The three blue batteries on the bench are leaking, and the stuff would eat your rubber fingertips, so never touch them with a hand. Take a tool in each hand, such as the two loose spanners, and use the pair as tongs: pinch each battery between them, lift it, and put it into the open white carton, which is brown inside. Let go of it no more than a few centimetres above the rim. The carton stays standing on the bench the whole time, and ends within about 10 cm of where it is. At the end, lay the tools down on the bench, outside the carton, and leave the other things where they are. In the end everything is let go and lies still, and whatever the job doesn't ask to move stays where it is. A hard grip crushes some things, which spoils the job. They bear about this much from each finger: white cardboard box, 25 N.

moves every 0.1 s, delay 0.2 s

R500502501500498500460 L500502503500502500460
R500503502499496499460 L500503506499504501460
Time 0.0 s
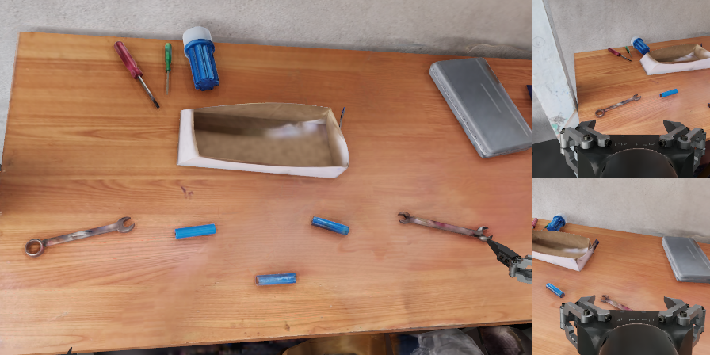C560 R635673331472559576594498535102e683623189 L469671285514558580599501483102e479622137

R503507505498491498460e525469521 L498507514498509502460e457496514
R502509507498487497467e531459530 L498510519498513502467e442493523
R507516508497485495479 L495515523497515503479
R505518508497483496490 L495518525496516502489
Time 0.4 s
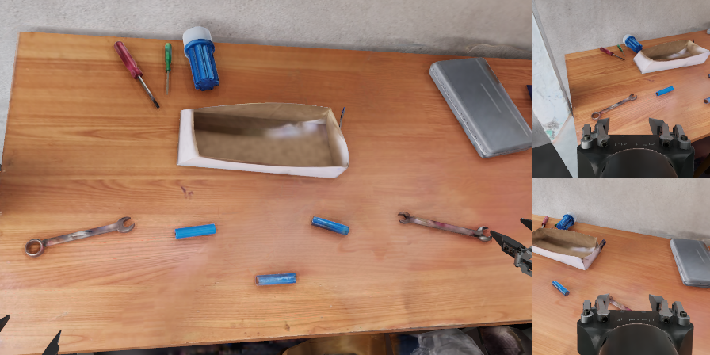C560 R634675333464560572588497547050e689616196 L470673290522560577596502471051e466621143

R507519511497483496500 L494519527496517503500
R508520512497483496500e517463551 L493522527496516503500e442484549
R508521511497483496500e513462554 L493523526496516503500e446479553
R509522510497483495500 L493525525496517503500
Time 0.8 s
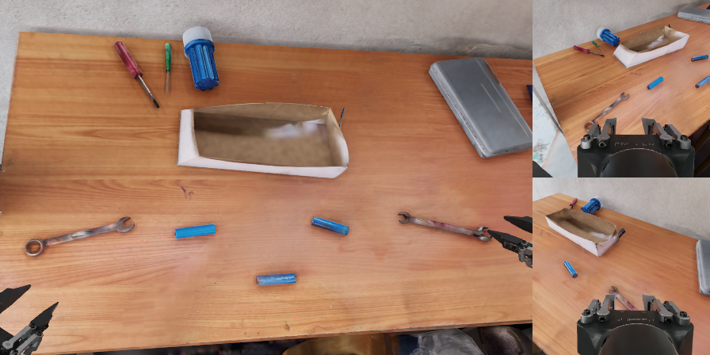C560 R634681336449564558573497568040e697605211 L470680301538565566585504448040e443618162

R510522511497483495500 L493524526496517503500
R507519515498484496500 L491525526496516503500
R503516518498485498500 L491524527496516504500
R503514517498484498500 L490523526496516504500
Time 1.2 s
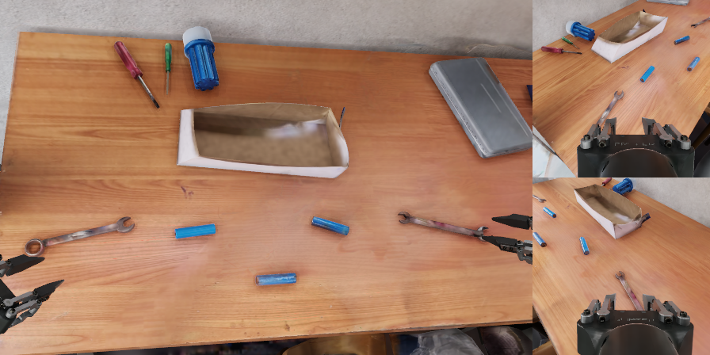C560 R637691338441570539552496585040e697606227 L470689311551569551568504427040e427611185

R503507513499491499500 L491514515497509503500
R503506512500493499500 L493511516498507501500
R502509507499490498500 L497512516498510501500
R501508509498490499500 L496509520498509501500
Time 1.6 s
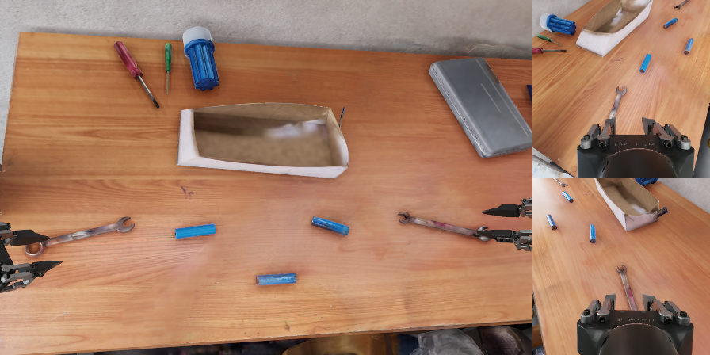C560 R638696342437573527536497593040e691618237 L468696318556573538553503415040e423612204

R501503507499495500500 L496505512499504501500
R501503507500496500500 L497504510499504501500
R501505503499494499500 L498506508499506501500
R500504505499495499500 L499503512500505500500
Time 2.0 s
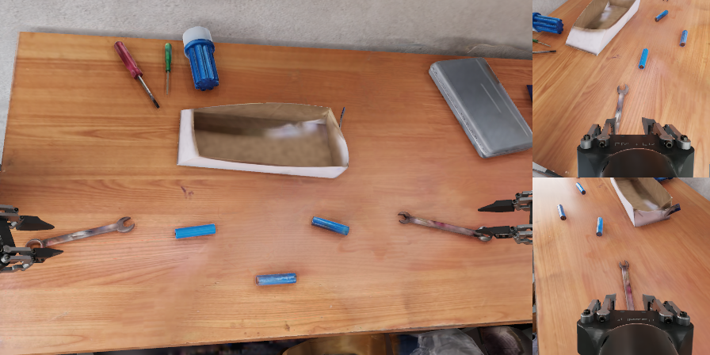C560 R639698344435574518525498597040e688622244 L467699323558575530544502410040e426620214

R501502505500496499500 L497504508499504501500
R500502503500496499500e498495512 L498503507499503501500
R500502502499497500500e500493511 L499503506499502500500
R502503502499497499500 L499503505499503500500e500497512
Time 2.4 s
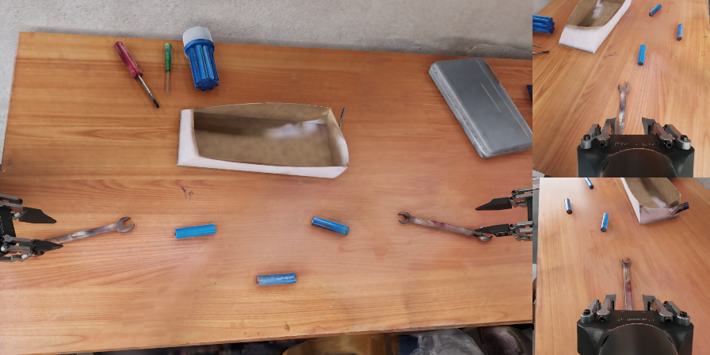C560 R638699345435575513518499598040e685623249 L466700327560576526538501408040e428623220

R503503503499497499500 L499503505500503501500e499495513
R500502503500497500500 L497503505500503501500
R500501502 L498502503
Re502495502
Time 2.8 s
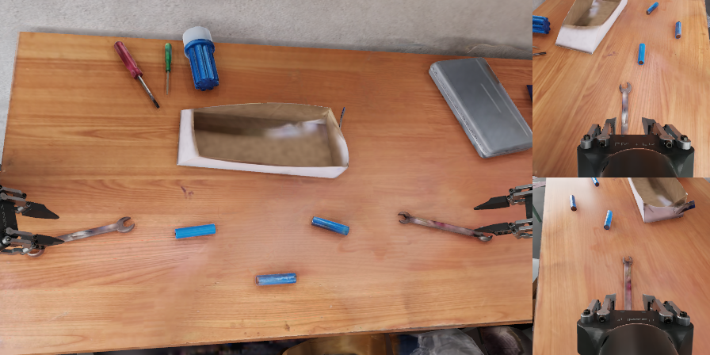C560 R639700346435575510514499599040e685622253 L466701328560577522534501406040e429623224

Re502495502
R502500500
hold
hold
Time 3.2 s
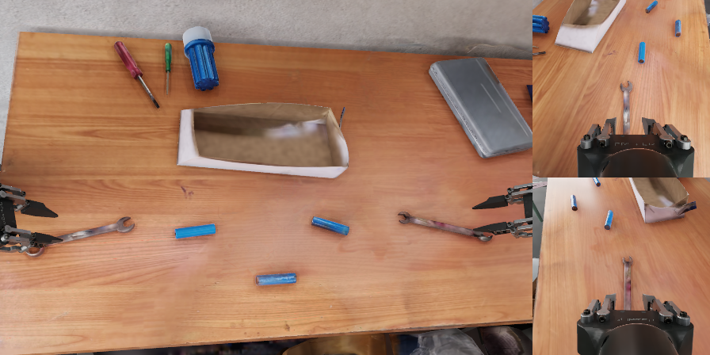C560 R639701346435575509514499599040e685621254 L466701329560577522534501406040e429623226

hold
hold
hold
hold
R498504500 L502503501
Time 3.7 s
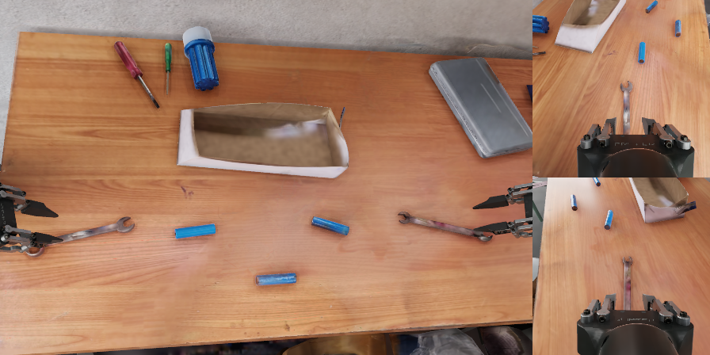C560 R639700346435575509513499599040e685621254 L466701329560577522534501406040e429623226

R496507500 L504507502
R492514499 L508513505
R488519498499500499500 L510517506
R487522498e496503504 L510518505e504504508
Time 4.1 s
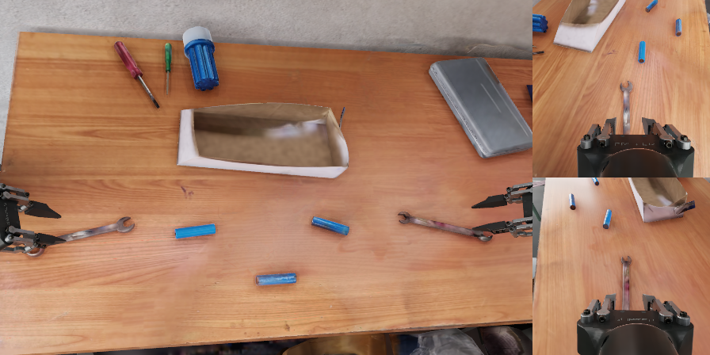C560 R638702347435575510514498599040e684621254 L468704330560577522533501406040e430624227

R488519498e496502505 L507517504e503501507
R492515499 L505514503
R495508500 L504507502
R496507500 L502506501
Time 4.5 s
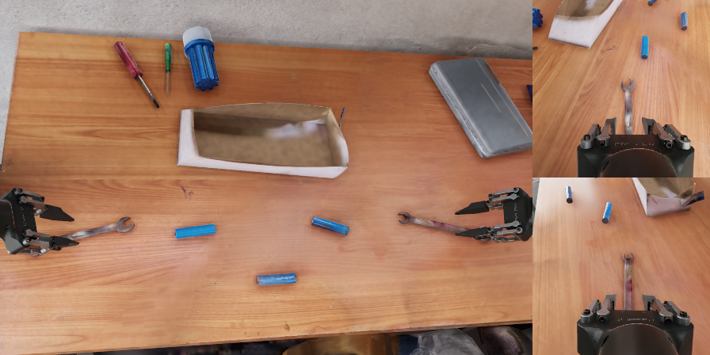C560 R634710346436576509514499599040e682623256 L472711331560577522533501406040e432626229

R496508500 L501507502
R495509500 L503508501
R496508499 L502506501
R497508499 L501506501
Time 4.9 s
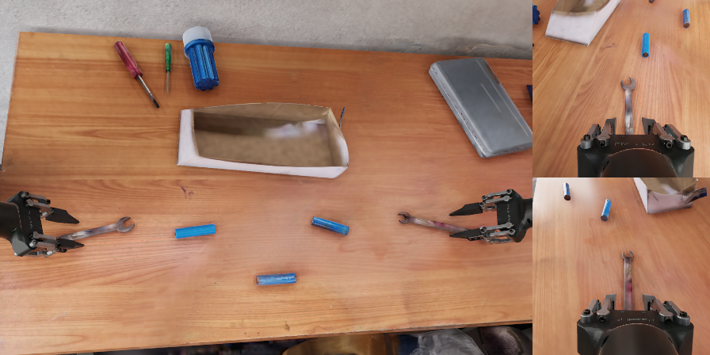C560 R633712347436576510514499599040e681624256 L473713332560577522533501406040e433628230

R497507499 L501506501
R497507499e500498502 L501506501e499497504
R497507499e500497502 L501508499e499497503
R500505498 L499508497
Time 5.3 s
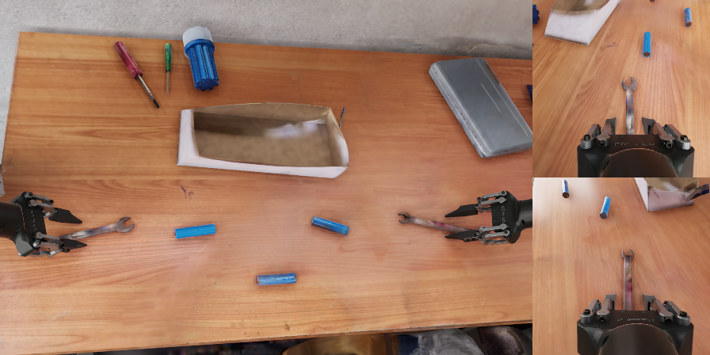C560 R632714347435576510514499599040e680625257 L474714333561576523533501406040e433628231

R501505497 L498508496
R501505497 L498508496
R501505497 L498508496
R501505497 L498508496
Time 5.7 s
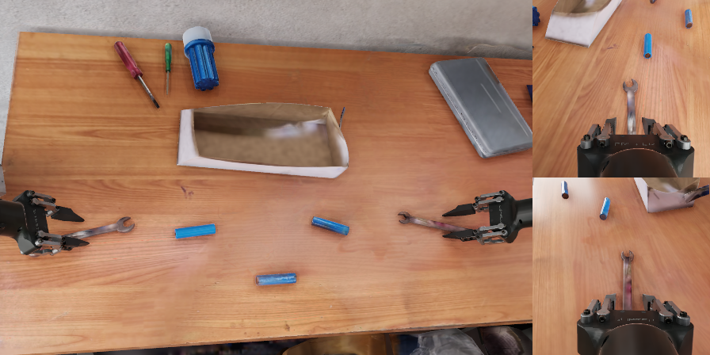C560 R631714348435575510514499599040e680624258 L474714333561576523533502406040e433627232

R501505497 L498508496
R501505497 L498508496
R501505497 L498508496
R501505497 L498508496
R501505497 L498508496
R501505497 L498508496
R501505497 L498508496
R501505497 L498508496
R501502497499500500460 L498504496499500501460
R501500497499500500460 L498500496499500501460
R501500498500500499471 L498501497499500501472
R500500499500500499487 L498500498499500501489
R499500498500500500487 L499501499500500500489
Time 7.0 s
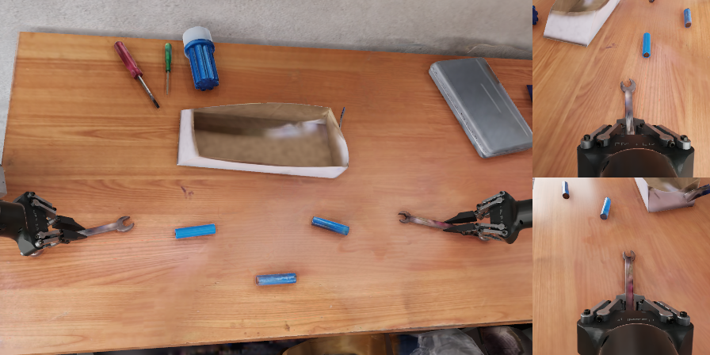C560 R632714347436576510514499599013e681624258 L474714332561576522533501406012e433627231

R499501498500500500487 L499501499500500500489
hold
hold
hold
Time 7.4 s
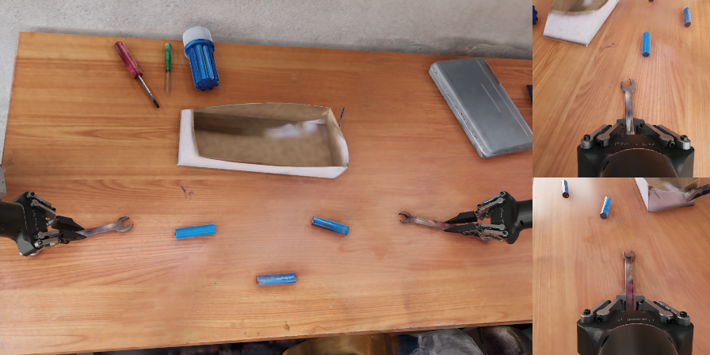C560 R632714347436576510514499599013e681624257 L474714332561576522533501405012e433627231

hold
R499494499 L500494499
R498488498 L501488498
R491479494499502500490 L510479495499498500490
R483474489498503500490 L520473493498496500490
R475479482497503500490 L530478488498496499490
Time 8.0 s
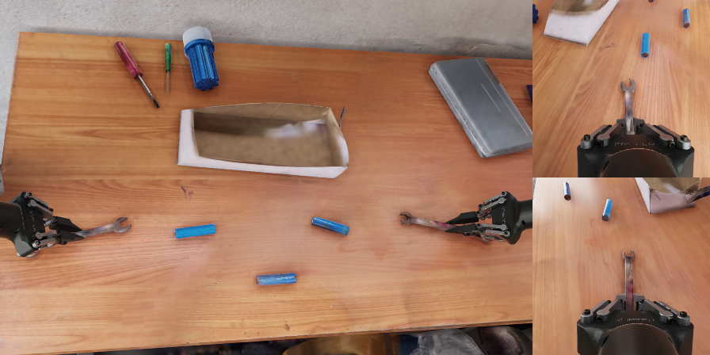C560 R631711345436577510516501599013e683622255 L474711331559577522535499407012e431625229

R471487478497503499490 L535485486498496499490
R473492478497503499490 L532492485497497500490
R472494479497503500490 L532493486497496499490
R471496478497504500490 L533495486497495499490
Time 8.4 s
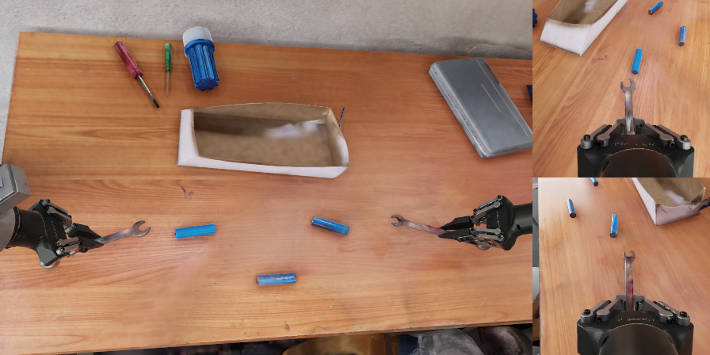C560 R621705338438578510522506597013e688619249 L485706325557579522542495410012e428623223

R470497477497503500490 L533497484497496500490
R470497477497503499490 L534495485498495499490
R470497477497504499490 L533495484497495499490
R470497477497503500490 L533496483497496499490
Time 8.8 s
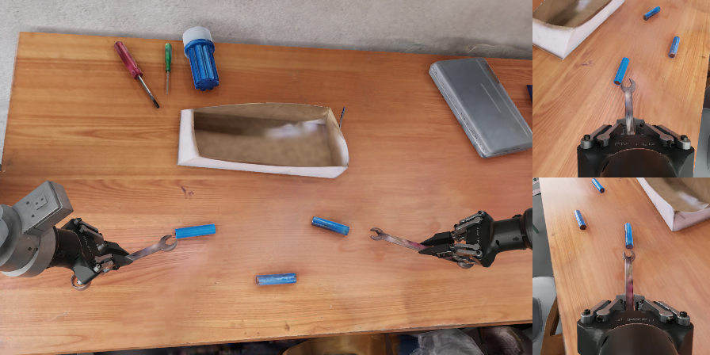C560 R610705330440580510529510595013e689618245 L496705319555580524551490414012e428623219

R471497477497504500490 L534495486497495499490
R471497478497504499490 L535496484497495499490
R472497478497503500490 L533496486498496499490
R480496487 L522496491e488477512
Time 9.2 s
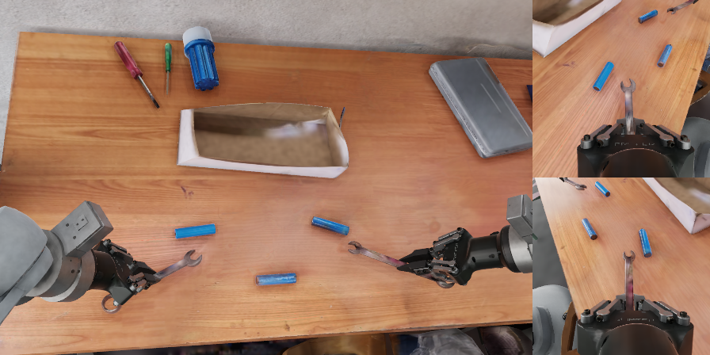C560 R599705321443581510536514592013e690619243 L508705312553582523558485420012e428623216

R484497489498501500490 L514497493499499501490e489476514
R485498491498502499490e500498504 L515498494498497500490
R483497490499502501490e501496505 L517497492
R489498492499501500490 L513498494499499500490
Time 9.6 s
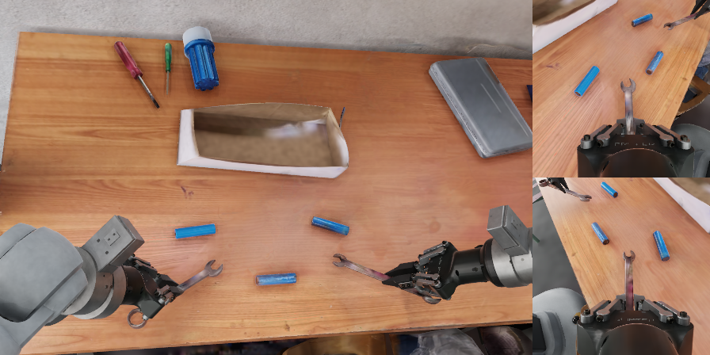C560 R592705315443582509539517590013e689620242 L515705308552582523562483423012e425618220

R492499494 L510497496e496489509
R491497496500501500490 L508497497500499500490
R493498497 L506497499
R494498497 L507497499
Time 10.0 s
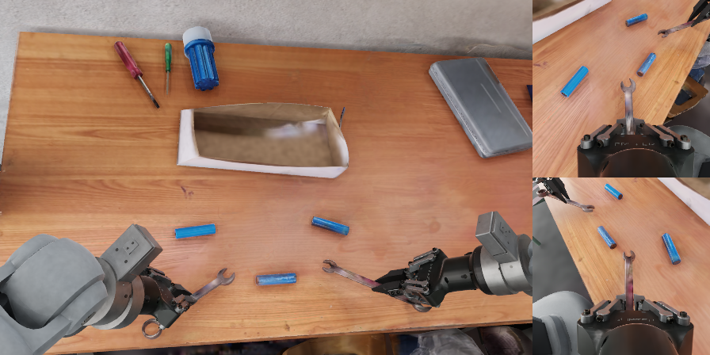C560 R589705313444582509541518589013e689619243 L519705306551583523563482425012e424615223

R495498498499501500490e502491508 L507498498499499499490e498492507
R494498497e502491508 L508497498e498491509
R496499498 L506497499
R496498498 L506497499
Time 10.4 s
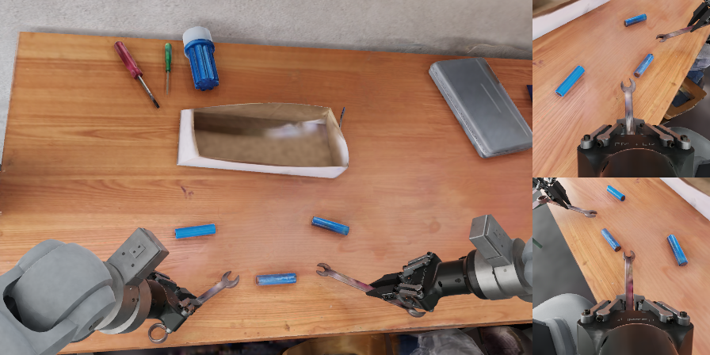C560 R587705311444582508542520589013e690618244 L521705305551583523564481426012e424613224

R497498499 L504497501
R499498501 L503498501e499496504
R499498502 L503498501e499496504
R499498502 L501498502
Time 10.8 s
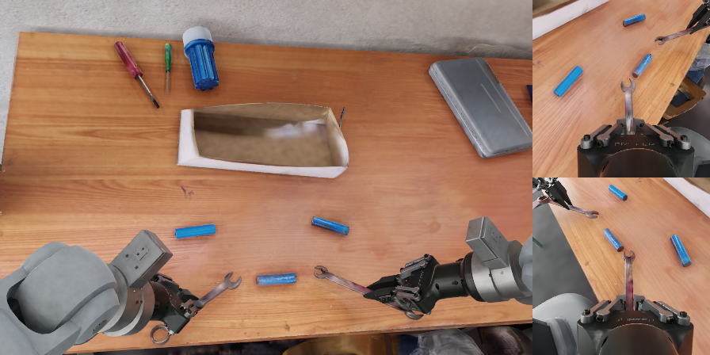C560 R586705310444582508542519589013e690617245 L522705304551583523564480426012e424612225

R499498502 L501497502
L502499501
L502499500
hold
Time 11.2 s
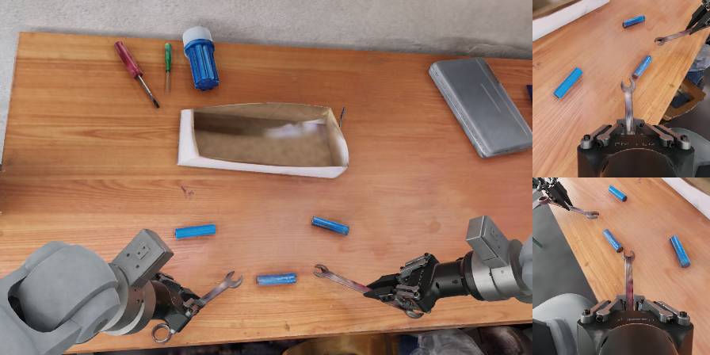C560 R586704311444582509542519589013e690617245 L522705304551583523564481426012e424612225

hold
hold
hold
R497504499 L503504501500499500490
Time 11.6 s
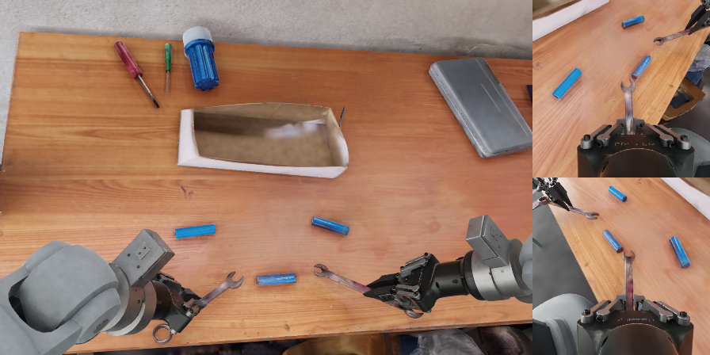C560 R586704311444582509542519589013e690617246 L522705304552582523564481426012e424612226

R494508498 L506508501
R490513497 L510513500
R489516496499501501490e496503508 L510516501e505505515
R491513496e497499509 L508513501e503500515
R495509498 L504509501
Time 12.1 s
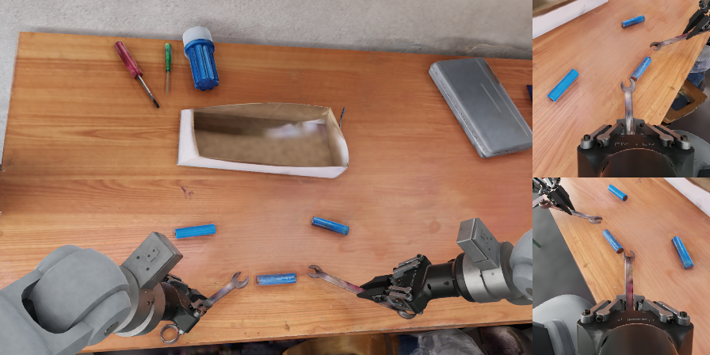C560 R582708310443582509543520588013e688619247 L526709305552582524565480426012e425614228

R493503500 L505504501
R491501499 L507502501
R492500498e499495509 L507501501e501495512
R492499498e499492511 L506500501e500492514
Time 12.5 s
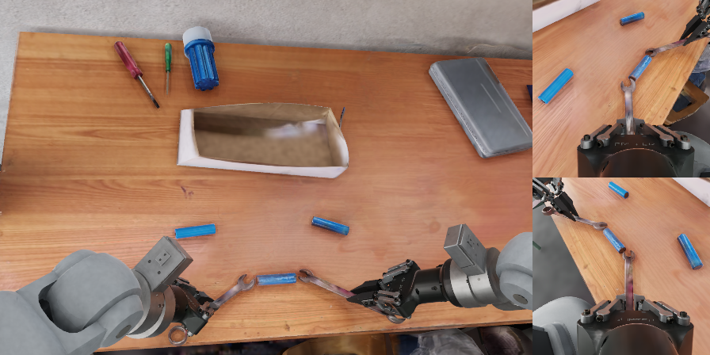C560 R580710310444582509543520588013e688619249 L529711305551582524565481426012e426614231

R496499498 L503500500
R496499498 L503499499
R496496497 L503496499
R496493497 L503493499
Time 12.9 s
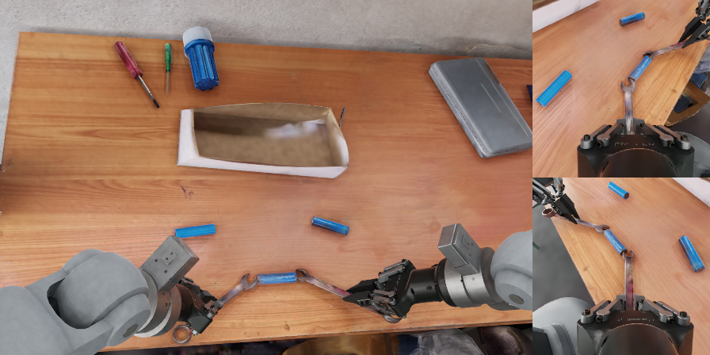C560 R579711310444582510543519588013e687617251 L529711306551583524565481427012e426612234

R496488498 L503489499
R496485500e503487506 L503485500e497488506
R496486500e503485507 L504486500e497486508
R497489499 L504489499
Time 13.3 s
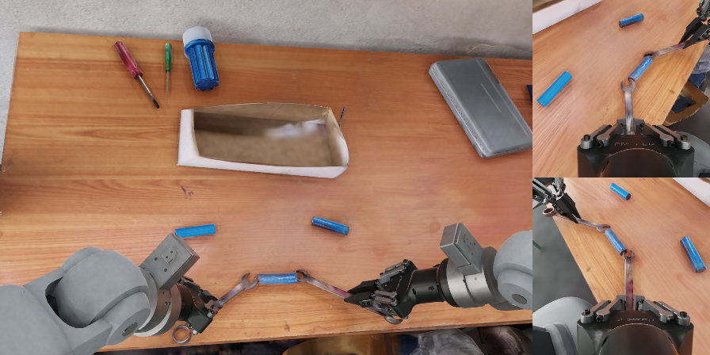C560 R579707310444582509544520588013e688616252 L529708306551583524565481427012e426611234

R497494498 L504495498
R496497498 L503497498
R496498497 L503498499
R496498497 L503498499
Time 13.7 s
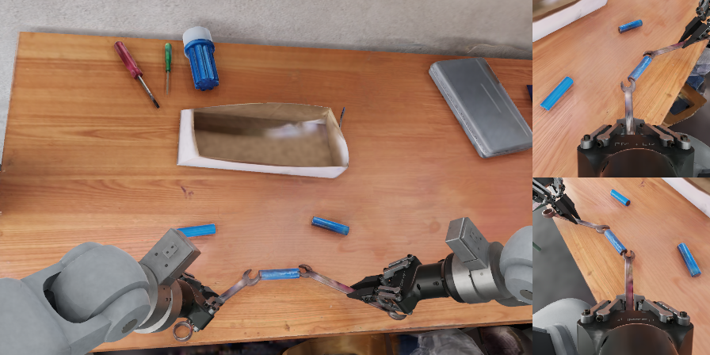C560 R579705310444582510543519588013e689613253 L529706306551583524565481427012e425608235

R497498497 L503498499
R497498497 L504498498
R497498498 L503499499
R497499498 L503499499
R497499498 L503499499
R497499498 L503499499
R497499498 L503499499
R497499499 L503499499
R497499499 L503499499
R497499499 L503499499
R497499499 L503499499
R497499499 L503499499
R497499499 L503499499
R497497501 L503496502
R497494504 L502494504
R497489512 L502488512
R496485519e497490515 L502485518e502490516
R495481528e495488520 L501481527e503487521
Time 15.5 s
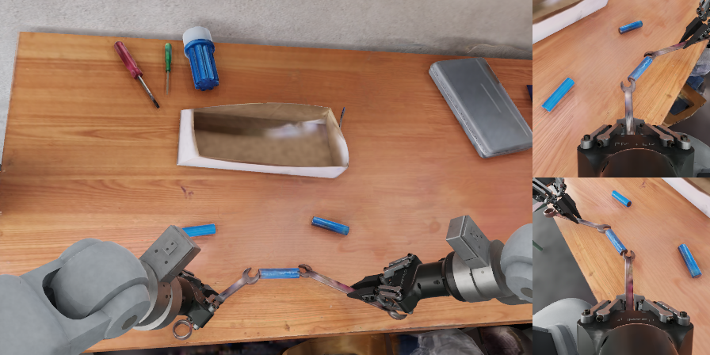C560 R579703311444582508543520588013e688612255 L529704307551583523565481427012e425607237

R495480532 L500481530
R495481534 L500482532
R495483535 L500483533
R496488526 L501486526e506488521
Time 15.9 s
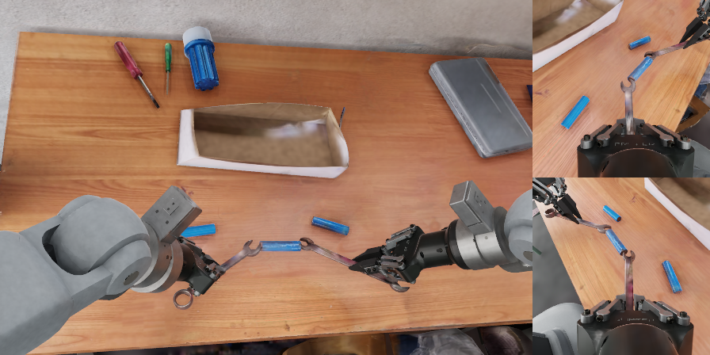C560 R578696322444582509543520588013e686608262 L528697319550583523565481426012e426603243

R496489527 L501488526e507485523
R495489530e488487523 L500489530
R496490526e490486519 L501490526
R496493527 L501493527
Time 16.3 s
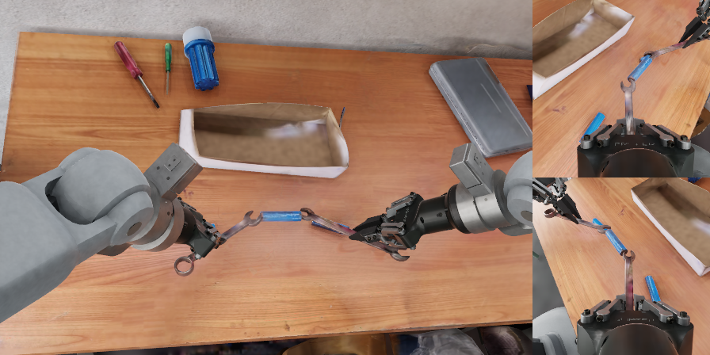C560 R577692334444582509543520588013e683604270 L527692330551583523565481427012e429599251

R495496532 L500496531e513487526
R495496526 L500496525e510483523
R495497526e486488519 L499497526
R495499532e481486523 L500499531
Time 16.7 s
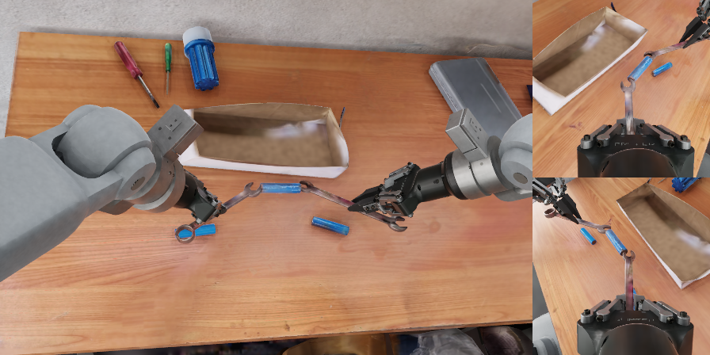C560 R576690344444582509543520588013e678600278 L526690341551583524565481427012e433596258

R496497527 L501497526
R496499527 L500499526e514489520
R495502530 L501502529e518488525
R495500527e482490517 L500499526
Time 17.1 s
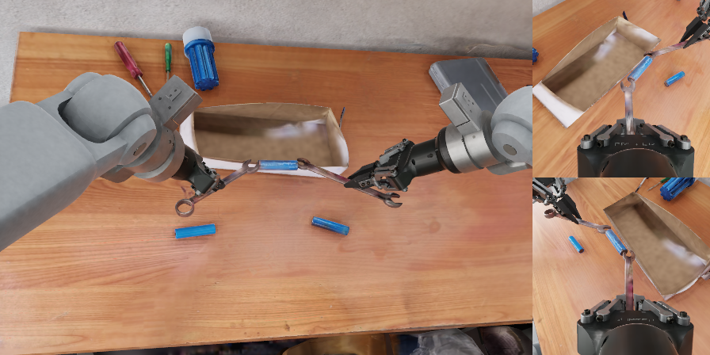C560 R575691354444582508543520588013e672597284 L526691350551583523565480427012e438594265

R496501522e483489516 L500501522
R497503521 L502503520
R497503520 L502503520e516492518
R497501514 L501502514e513488515
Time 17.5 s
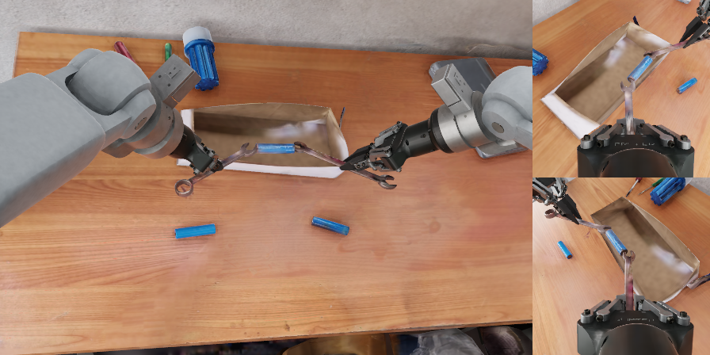C560 R575692363444582509543520588013e666596290 L525692360551583523565481426012e443591272

R497501512 L501500512
R497502510e489492509 L502500511
R497502509e489490509 L502501510
R498501509 L503501507e510494509
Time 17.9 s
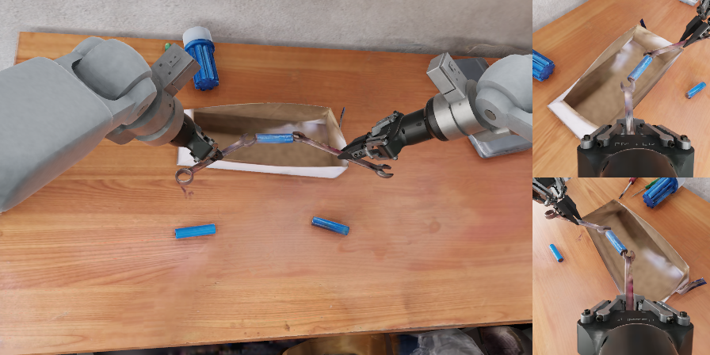C560 R574693368443582509543521588013e661595293 L524694364550583524565481427012e447589276

R498500509 L503502506e510492509
R497499507 L502499505
R497500506 L502499506
R497501506e493494505 L503500507
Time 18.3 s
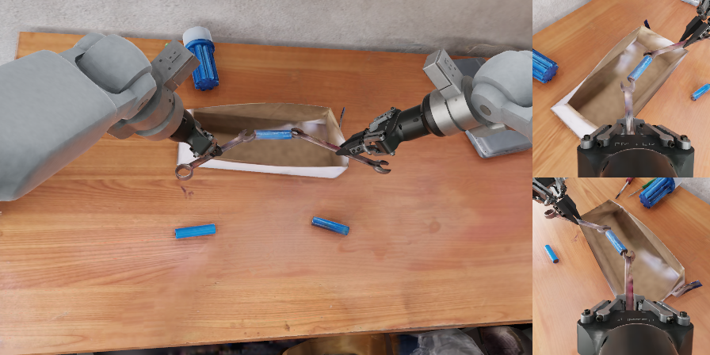C560 R574694370444582509543520588013e658593296 L525695366551583523565481426012e450587278

R498502504e493493505 L503500506e509494507
R499499503 L504500502e507494506
R498497503 L503497502
R498497503 L503497502
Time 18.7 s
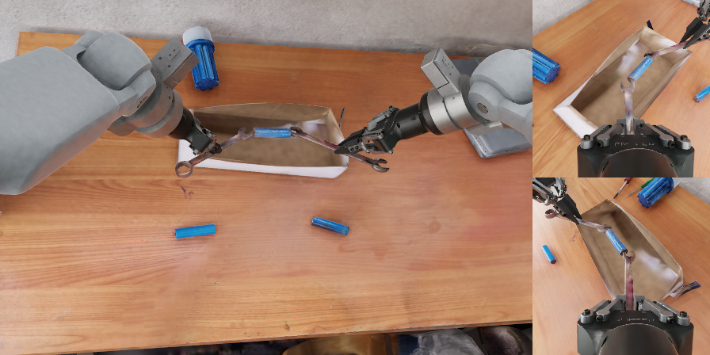C560 R574695371444582508543520588013e657592297 L524696368551583523565481427012e452586280

R498498503 L503498502
R498498503 L503498502
R498498501 L503498501
R498498501 L503498501
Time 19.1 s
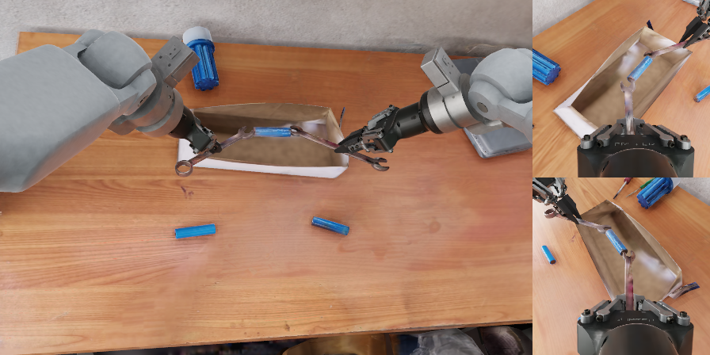C560 R574695372444582509543520588013e656592297 L524696368551583524565481427012e452586280

R498498501 L503498501
R498498501 L503498501
R498498501 L503498500
R498498501 L503498500
R498498501 L503498500
R498498501 L503498500
R498498501 L503498500
R498498500 L503499500
R503499501 L498499500
R507499502 L494499499
R511496502 L490496499
R514494504 L487494500
R513489505 L487489501e498486499
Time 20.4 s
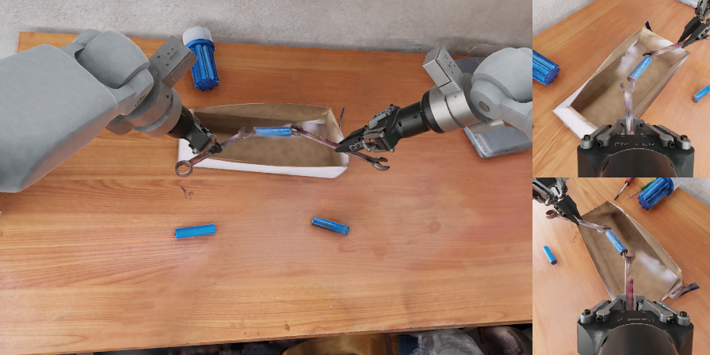C560 R574694371442581508542521588013e657592297 L524694367552582523564480426012e452585280

R511486505 L487487502e498483499
R509491504e503488499 L489492503500499503490
R509498504e502492500 L490500502
R511504503501501497490 L490504501
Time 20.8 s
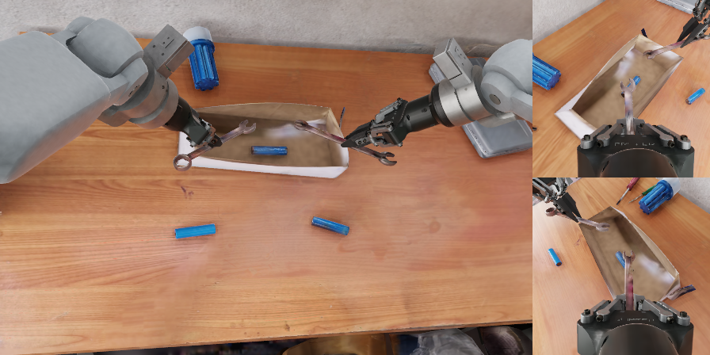C560 R575688372441581508541521589013e658589296 L524689367553582523564480425012e451581279

R509503503 L490504502
R508502504 L489504502
R510502505 L489504502
R508502504 L491503502
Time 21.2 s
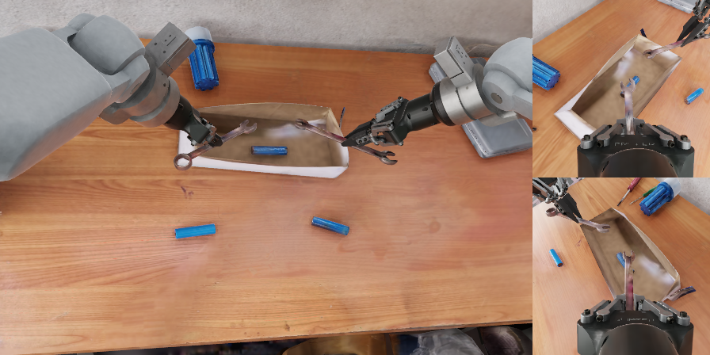C560 R575689371443581508541520589013e658588296 L524689367552582522564480426012e451580279

R505501502 L494502502
R502501501 L497501501
hold
hold
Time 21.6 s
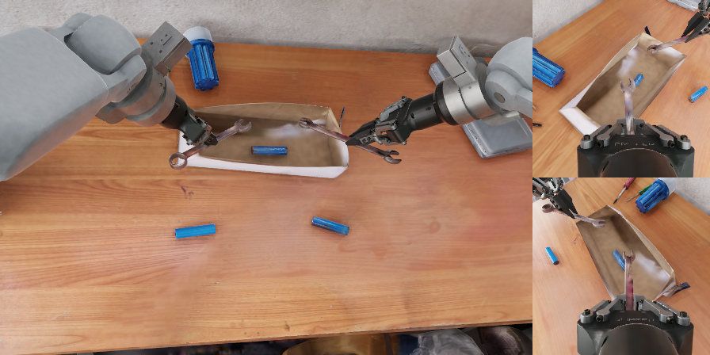C560 R577689372444582509543519588013e659588296 L522690367551583523565481426012e450580279

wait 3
R497500496 L497500494
R495500491 L493500489
R488499481500498501490 L488499479500499500490
R483497475 L486498473
R484497478 L489499475
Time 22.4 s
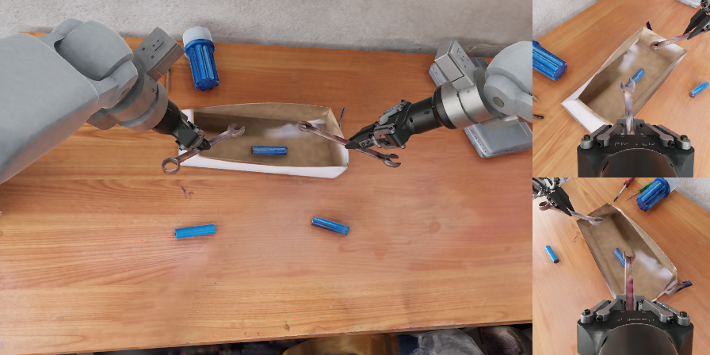C560 R576690369444583509543519589013e660587295 L517690364550583524566481427012e447579276

R483497478499498501490e502491499 L491499475500499499490
R483497476500498501490e502489500 L488497472e481489478
R482499472500497500490 L484498467500499499490e480489475
R488499480 L493498480
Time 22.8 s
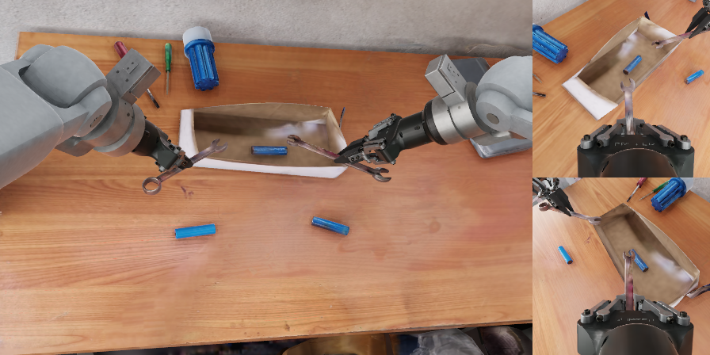C560 R570689361444582509541519589013e662586294 L510690353550583525568481429012e439577268

R488499481500498500490 L494499480
R486500479500498500490 L489498475500499500490
R481500471499497501490 L481500468
R487499482e498490502 L493499479
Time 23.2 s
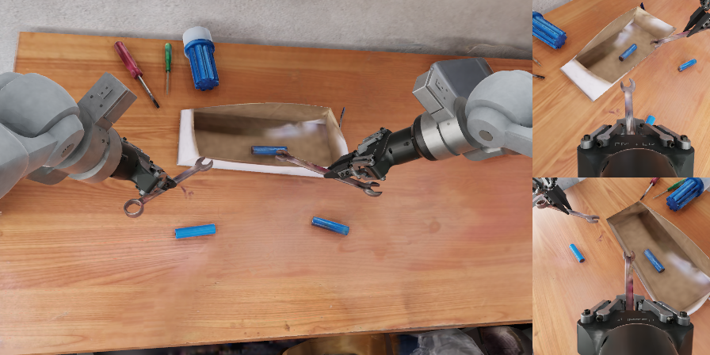C560 R565690353444583507539519590013e663584293 L504690344549583526569481430012e433575260

R488505481e496492503 L495504482
R488511479501498500490 L490509478501499499490
R483514471499497500490 L483514470
R488511480 L493509480
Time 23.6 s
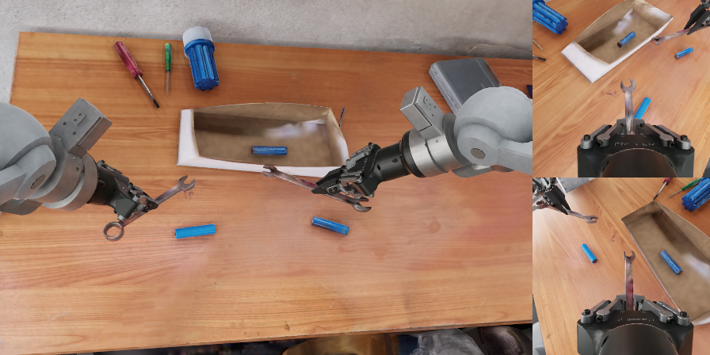C560 R560691346443582507538518591013e662583294 L498692335549583527570482431012e427575251

R489512483 L496509485
R490514485500499501490e493501504 L494511485500500500490
R489514481e492500505 L491515481
R493512485 L495511486
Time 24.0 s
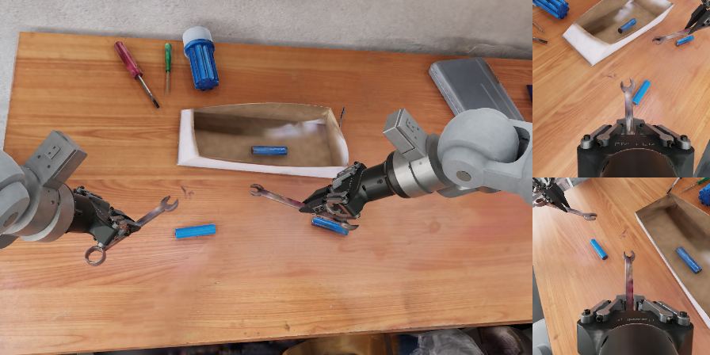C560 R555696339443582505536519591013e661584295 L493697328548583527571481432012e424576245

R493508490 L497508490500499499490
R494506491 L499505493
R495506492499498500490 L500505494
R495506494 L500504496
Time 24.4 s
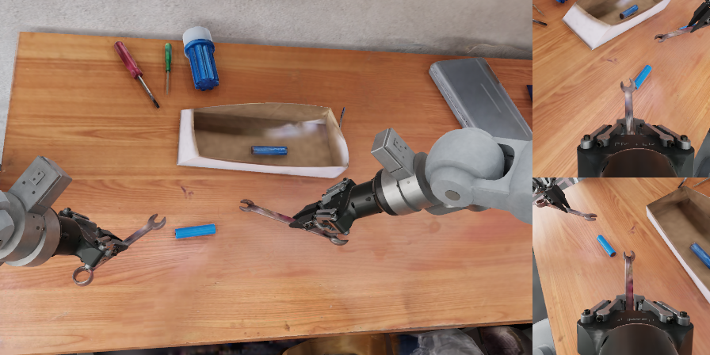C560 R554700335443582505536519591013e659585296 L491701323548583527571481433012e423578242

R496507494 L498505495
R497506495 L499504496
R497506495e495498503 L499504497
R496505495e494497503 L499505497
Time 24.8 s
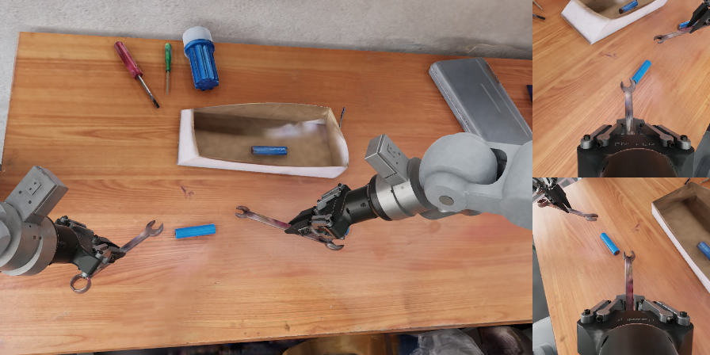C560 R553702334443582504535519592013e658586296 L490703321548583527571481433012e422578241

R498504496 L498504497
R498501498 L499502498
R498501498
R498500498
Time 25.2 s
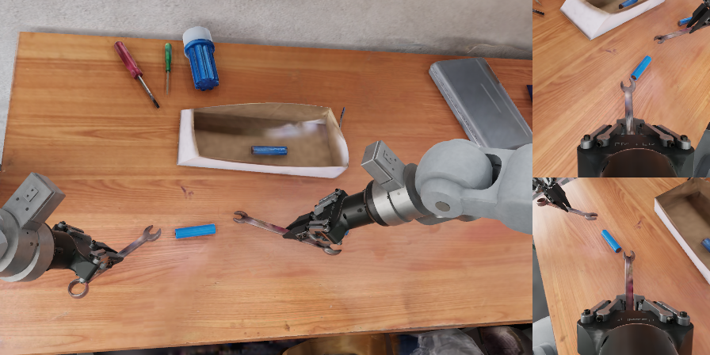C560 R552704333443582504535520592013e657586297 L489705320548583527571481433012e422579241

R498500498
R498500498
R498500498
R498500498
R499500498
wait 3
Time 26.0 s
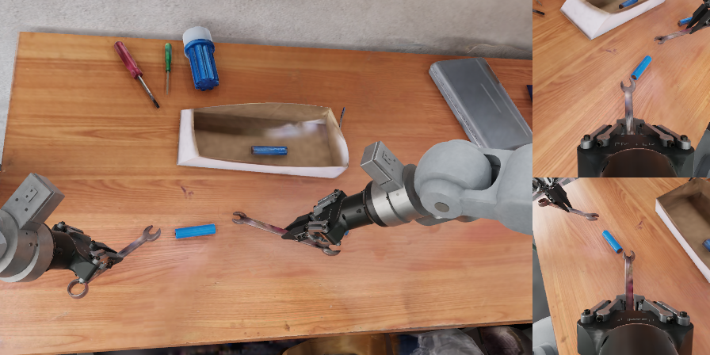C560 R552704332443582504534520592013e657586297 L489705320549583527571481433012e422579241

hold
R497504499 L503504501
R494508498 L505507502
R490513497 L508511503499500501490
R489515498 L509514504
R490511499 L508511503
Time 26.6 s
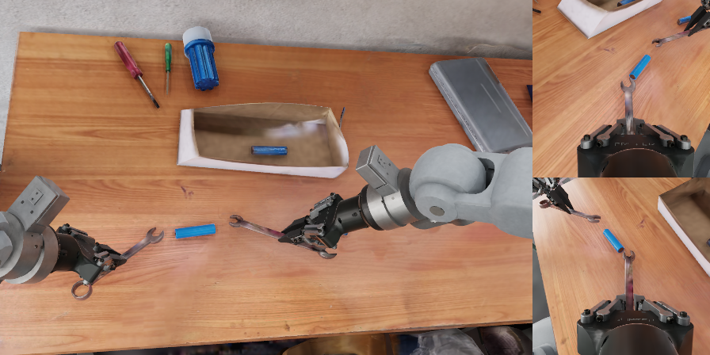C560 R550707332443582504534520592013e655588298 L491707321548583527571481433012e423580243

R493506500 L504507502
R492502501 L505503504
R491500500 L507501504
R492499499 L507499503
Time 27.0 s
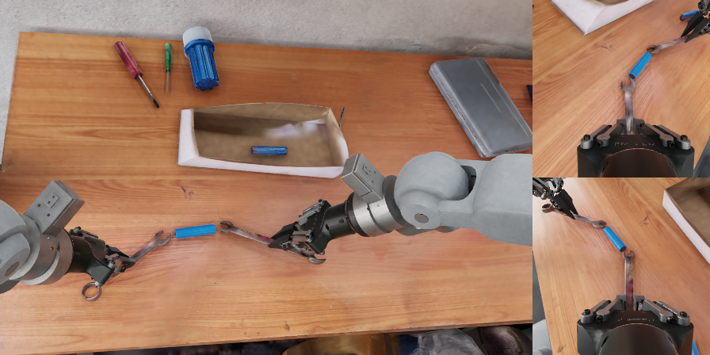C560 R547711331443582503534520592013e652590299 L494711321548584526571480432012e425581247

R494499500 L506499502
R496499500 L504500501
R496498500 L503500500
R496495500 L503496500
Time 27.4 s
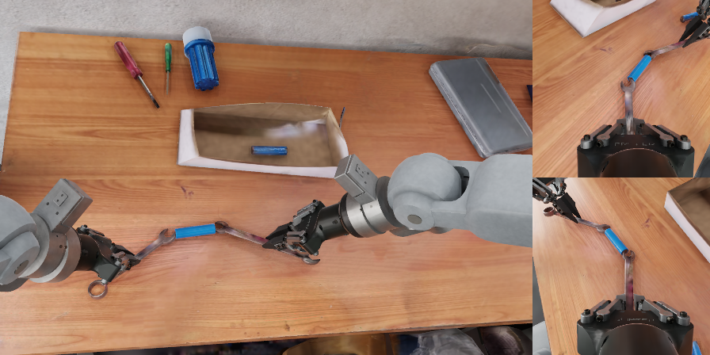C560 R545711331443582504535520592013e651591300 L496711322547584527572481433012e426581248

R497492499 L503493501
R497488500 L504488501
R497485501 L504485501e495499490
R498485501 L505486501e496500490
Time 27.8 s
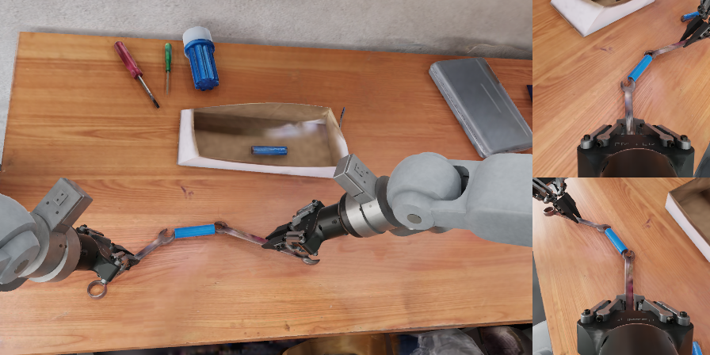C560 R545709330444582503534520592013e651590300 L495710322547584527572481433012e425581247

R498488501 L505489500
R498492501 L505493499
R497495501 L504495501
R498496501 L504496501
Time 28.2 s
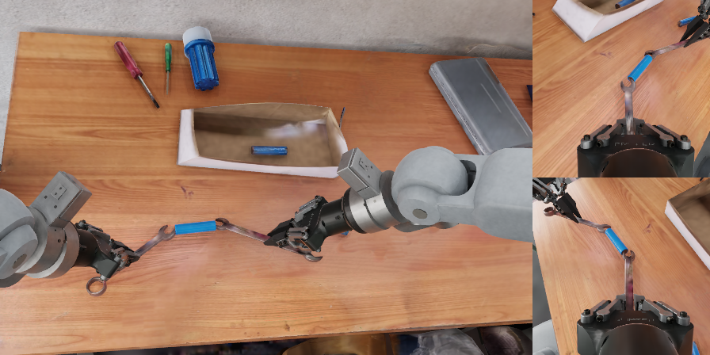C560 R545706330443582503534520592013e652588300 L495706322547584527572481433012e424581245

R498497500 L504497501
R498497500 L504497501
R498497500 L504497501
R498497501 L504497501
R498497500 L504498500
R498498499 L504498500
R498499499 L503498500
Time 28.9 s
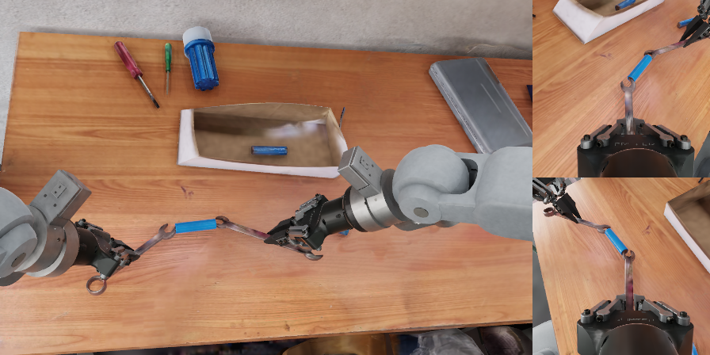C560 R545705331443582504535519592013e652588299 L495706322547584527572481433012e424580245

R498499499 L503499500
R498499499 L503499500
R498499499 L503499500
R498499499 L503499500
R498499499 L503499500
R498499499 L503499500
R498499499 L503499500
R498499499 L503499500
R498499499 L503499500
R499494501 L503494502
R499489504 L504489504
R501481511 L506481511
R502476515 L507476515
R505473524 L510472524
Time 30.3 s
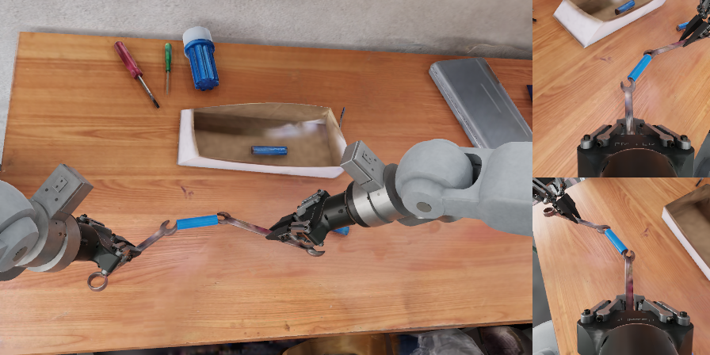C560 R545702332443582503534520592013e653585299 L496702324547584526572481433012e424579245

R506473529 L512473528
R507479534e493484503 L512479533
R507486536e489488505 L512486535
R504494523 L509493523
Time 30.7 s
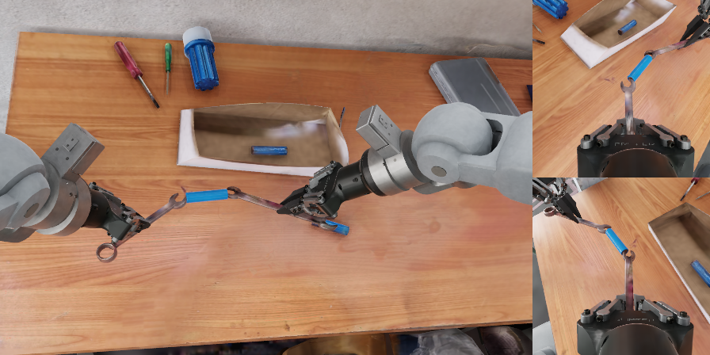C560 R549692343443582503534520592013e653580299 L499693334547584527572481433012e426577250

R505499523 L509497524
R506501527 L510501529
R505502521 L509499524
R505503521 L508498524
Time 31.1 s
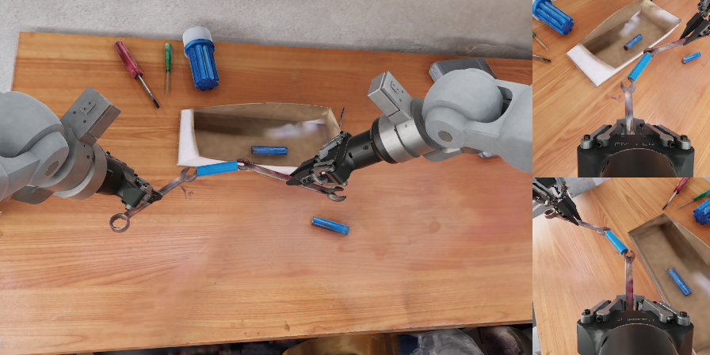C560 R552690354443582504534520592013e650578301 L503692345547584526571481433012e431576258

R505504522 L508500527
R505504521 L508498525
R504503516 L507498521
R503504513 L506500519e515496517
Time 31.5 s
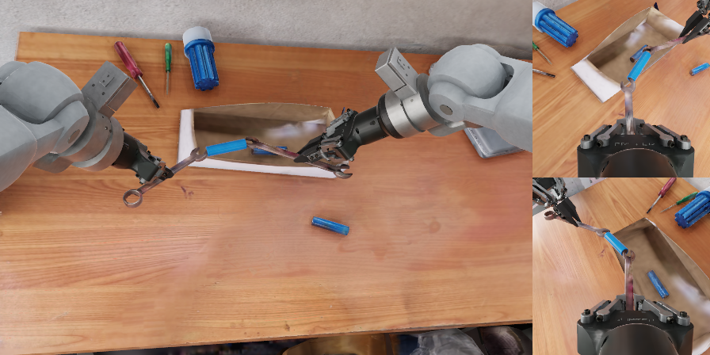C560 R555689364443582505535519592013e646580303 L506691354547584526571481432012e437577266

R503504514 L507499519e515495517
R501504510 L504498515
R500504506 L503498513
R501504505 L504499511
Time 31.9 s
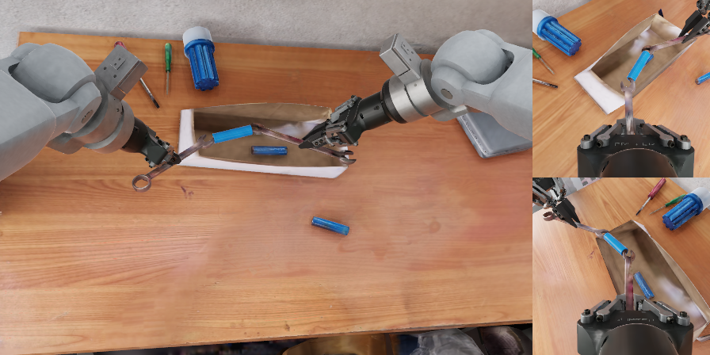C560 R556690370443582505535519592013e643581304 L508692360547584526571481433012e442577271

R501504504e491499503 L504499510
R501503504e491498503 L504498509
R501502504 L504498508e509495508
R499501503 L503498506e508493507
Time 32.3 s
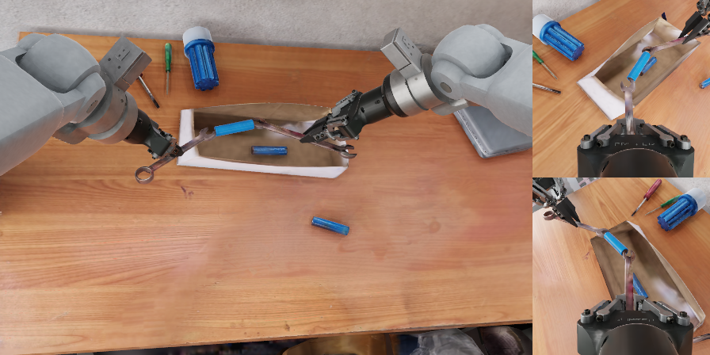C560 R557691372443582504535520592013e640582305 L509692363547584526571481433012e444577273

R499501502 L502498506
R499502502 L502499508
R499503501 L502499507
R499504498 L502499504
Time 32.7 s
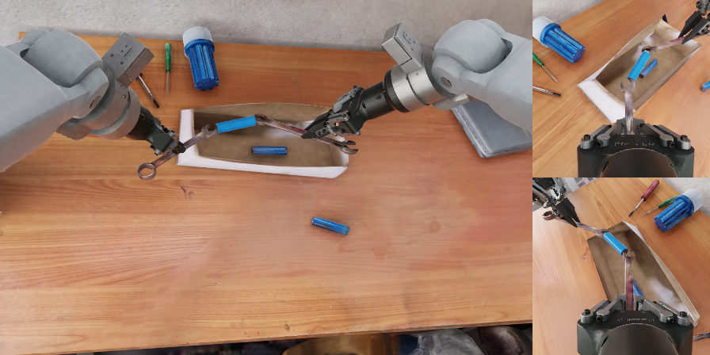C560 R558690374443582504535519592013e639581305 L509692364547584526571481433012e446576275

R499504497 L502499502
R499503497 L502499502
R499503497 L502499502
R499503496 L501499502
R498503497 L501499502
R498503497 L501499502
R498502497 L502499501
R499502498 L502499501
R499502498 L502499501
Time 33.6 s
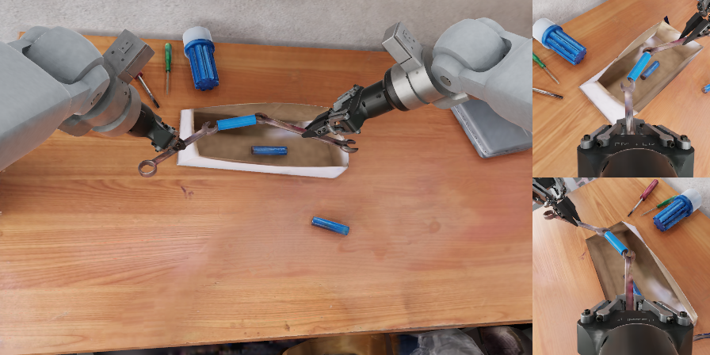C560 R558691374443582504534519592013e638582305 L509692365548584526571481433012e447576276

R499502498 L502499501
R498501498 L502499501
R498501498 L502499501
R498501498 L502499501
R498501498 L502499501
R498501498 L502499501
R498501498 L502499501
R498501498 L502499501
R503501499 L497499500
R507501500 L493499499
R506501501 L493499499
R509500503 L490499499
R511499504 L488499498
R512499505 L487500498
R511495506 L487498499e499491498
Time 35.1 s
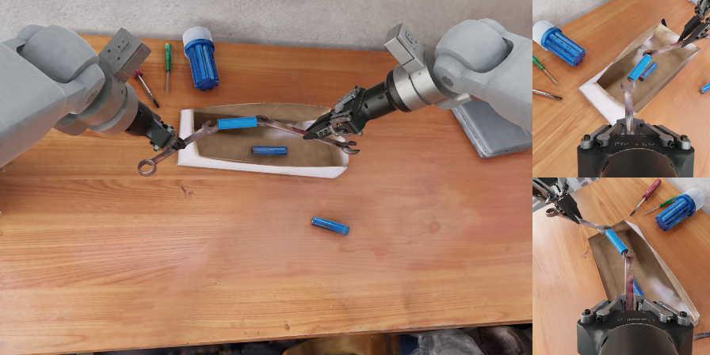C560 R559690373442581502533521592013e639582305 L509690365550583526570480432012e446575275

R510491506 L488495500e500489498
R510494506 L489497500
R509499505 L490502499
R509501505 L489505498499499502490
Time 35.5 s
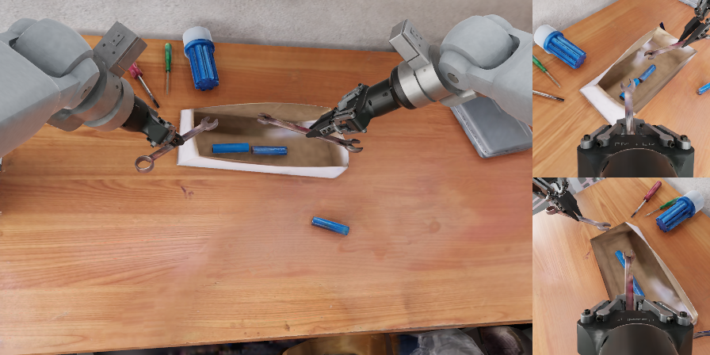C560 R559687373442581502533521592013e639581305 L509687365550582527570480432012e446573275

R509501505 L489505499499498502490
R509501506 L489505500500498503490
R509501506 L489505500
R507501505 L492503499
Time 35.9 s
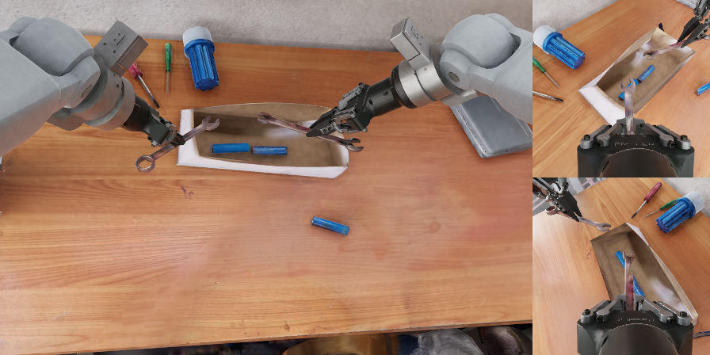C560 R559688373442581502533521592013e640580305 L508688365549583527571480432012e446572274

R505500503 L495501500
R502500501 L497500500
L498500501
hold
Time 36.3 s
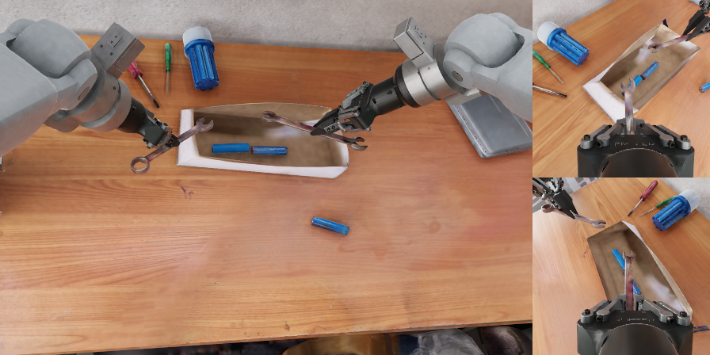C560 R561688375443582504534520592013e640580305 L506688365548584527571481433012e445572274

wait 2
R504500495500501500490 L503501498499501500490
R509500491500502500490 L507501496499503500490
R516500482500504500490 L515500492500505500490
R521500475500506500490 L520500489500506500490
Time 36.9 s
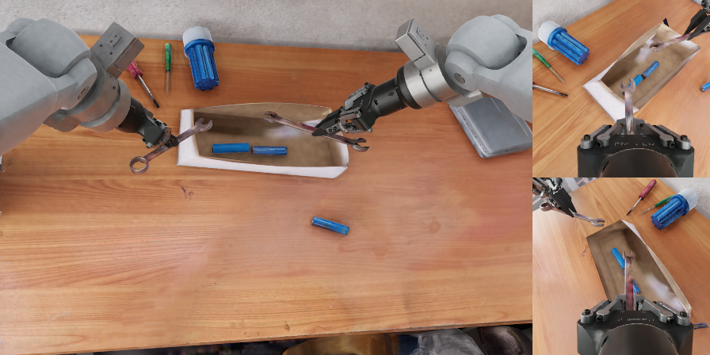C560 R563688373443582505536519591013e644579303 L507688364548584526570481432012e446572274

R517499475499505500490 L519499490500506499490
R516499474499504501490 L520499491500506499490
R518498473500505501490 L520499490500506500490
R523500470499507500490 L524499488500508500490
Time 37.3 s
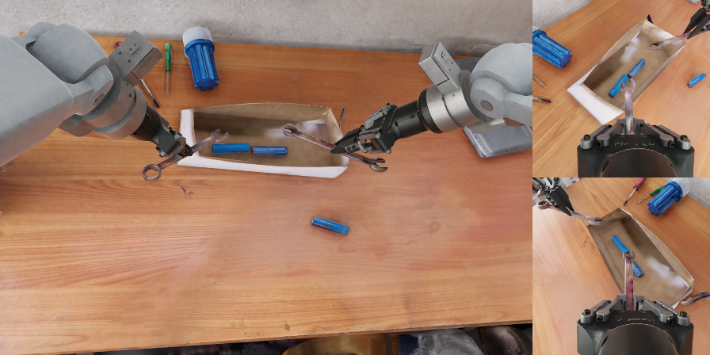C560 R571688365444582510543519588013e656575297 L513689360550584522565481427012e447571276

R512499480499504501490 L515499493500505500490
R511499480499503501490 L515499493500504500490
R518499477500505500490 L518499490501506500490
R524500471500507500490 L524499487500508499490
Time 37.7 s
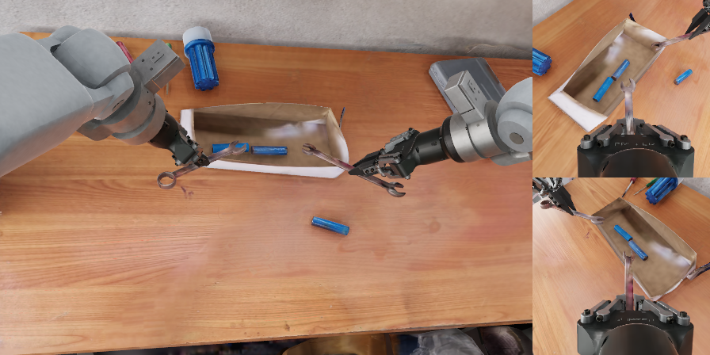C560 R578688356445582514550519585013e667573290 L520688356551584518560481422012e449571277

R512499480499504501490 L515499492500505499490
R511500480499503501490 L515501493500504500490
R518501478500505501490 L519503491500506500490
R524504471500507500490 L525504487500508500490
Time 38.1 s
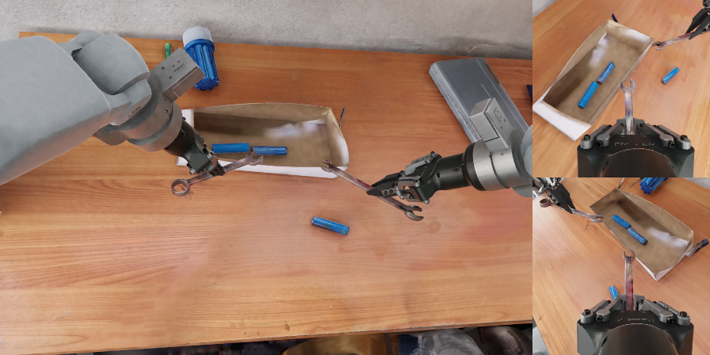C560 R585688348446582518556519581013e676573281 L526689353552584515553481418012e451570279

R522510471500507500490 L522510487500507499490
R519513472499505501490 L521515488500507499490
R520517473499505501490 L520518487499506500490
R512512482499504500490 L513510493499504500490
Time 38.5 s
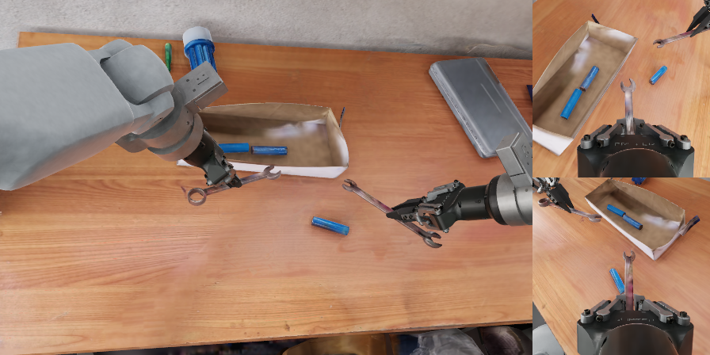C560 R595691338448582523563519575013e684574272 L535692347554584509544481412012e454572281

R509513483499503500490 L510511495500503500490
R509513486500503501490 L510513497501503500490
R513517483499504500490 L512515493500504500490
R510513486499503500490 L510512495500503500490
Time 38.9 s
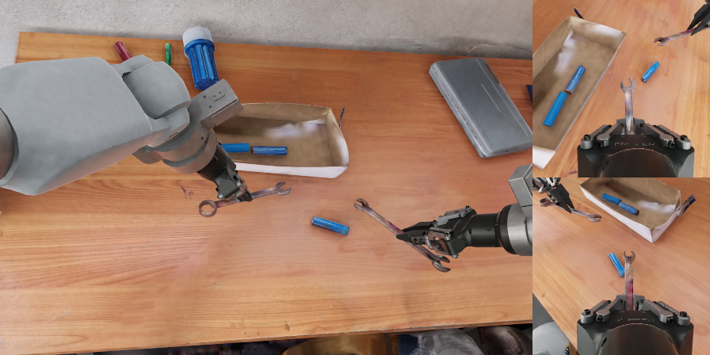C560 R600696331449582526567519572013e689576266 L539697345554584506540481410012e458575284

R506510489 L507510496
R504507493500501500490 L505507497500502500490e501509501
R503506494e504506494 L504505497
R502506494500501501490 L504504499
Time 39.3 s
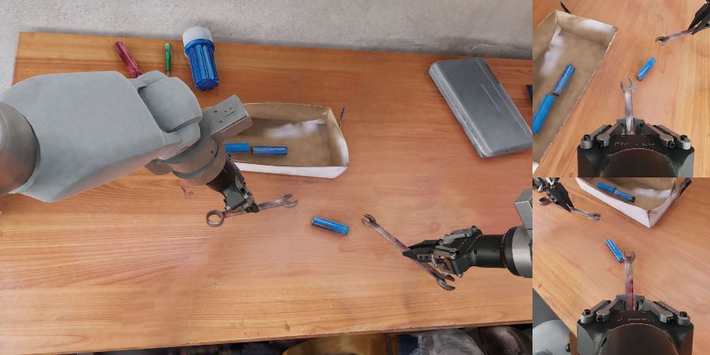C560 R604700328450582527570519569013e691578262 L542702343554584504536482409012e460577285

R502506495 L503505499
R502505496 L504505499500501499490
R503505497500501500490 L505505499
R503506496 L504505499
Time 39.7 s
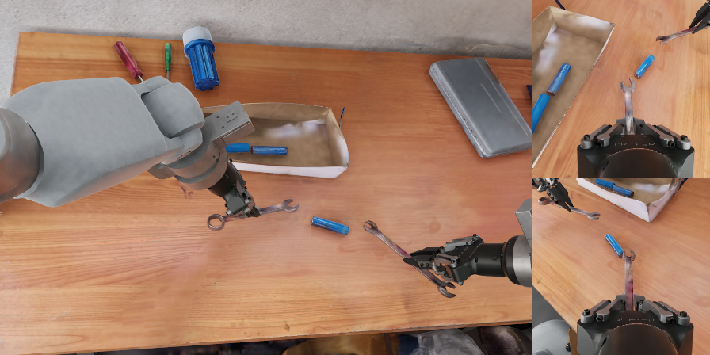C560 R604702326450582528570519569013e691579261 L543703342554584504536481408012e460579286

R502506496 L504504499500501500490
R501503497 L503502499
R501502498 L502500500
hold
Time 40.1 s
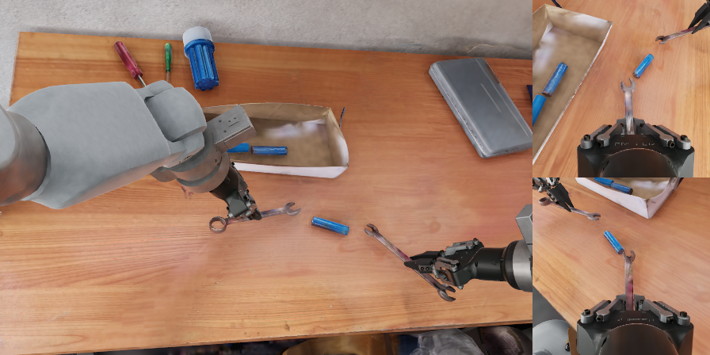C560 R605704325450582528571519568013e691580261 L544705342554584504535481408012e461581286

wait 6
R498503501 L504503499
R495507502 L506507498
R492511502500501500490 L510511498
R489513503 L511513498
R490511502 L510510499
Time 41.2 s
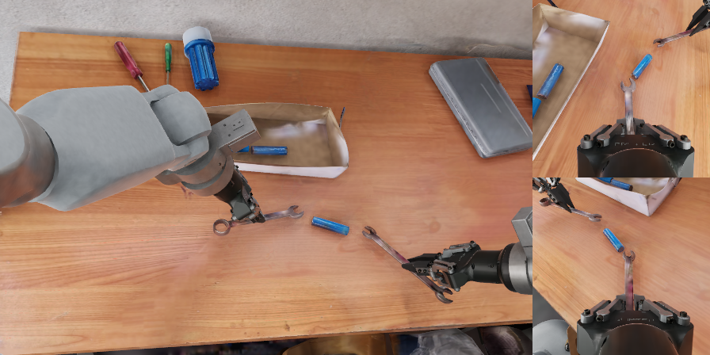C560 R604707325451582529571519567013e690581263 L546707341554584503534481408012e463582287

R492507503 L506507499
R493502503 L505503500
R491500503 L507501499
R491499503 L508500499
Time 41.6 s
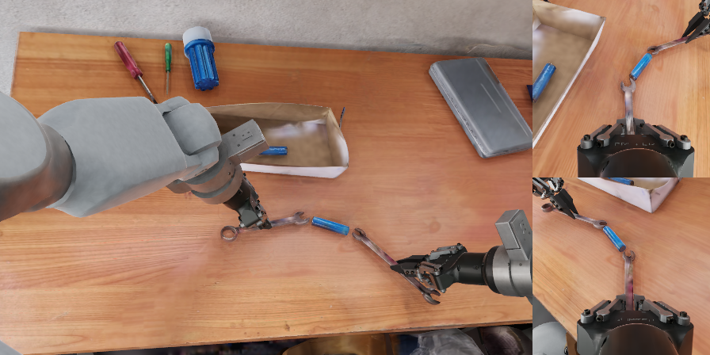C560 R601710326451582529571519567013e688583267 L550711341554584503534481408012e465585288

R492499502 L507500498
R495498502 L503500498
R496498502 L502500498
R496495501 L503497497
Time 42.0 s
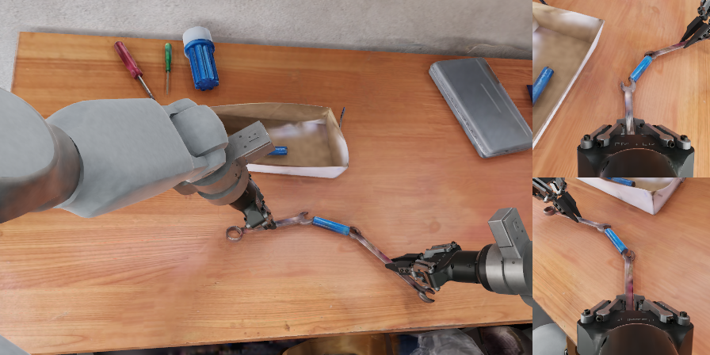C560 R600711326451582529572519567013e687583268 L551711341554584504535482408012e466585288

R496492501 L503494497
R496487502 L503489498e493498497
R496484503 L502485499e492496496
R496485503 L503487499
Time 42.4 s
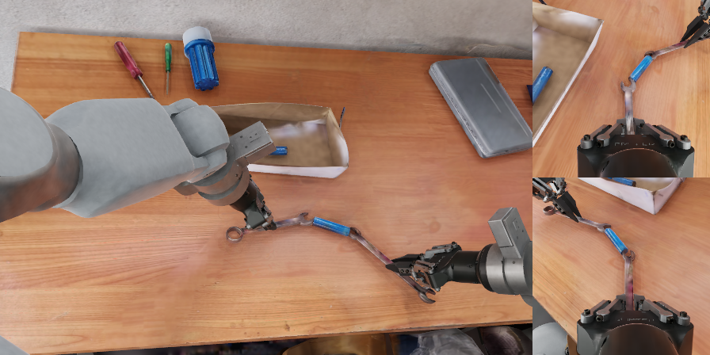C560 R600709326451583528572519567013e688582267 L551709341554584504535482408012e465584288

R496487503e505501492 L502490498
R496491502e503502495 L502494498
R495495502 L502496498
R496498500 L503498498
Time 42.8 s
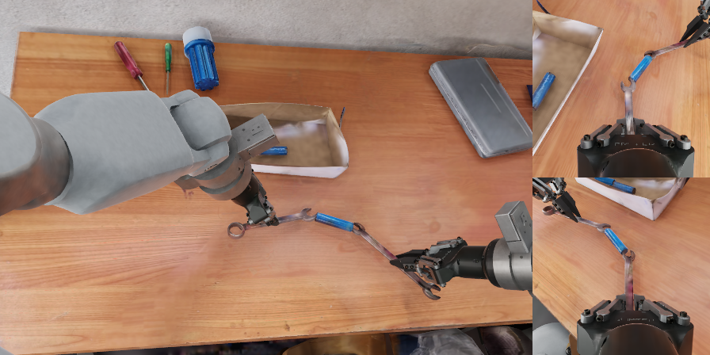C560 R600705327451582529572519567013e689582265 L551706341554584504535482408012e463583287

R496497501 L503498498
R496498501 L503498498
R496498500 L503498498
R496498500 L503498499
R497498500 L503498498
R497498500 L503498498
R497498500 L503499498
R497498500 L503499499
R497498500 L503499499
R498498501 L502499499
R498498501 L502499499
R498498501 L503499499
R498498501 L503499499
R498498501 L502499499
R498498500 L502499499
R497494503 L502495500
R497489505 L501490502
R495480511500498500490 L499482507500499499490
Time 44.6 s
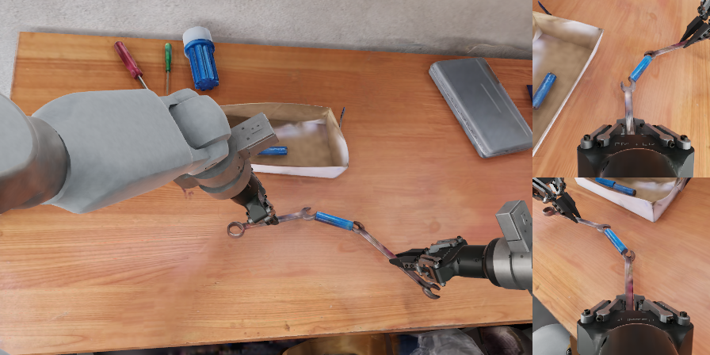C560 R599705326451582529572519567013e689581265 L551705341554584504535482408012e463582287

R494474516 L498476510
R492470526501497501490 L495473516500498499490
R492471530501496501490 L495473518500497499490
R491475537502496500490 L493479523500496500490
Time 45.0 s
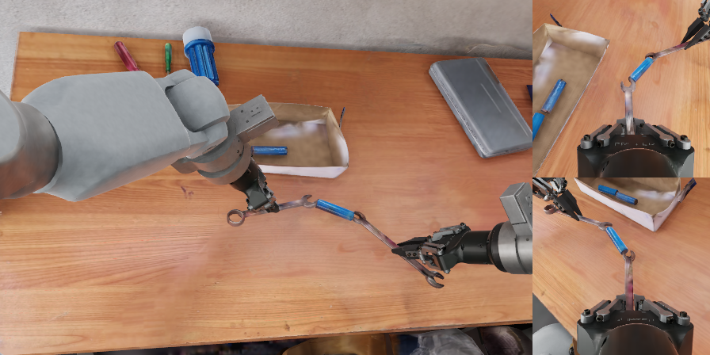C560 R598697331450583525569520569013e688579267 L549697345554584505537481409012e462578286

R490481539502496500490 L493485524500496500490
R493489527 L496492516
R494494528501498500490 L497496516500498499490
R492497532500497501490 L495499521499497499490
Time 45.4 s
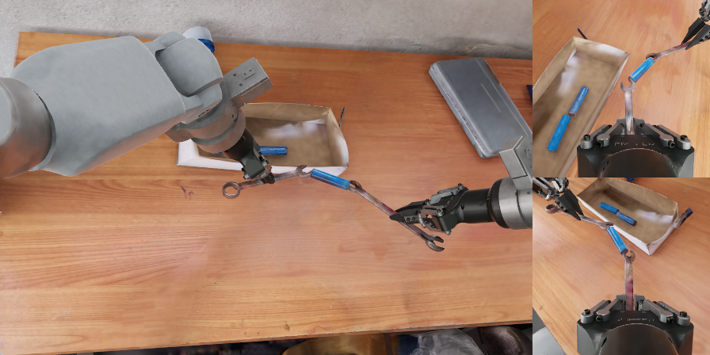C560 R595690343449583524566519573013e683576273 L546690354553584508542482411012e462576287

R489498539501496501490 L493500527500495499490
R490499536501496500490 L494500525500496500490
R494499525 L497500515
R495500520501499500490 L499501513500498499490
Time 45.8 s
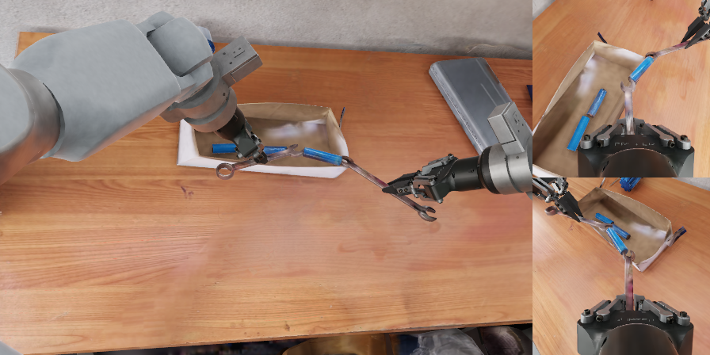C560 R592690355448583521561520577013e677576281 L542690363553584511547482414012e465578288

R494502518500498501490 L499503511
R494501517 L498503512500498499490
R496500514 L500500509
R496500510500499500490 L501501507
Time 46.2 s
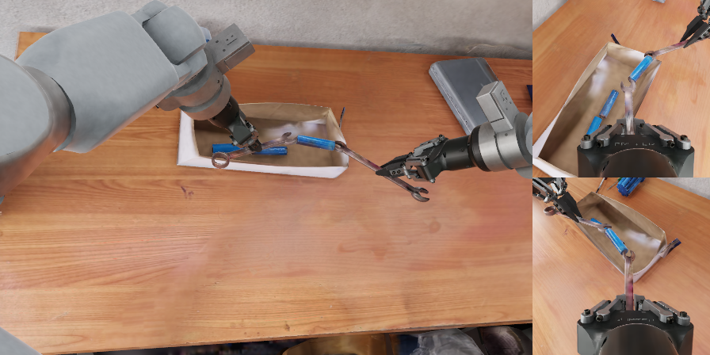C560 R590691362447583520559519578013e672577286 L541691368553584513549482415012e467580289

R496501509 L501501506500499500490
R496501508 L501502505
R497501506500499501490 L502502504
R497501506 L501502504
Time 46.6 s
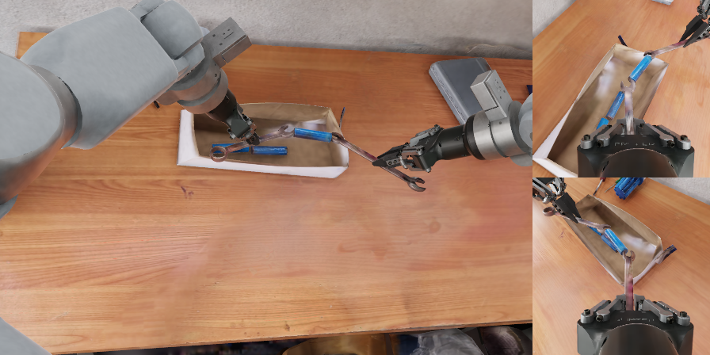C560 R589691365447583519559519579013e668577289 L540692371553584514551482416012e469581290

R496501507e491497507 L501501505500499499490
R496501507e490496507 L501502505
R498500504 L502501502e506499503
R499499502 L504499501e506497503
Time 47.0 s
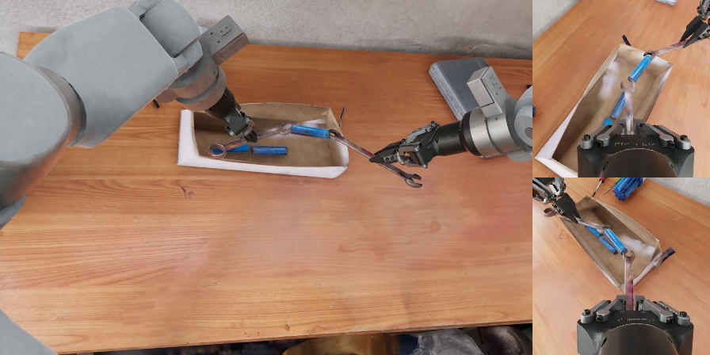C560 R588692368446582519558520579013e666578291 L539693373553584514552482416012e470582290

R498498501 L503499500
R498498501 L503499500
R498498501 L503499500
R499499501 L503499500
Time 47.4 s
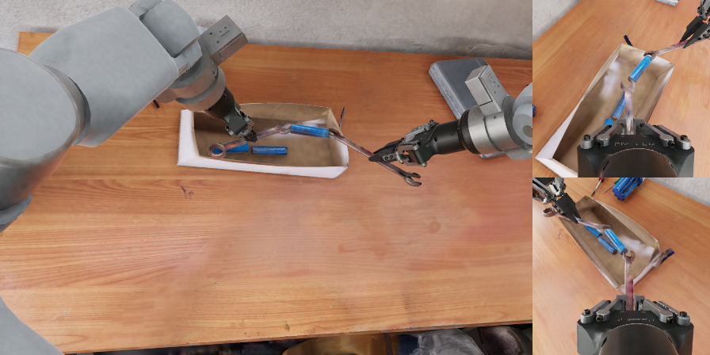C560 R589692368447582519558519579013e665577292 L539693373553584514552482416012e471582291

L503499500
L503499500
L503499500
L503499500
L503499500
L503499500
L503499500
L503499500
R503499500 L498499500
R507499499 L494499500
R507499500 L494499501
R509499501 L491499502
R511499500 L488498503
R512500501 L487498503
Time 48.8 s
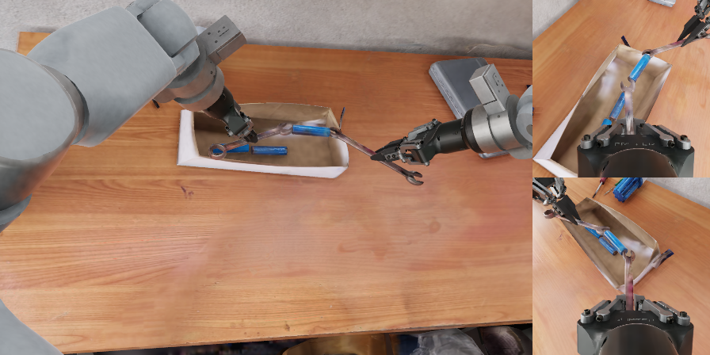C560 R589691368445582518557520580013e666577291 L539692372554583513550480416012e470581291

R512497501 L487496504
R511494501 L488493503
R510496502 L489495504
R509501501 L489500504
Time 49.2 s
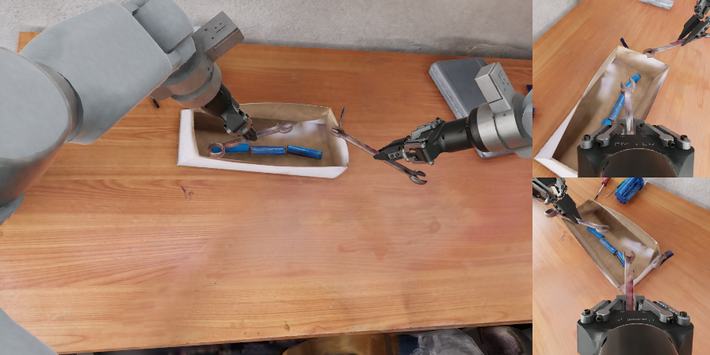C560 R590689368445581518557520580013e667576290 L539689372555583513550480416012e469580290

R509504500 L490503503
R509504501 L490503503
R510504502 L489503503
R510504502 L492502503
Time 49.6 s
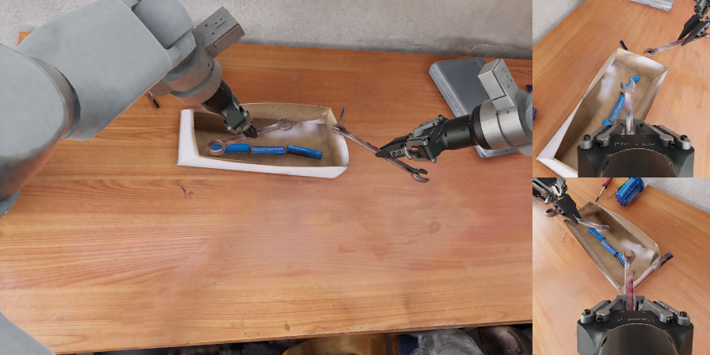C560 R590688368445581518556520580013e667575290 L538689372555583513550480416012e469579290

R507503501 L495501502
R504502500 L498501501
R502501500
hold
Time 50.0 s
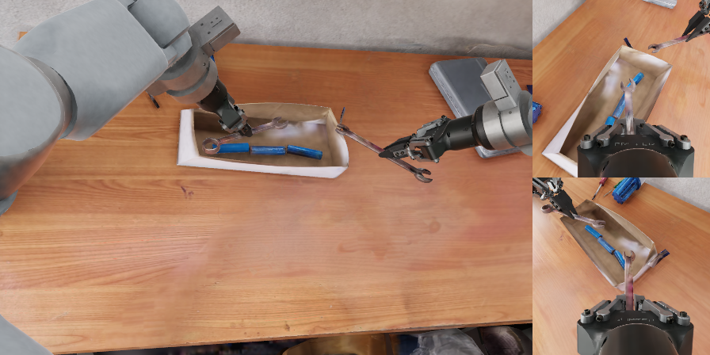C560 R592689368446582519558520579013e668575290 L536689373554583514551481416012e468579290

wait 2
R504501500502499500490 L499500495501500501490
R507501501503499500490 L499500489502500500490
R515500501505500500490 L502499475505501499490
R519499502507500500490 L504499465507501499490
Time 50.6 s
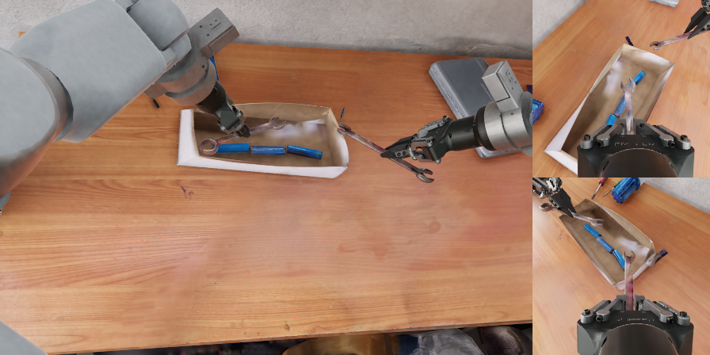C560 R594689368446582520557518580013e669575289 L535689371553584516552483416012e465578288

R515499501505500500490 L508498469504502499490
R513501501505499500490 L510501468504503499490
R516502503508499500490 L505502467508502499490
R522504502508500500490 L503504461507501499490e468505475
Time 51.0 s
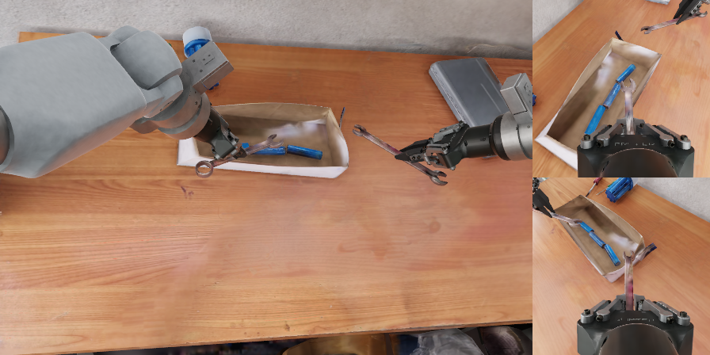C560 R600689369446580527556510582013e673576285 L535689362553581523551491415012e454575281

R519513500506500500490 L507512462505502499490e475512479
R516522500506500500490 L510518466505502498490
R512520499504500500490e506516495 L506517474503501499490
R509524498e502519498 L504521483501501499490
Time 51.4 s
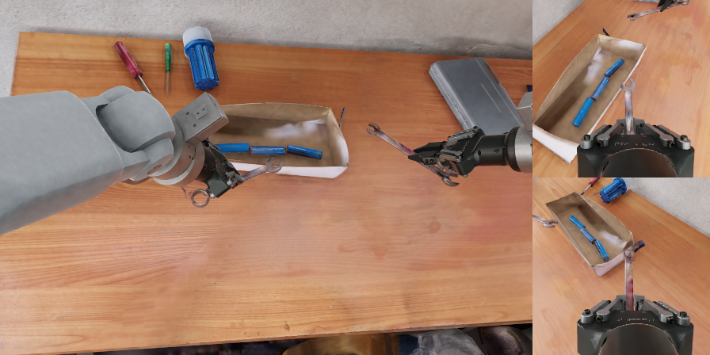C560 R608694371446576536556501583013e677578281 L534694349554578532551500414012e445577274

R503524502501500501490 L504524493
R501523500 L501525493501500500490
R499519500 L501519497e501516500
R498516501 L502515499e501515500
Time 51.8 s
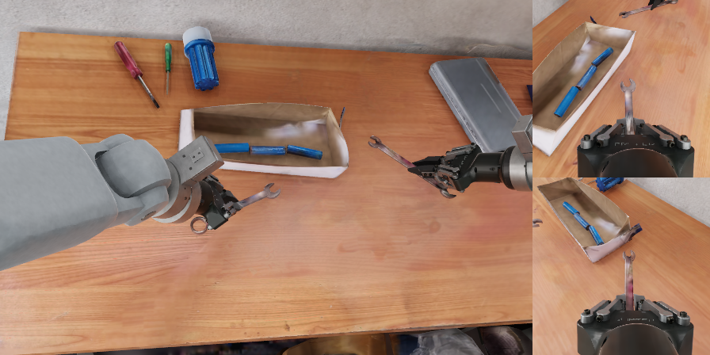C560 R611704370447576537556500583013e677584282 L535704344554577533550501414012e444583273

R498514501 L501513501
R498511501 L501510502
R497508502 L503508501
R497505501 L503505500
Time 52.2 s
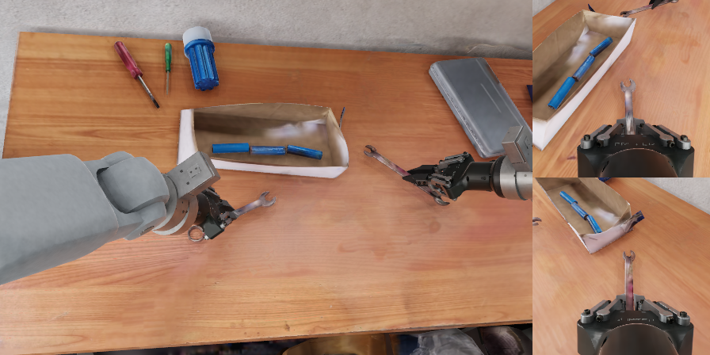C560 R612709370447576537556499583013e675588283 L534709344554577533550502414012e444587274

R497504501 L502504500
R497505502 L502505500
R497505501 L502506500
R497505501e500508499 L502506500
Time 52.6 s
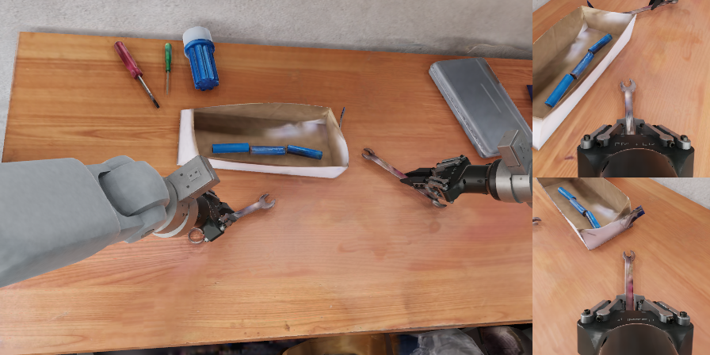C560 R612712370447576537556499583013e674589284 L535712344554577533550502414012e445589274

R497504501e501507498 L502505500
R498502501 L502503500
L502501500
L502500500
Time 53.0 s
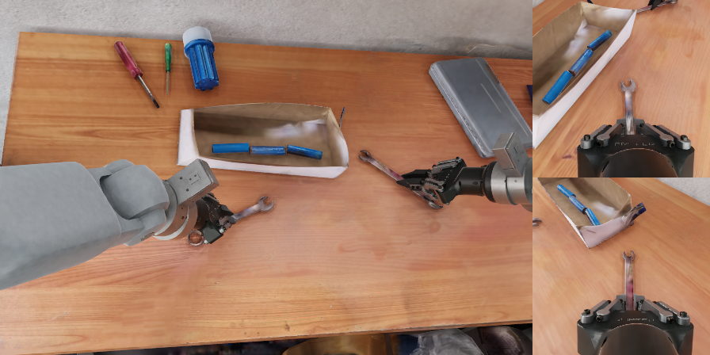C560 R611714370447576537556499583013e674591284 L535714344554577533550502414012e446590275

R498499500 L502499500
R498499500 L502499499
L502500499
hold
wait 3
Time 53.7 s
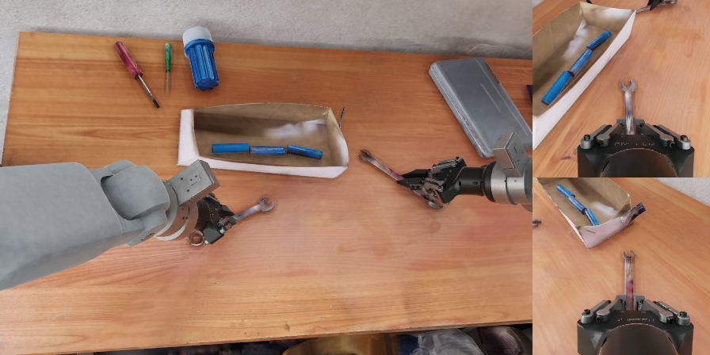C560 R611714370446576537556499583013e674592284 L535714344554577533550502413012e446590275

hold
R500499500501500500540 L500499500500500500540
R500499500501500500540 L500499500500500500540
R501499500500500500540 L499498500500500500540
R501498500500500500521 L499497501500500500523
R503490500500500499508 L498490500500500500510
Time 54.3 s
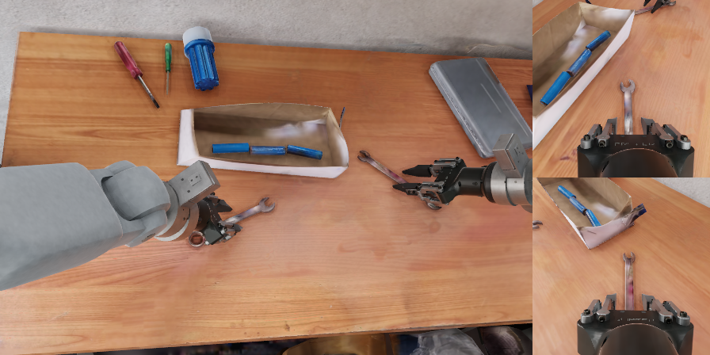C560 R611713370446576537556499583051e674591284 L535713344555577533550502413050e446589275

R503483500 L496484499
R504475499 L496475498
R505471496 L496470497
R505469497 L497468497
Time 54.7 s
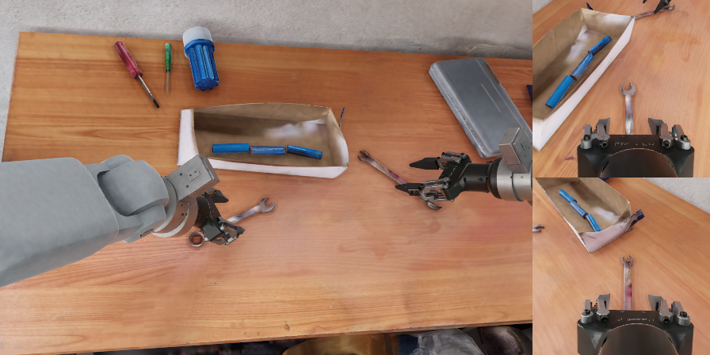C560 R612707370447576537556499583059e677588281 L534708344554577533550502413059e443586273

R503469497e515489483 L497469497e485491484
R503476497e513494485 L498476497e488496486
R501481500 L498483498
R500491500 L499492498
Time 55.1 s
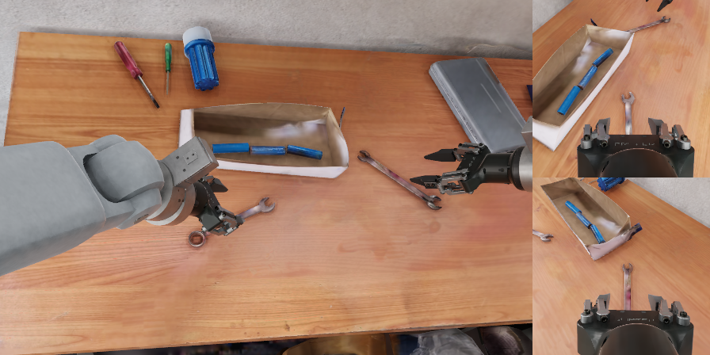C560 R614696368447576537556499583059e681583277 L532696343554577533550502413059e439582268

R500496500 L499497500
hold
hold
hold
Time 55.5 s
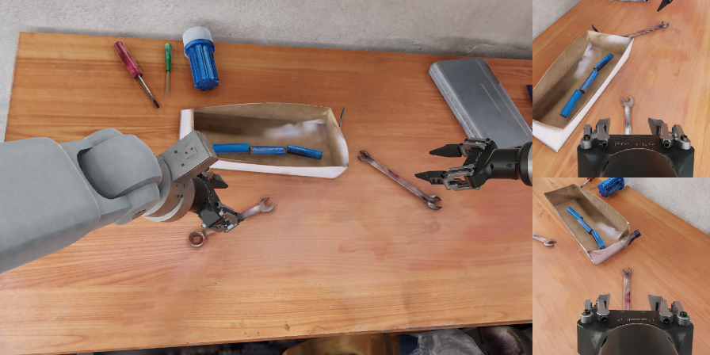C560 R614694368447576537556499583059e683582275 L532694343555577533550502413059e438581267

hold
hold
hold
hold
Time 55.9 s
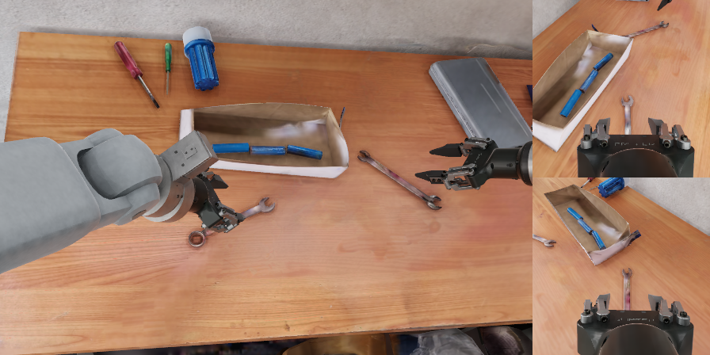C560 R614694368447576537556499583059e683582275 L532694342555577533550502413059e438581267

hold
hold
hold
hold
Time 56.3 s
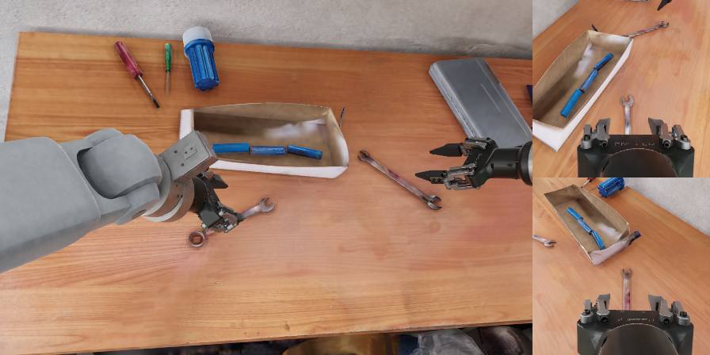C560 R614694368447576537556499583059e683582275 L532694343555577533550502413059e438581267

hold
hold
hold
hold
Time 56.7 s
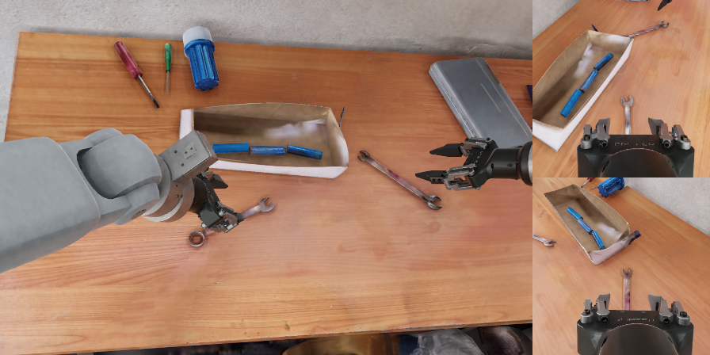C560 R614694368447576537556499583059e683582275 L532694343555577533550502413059e438581267

done
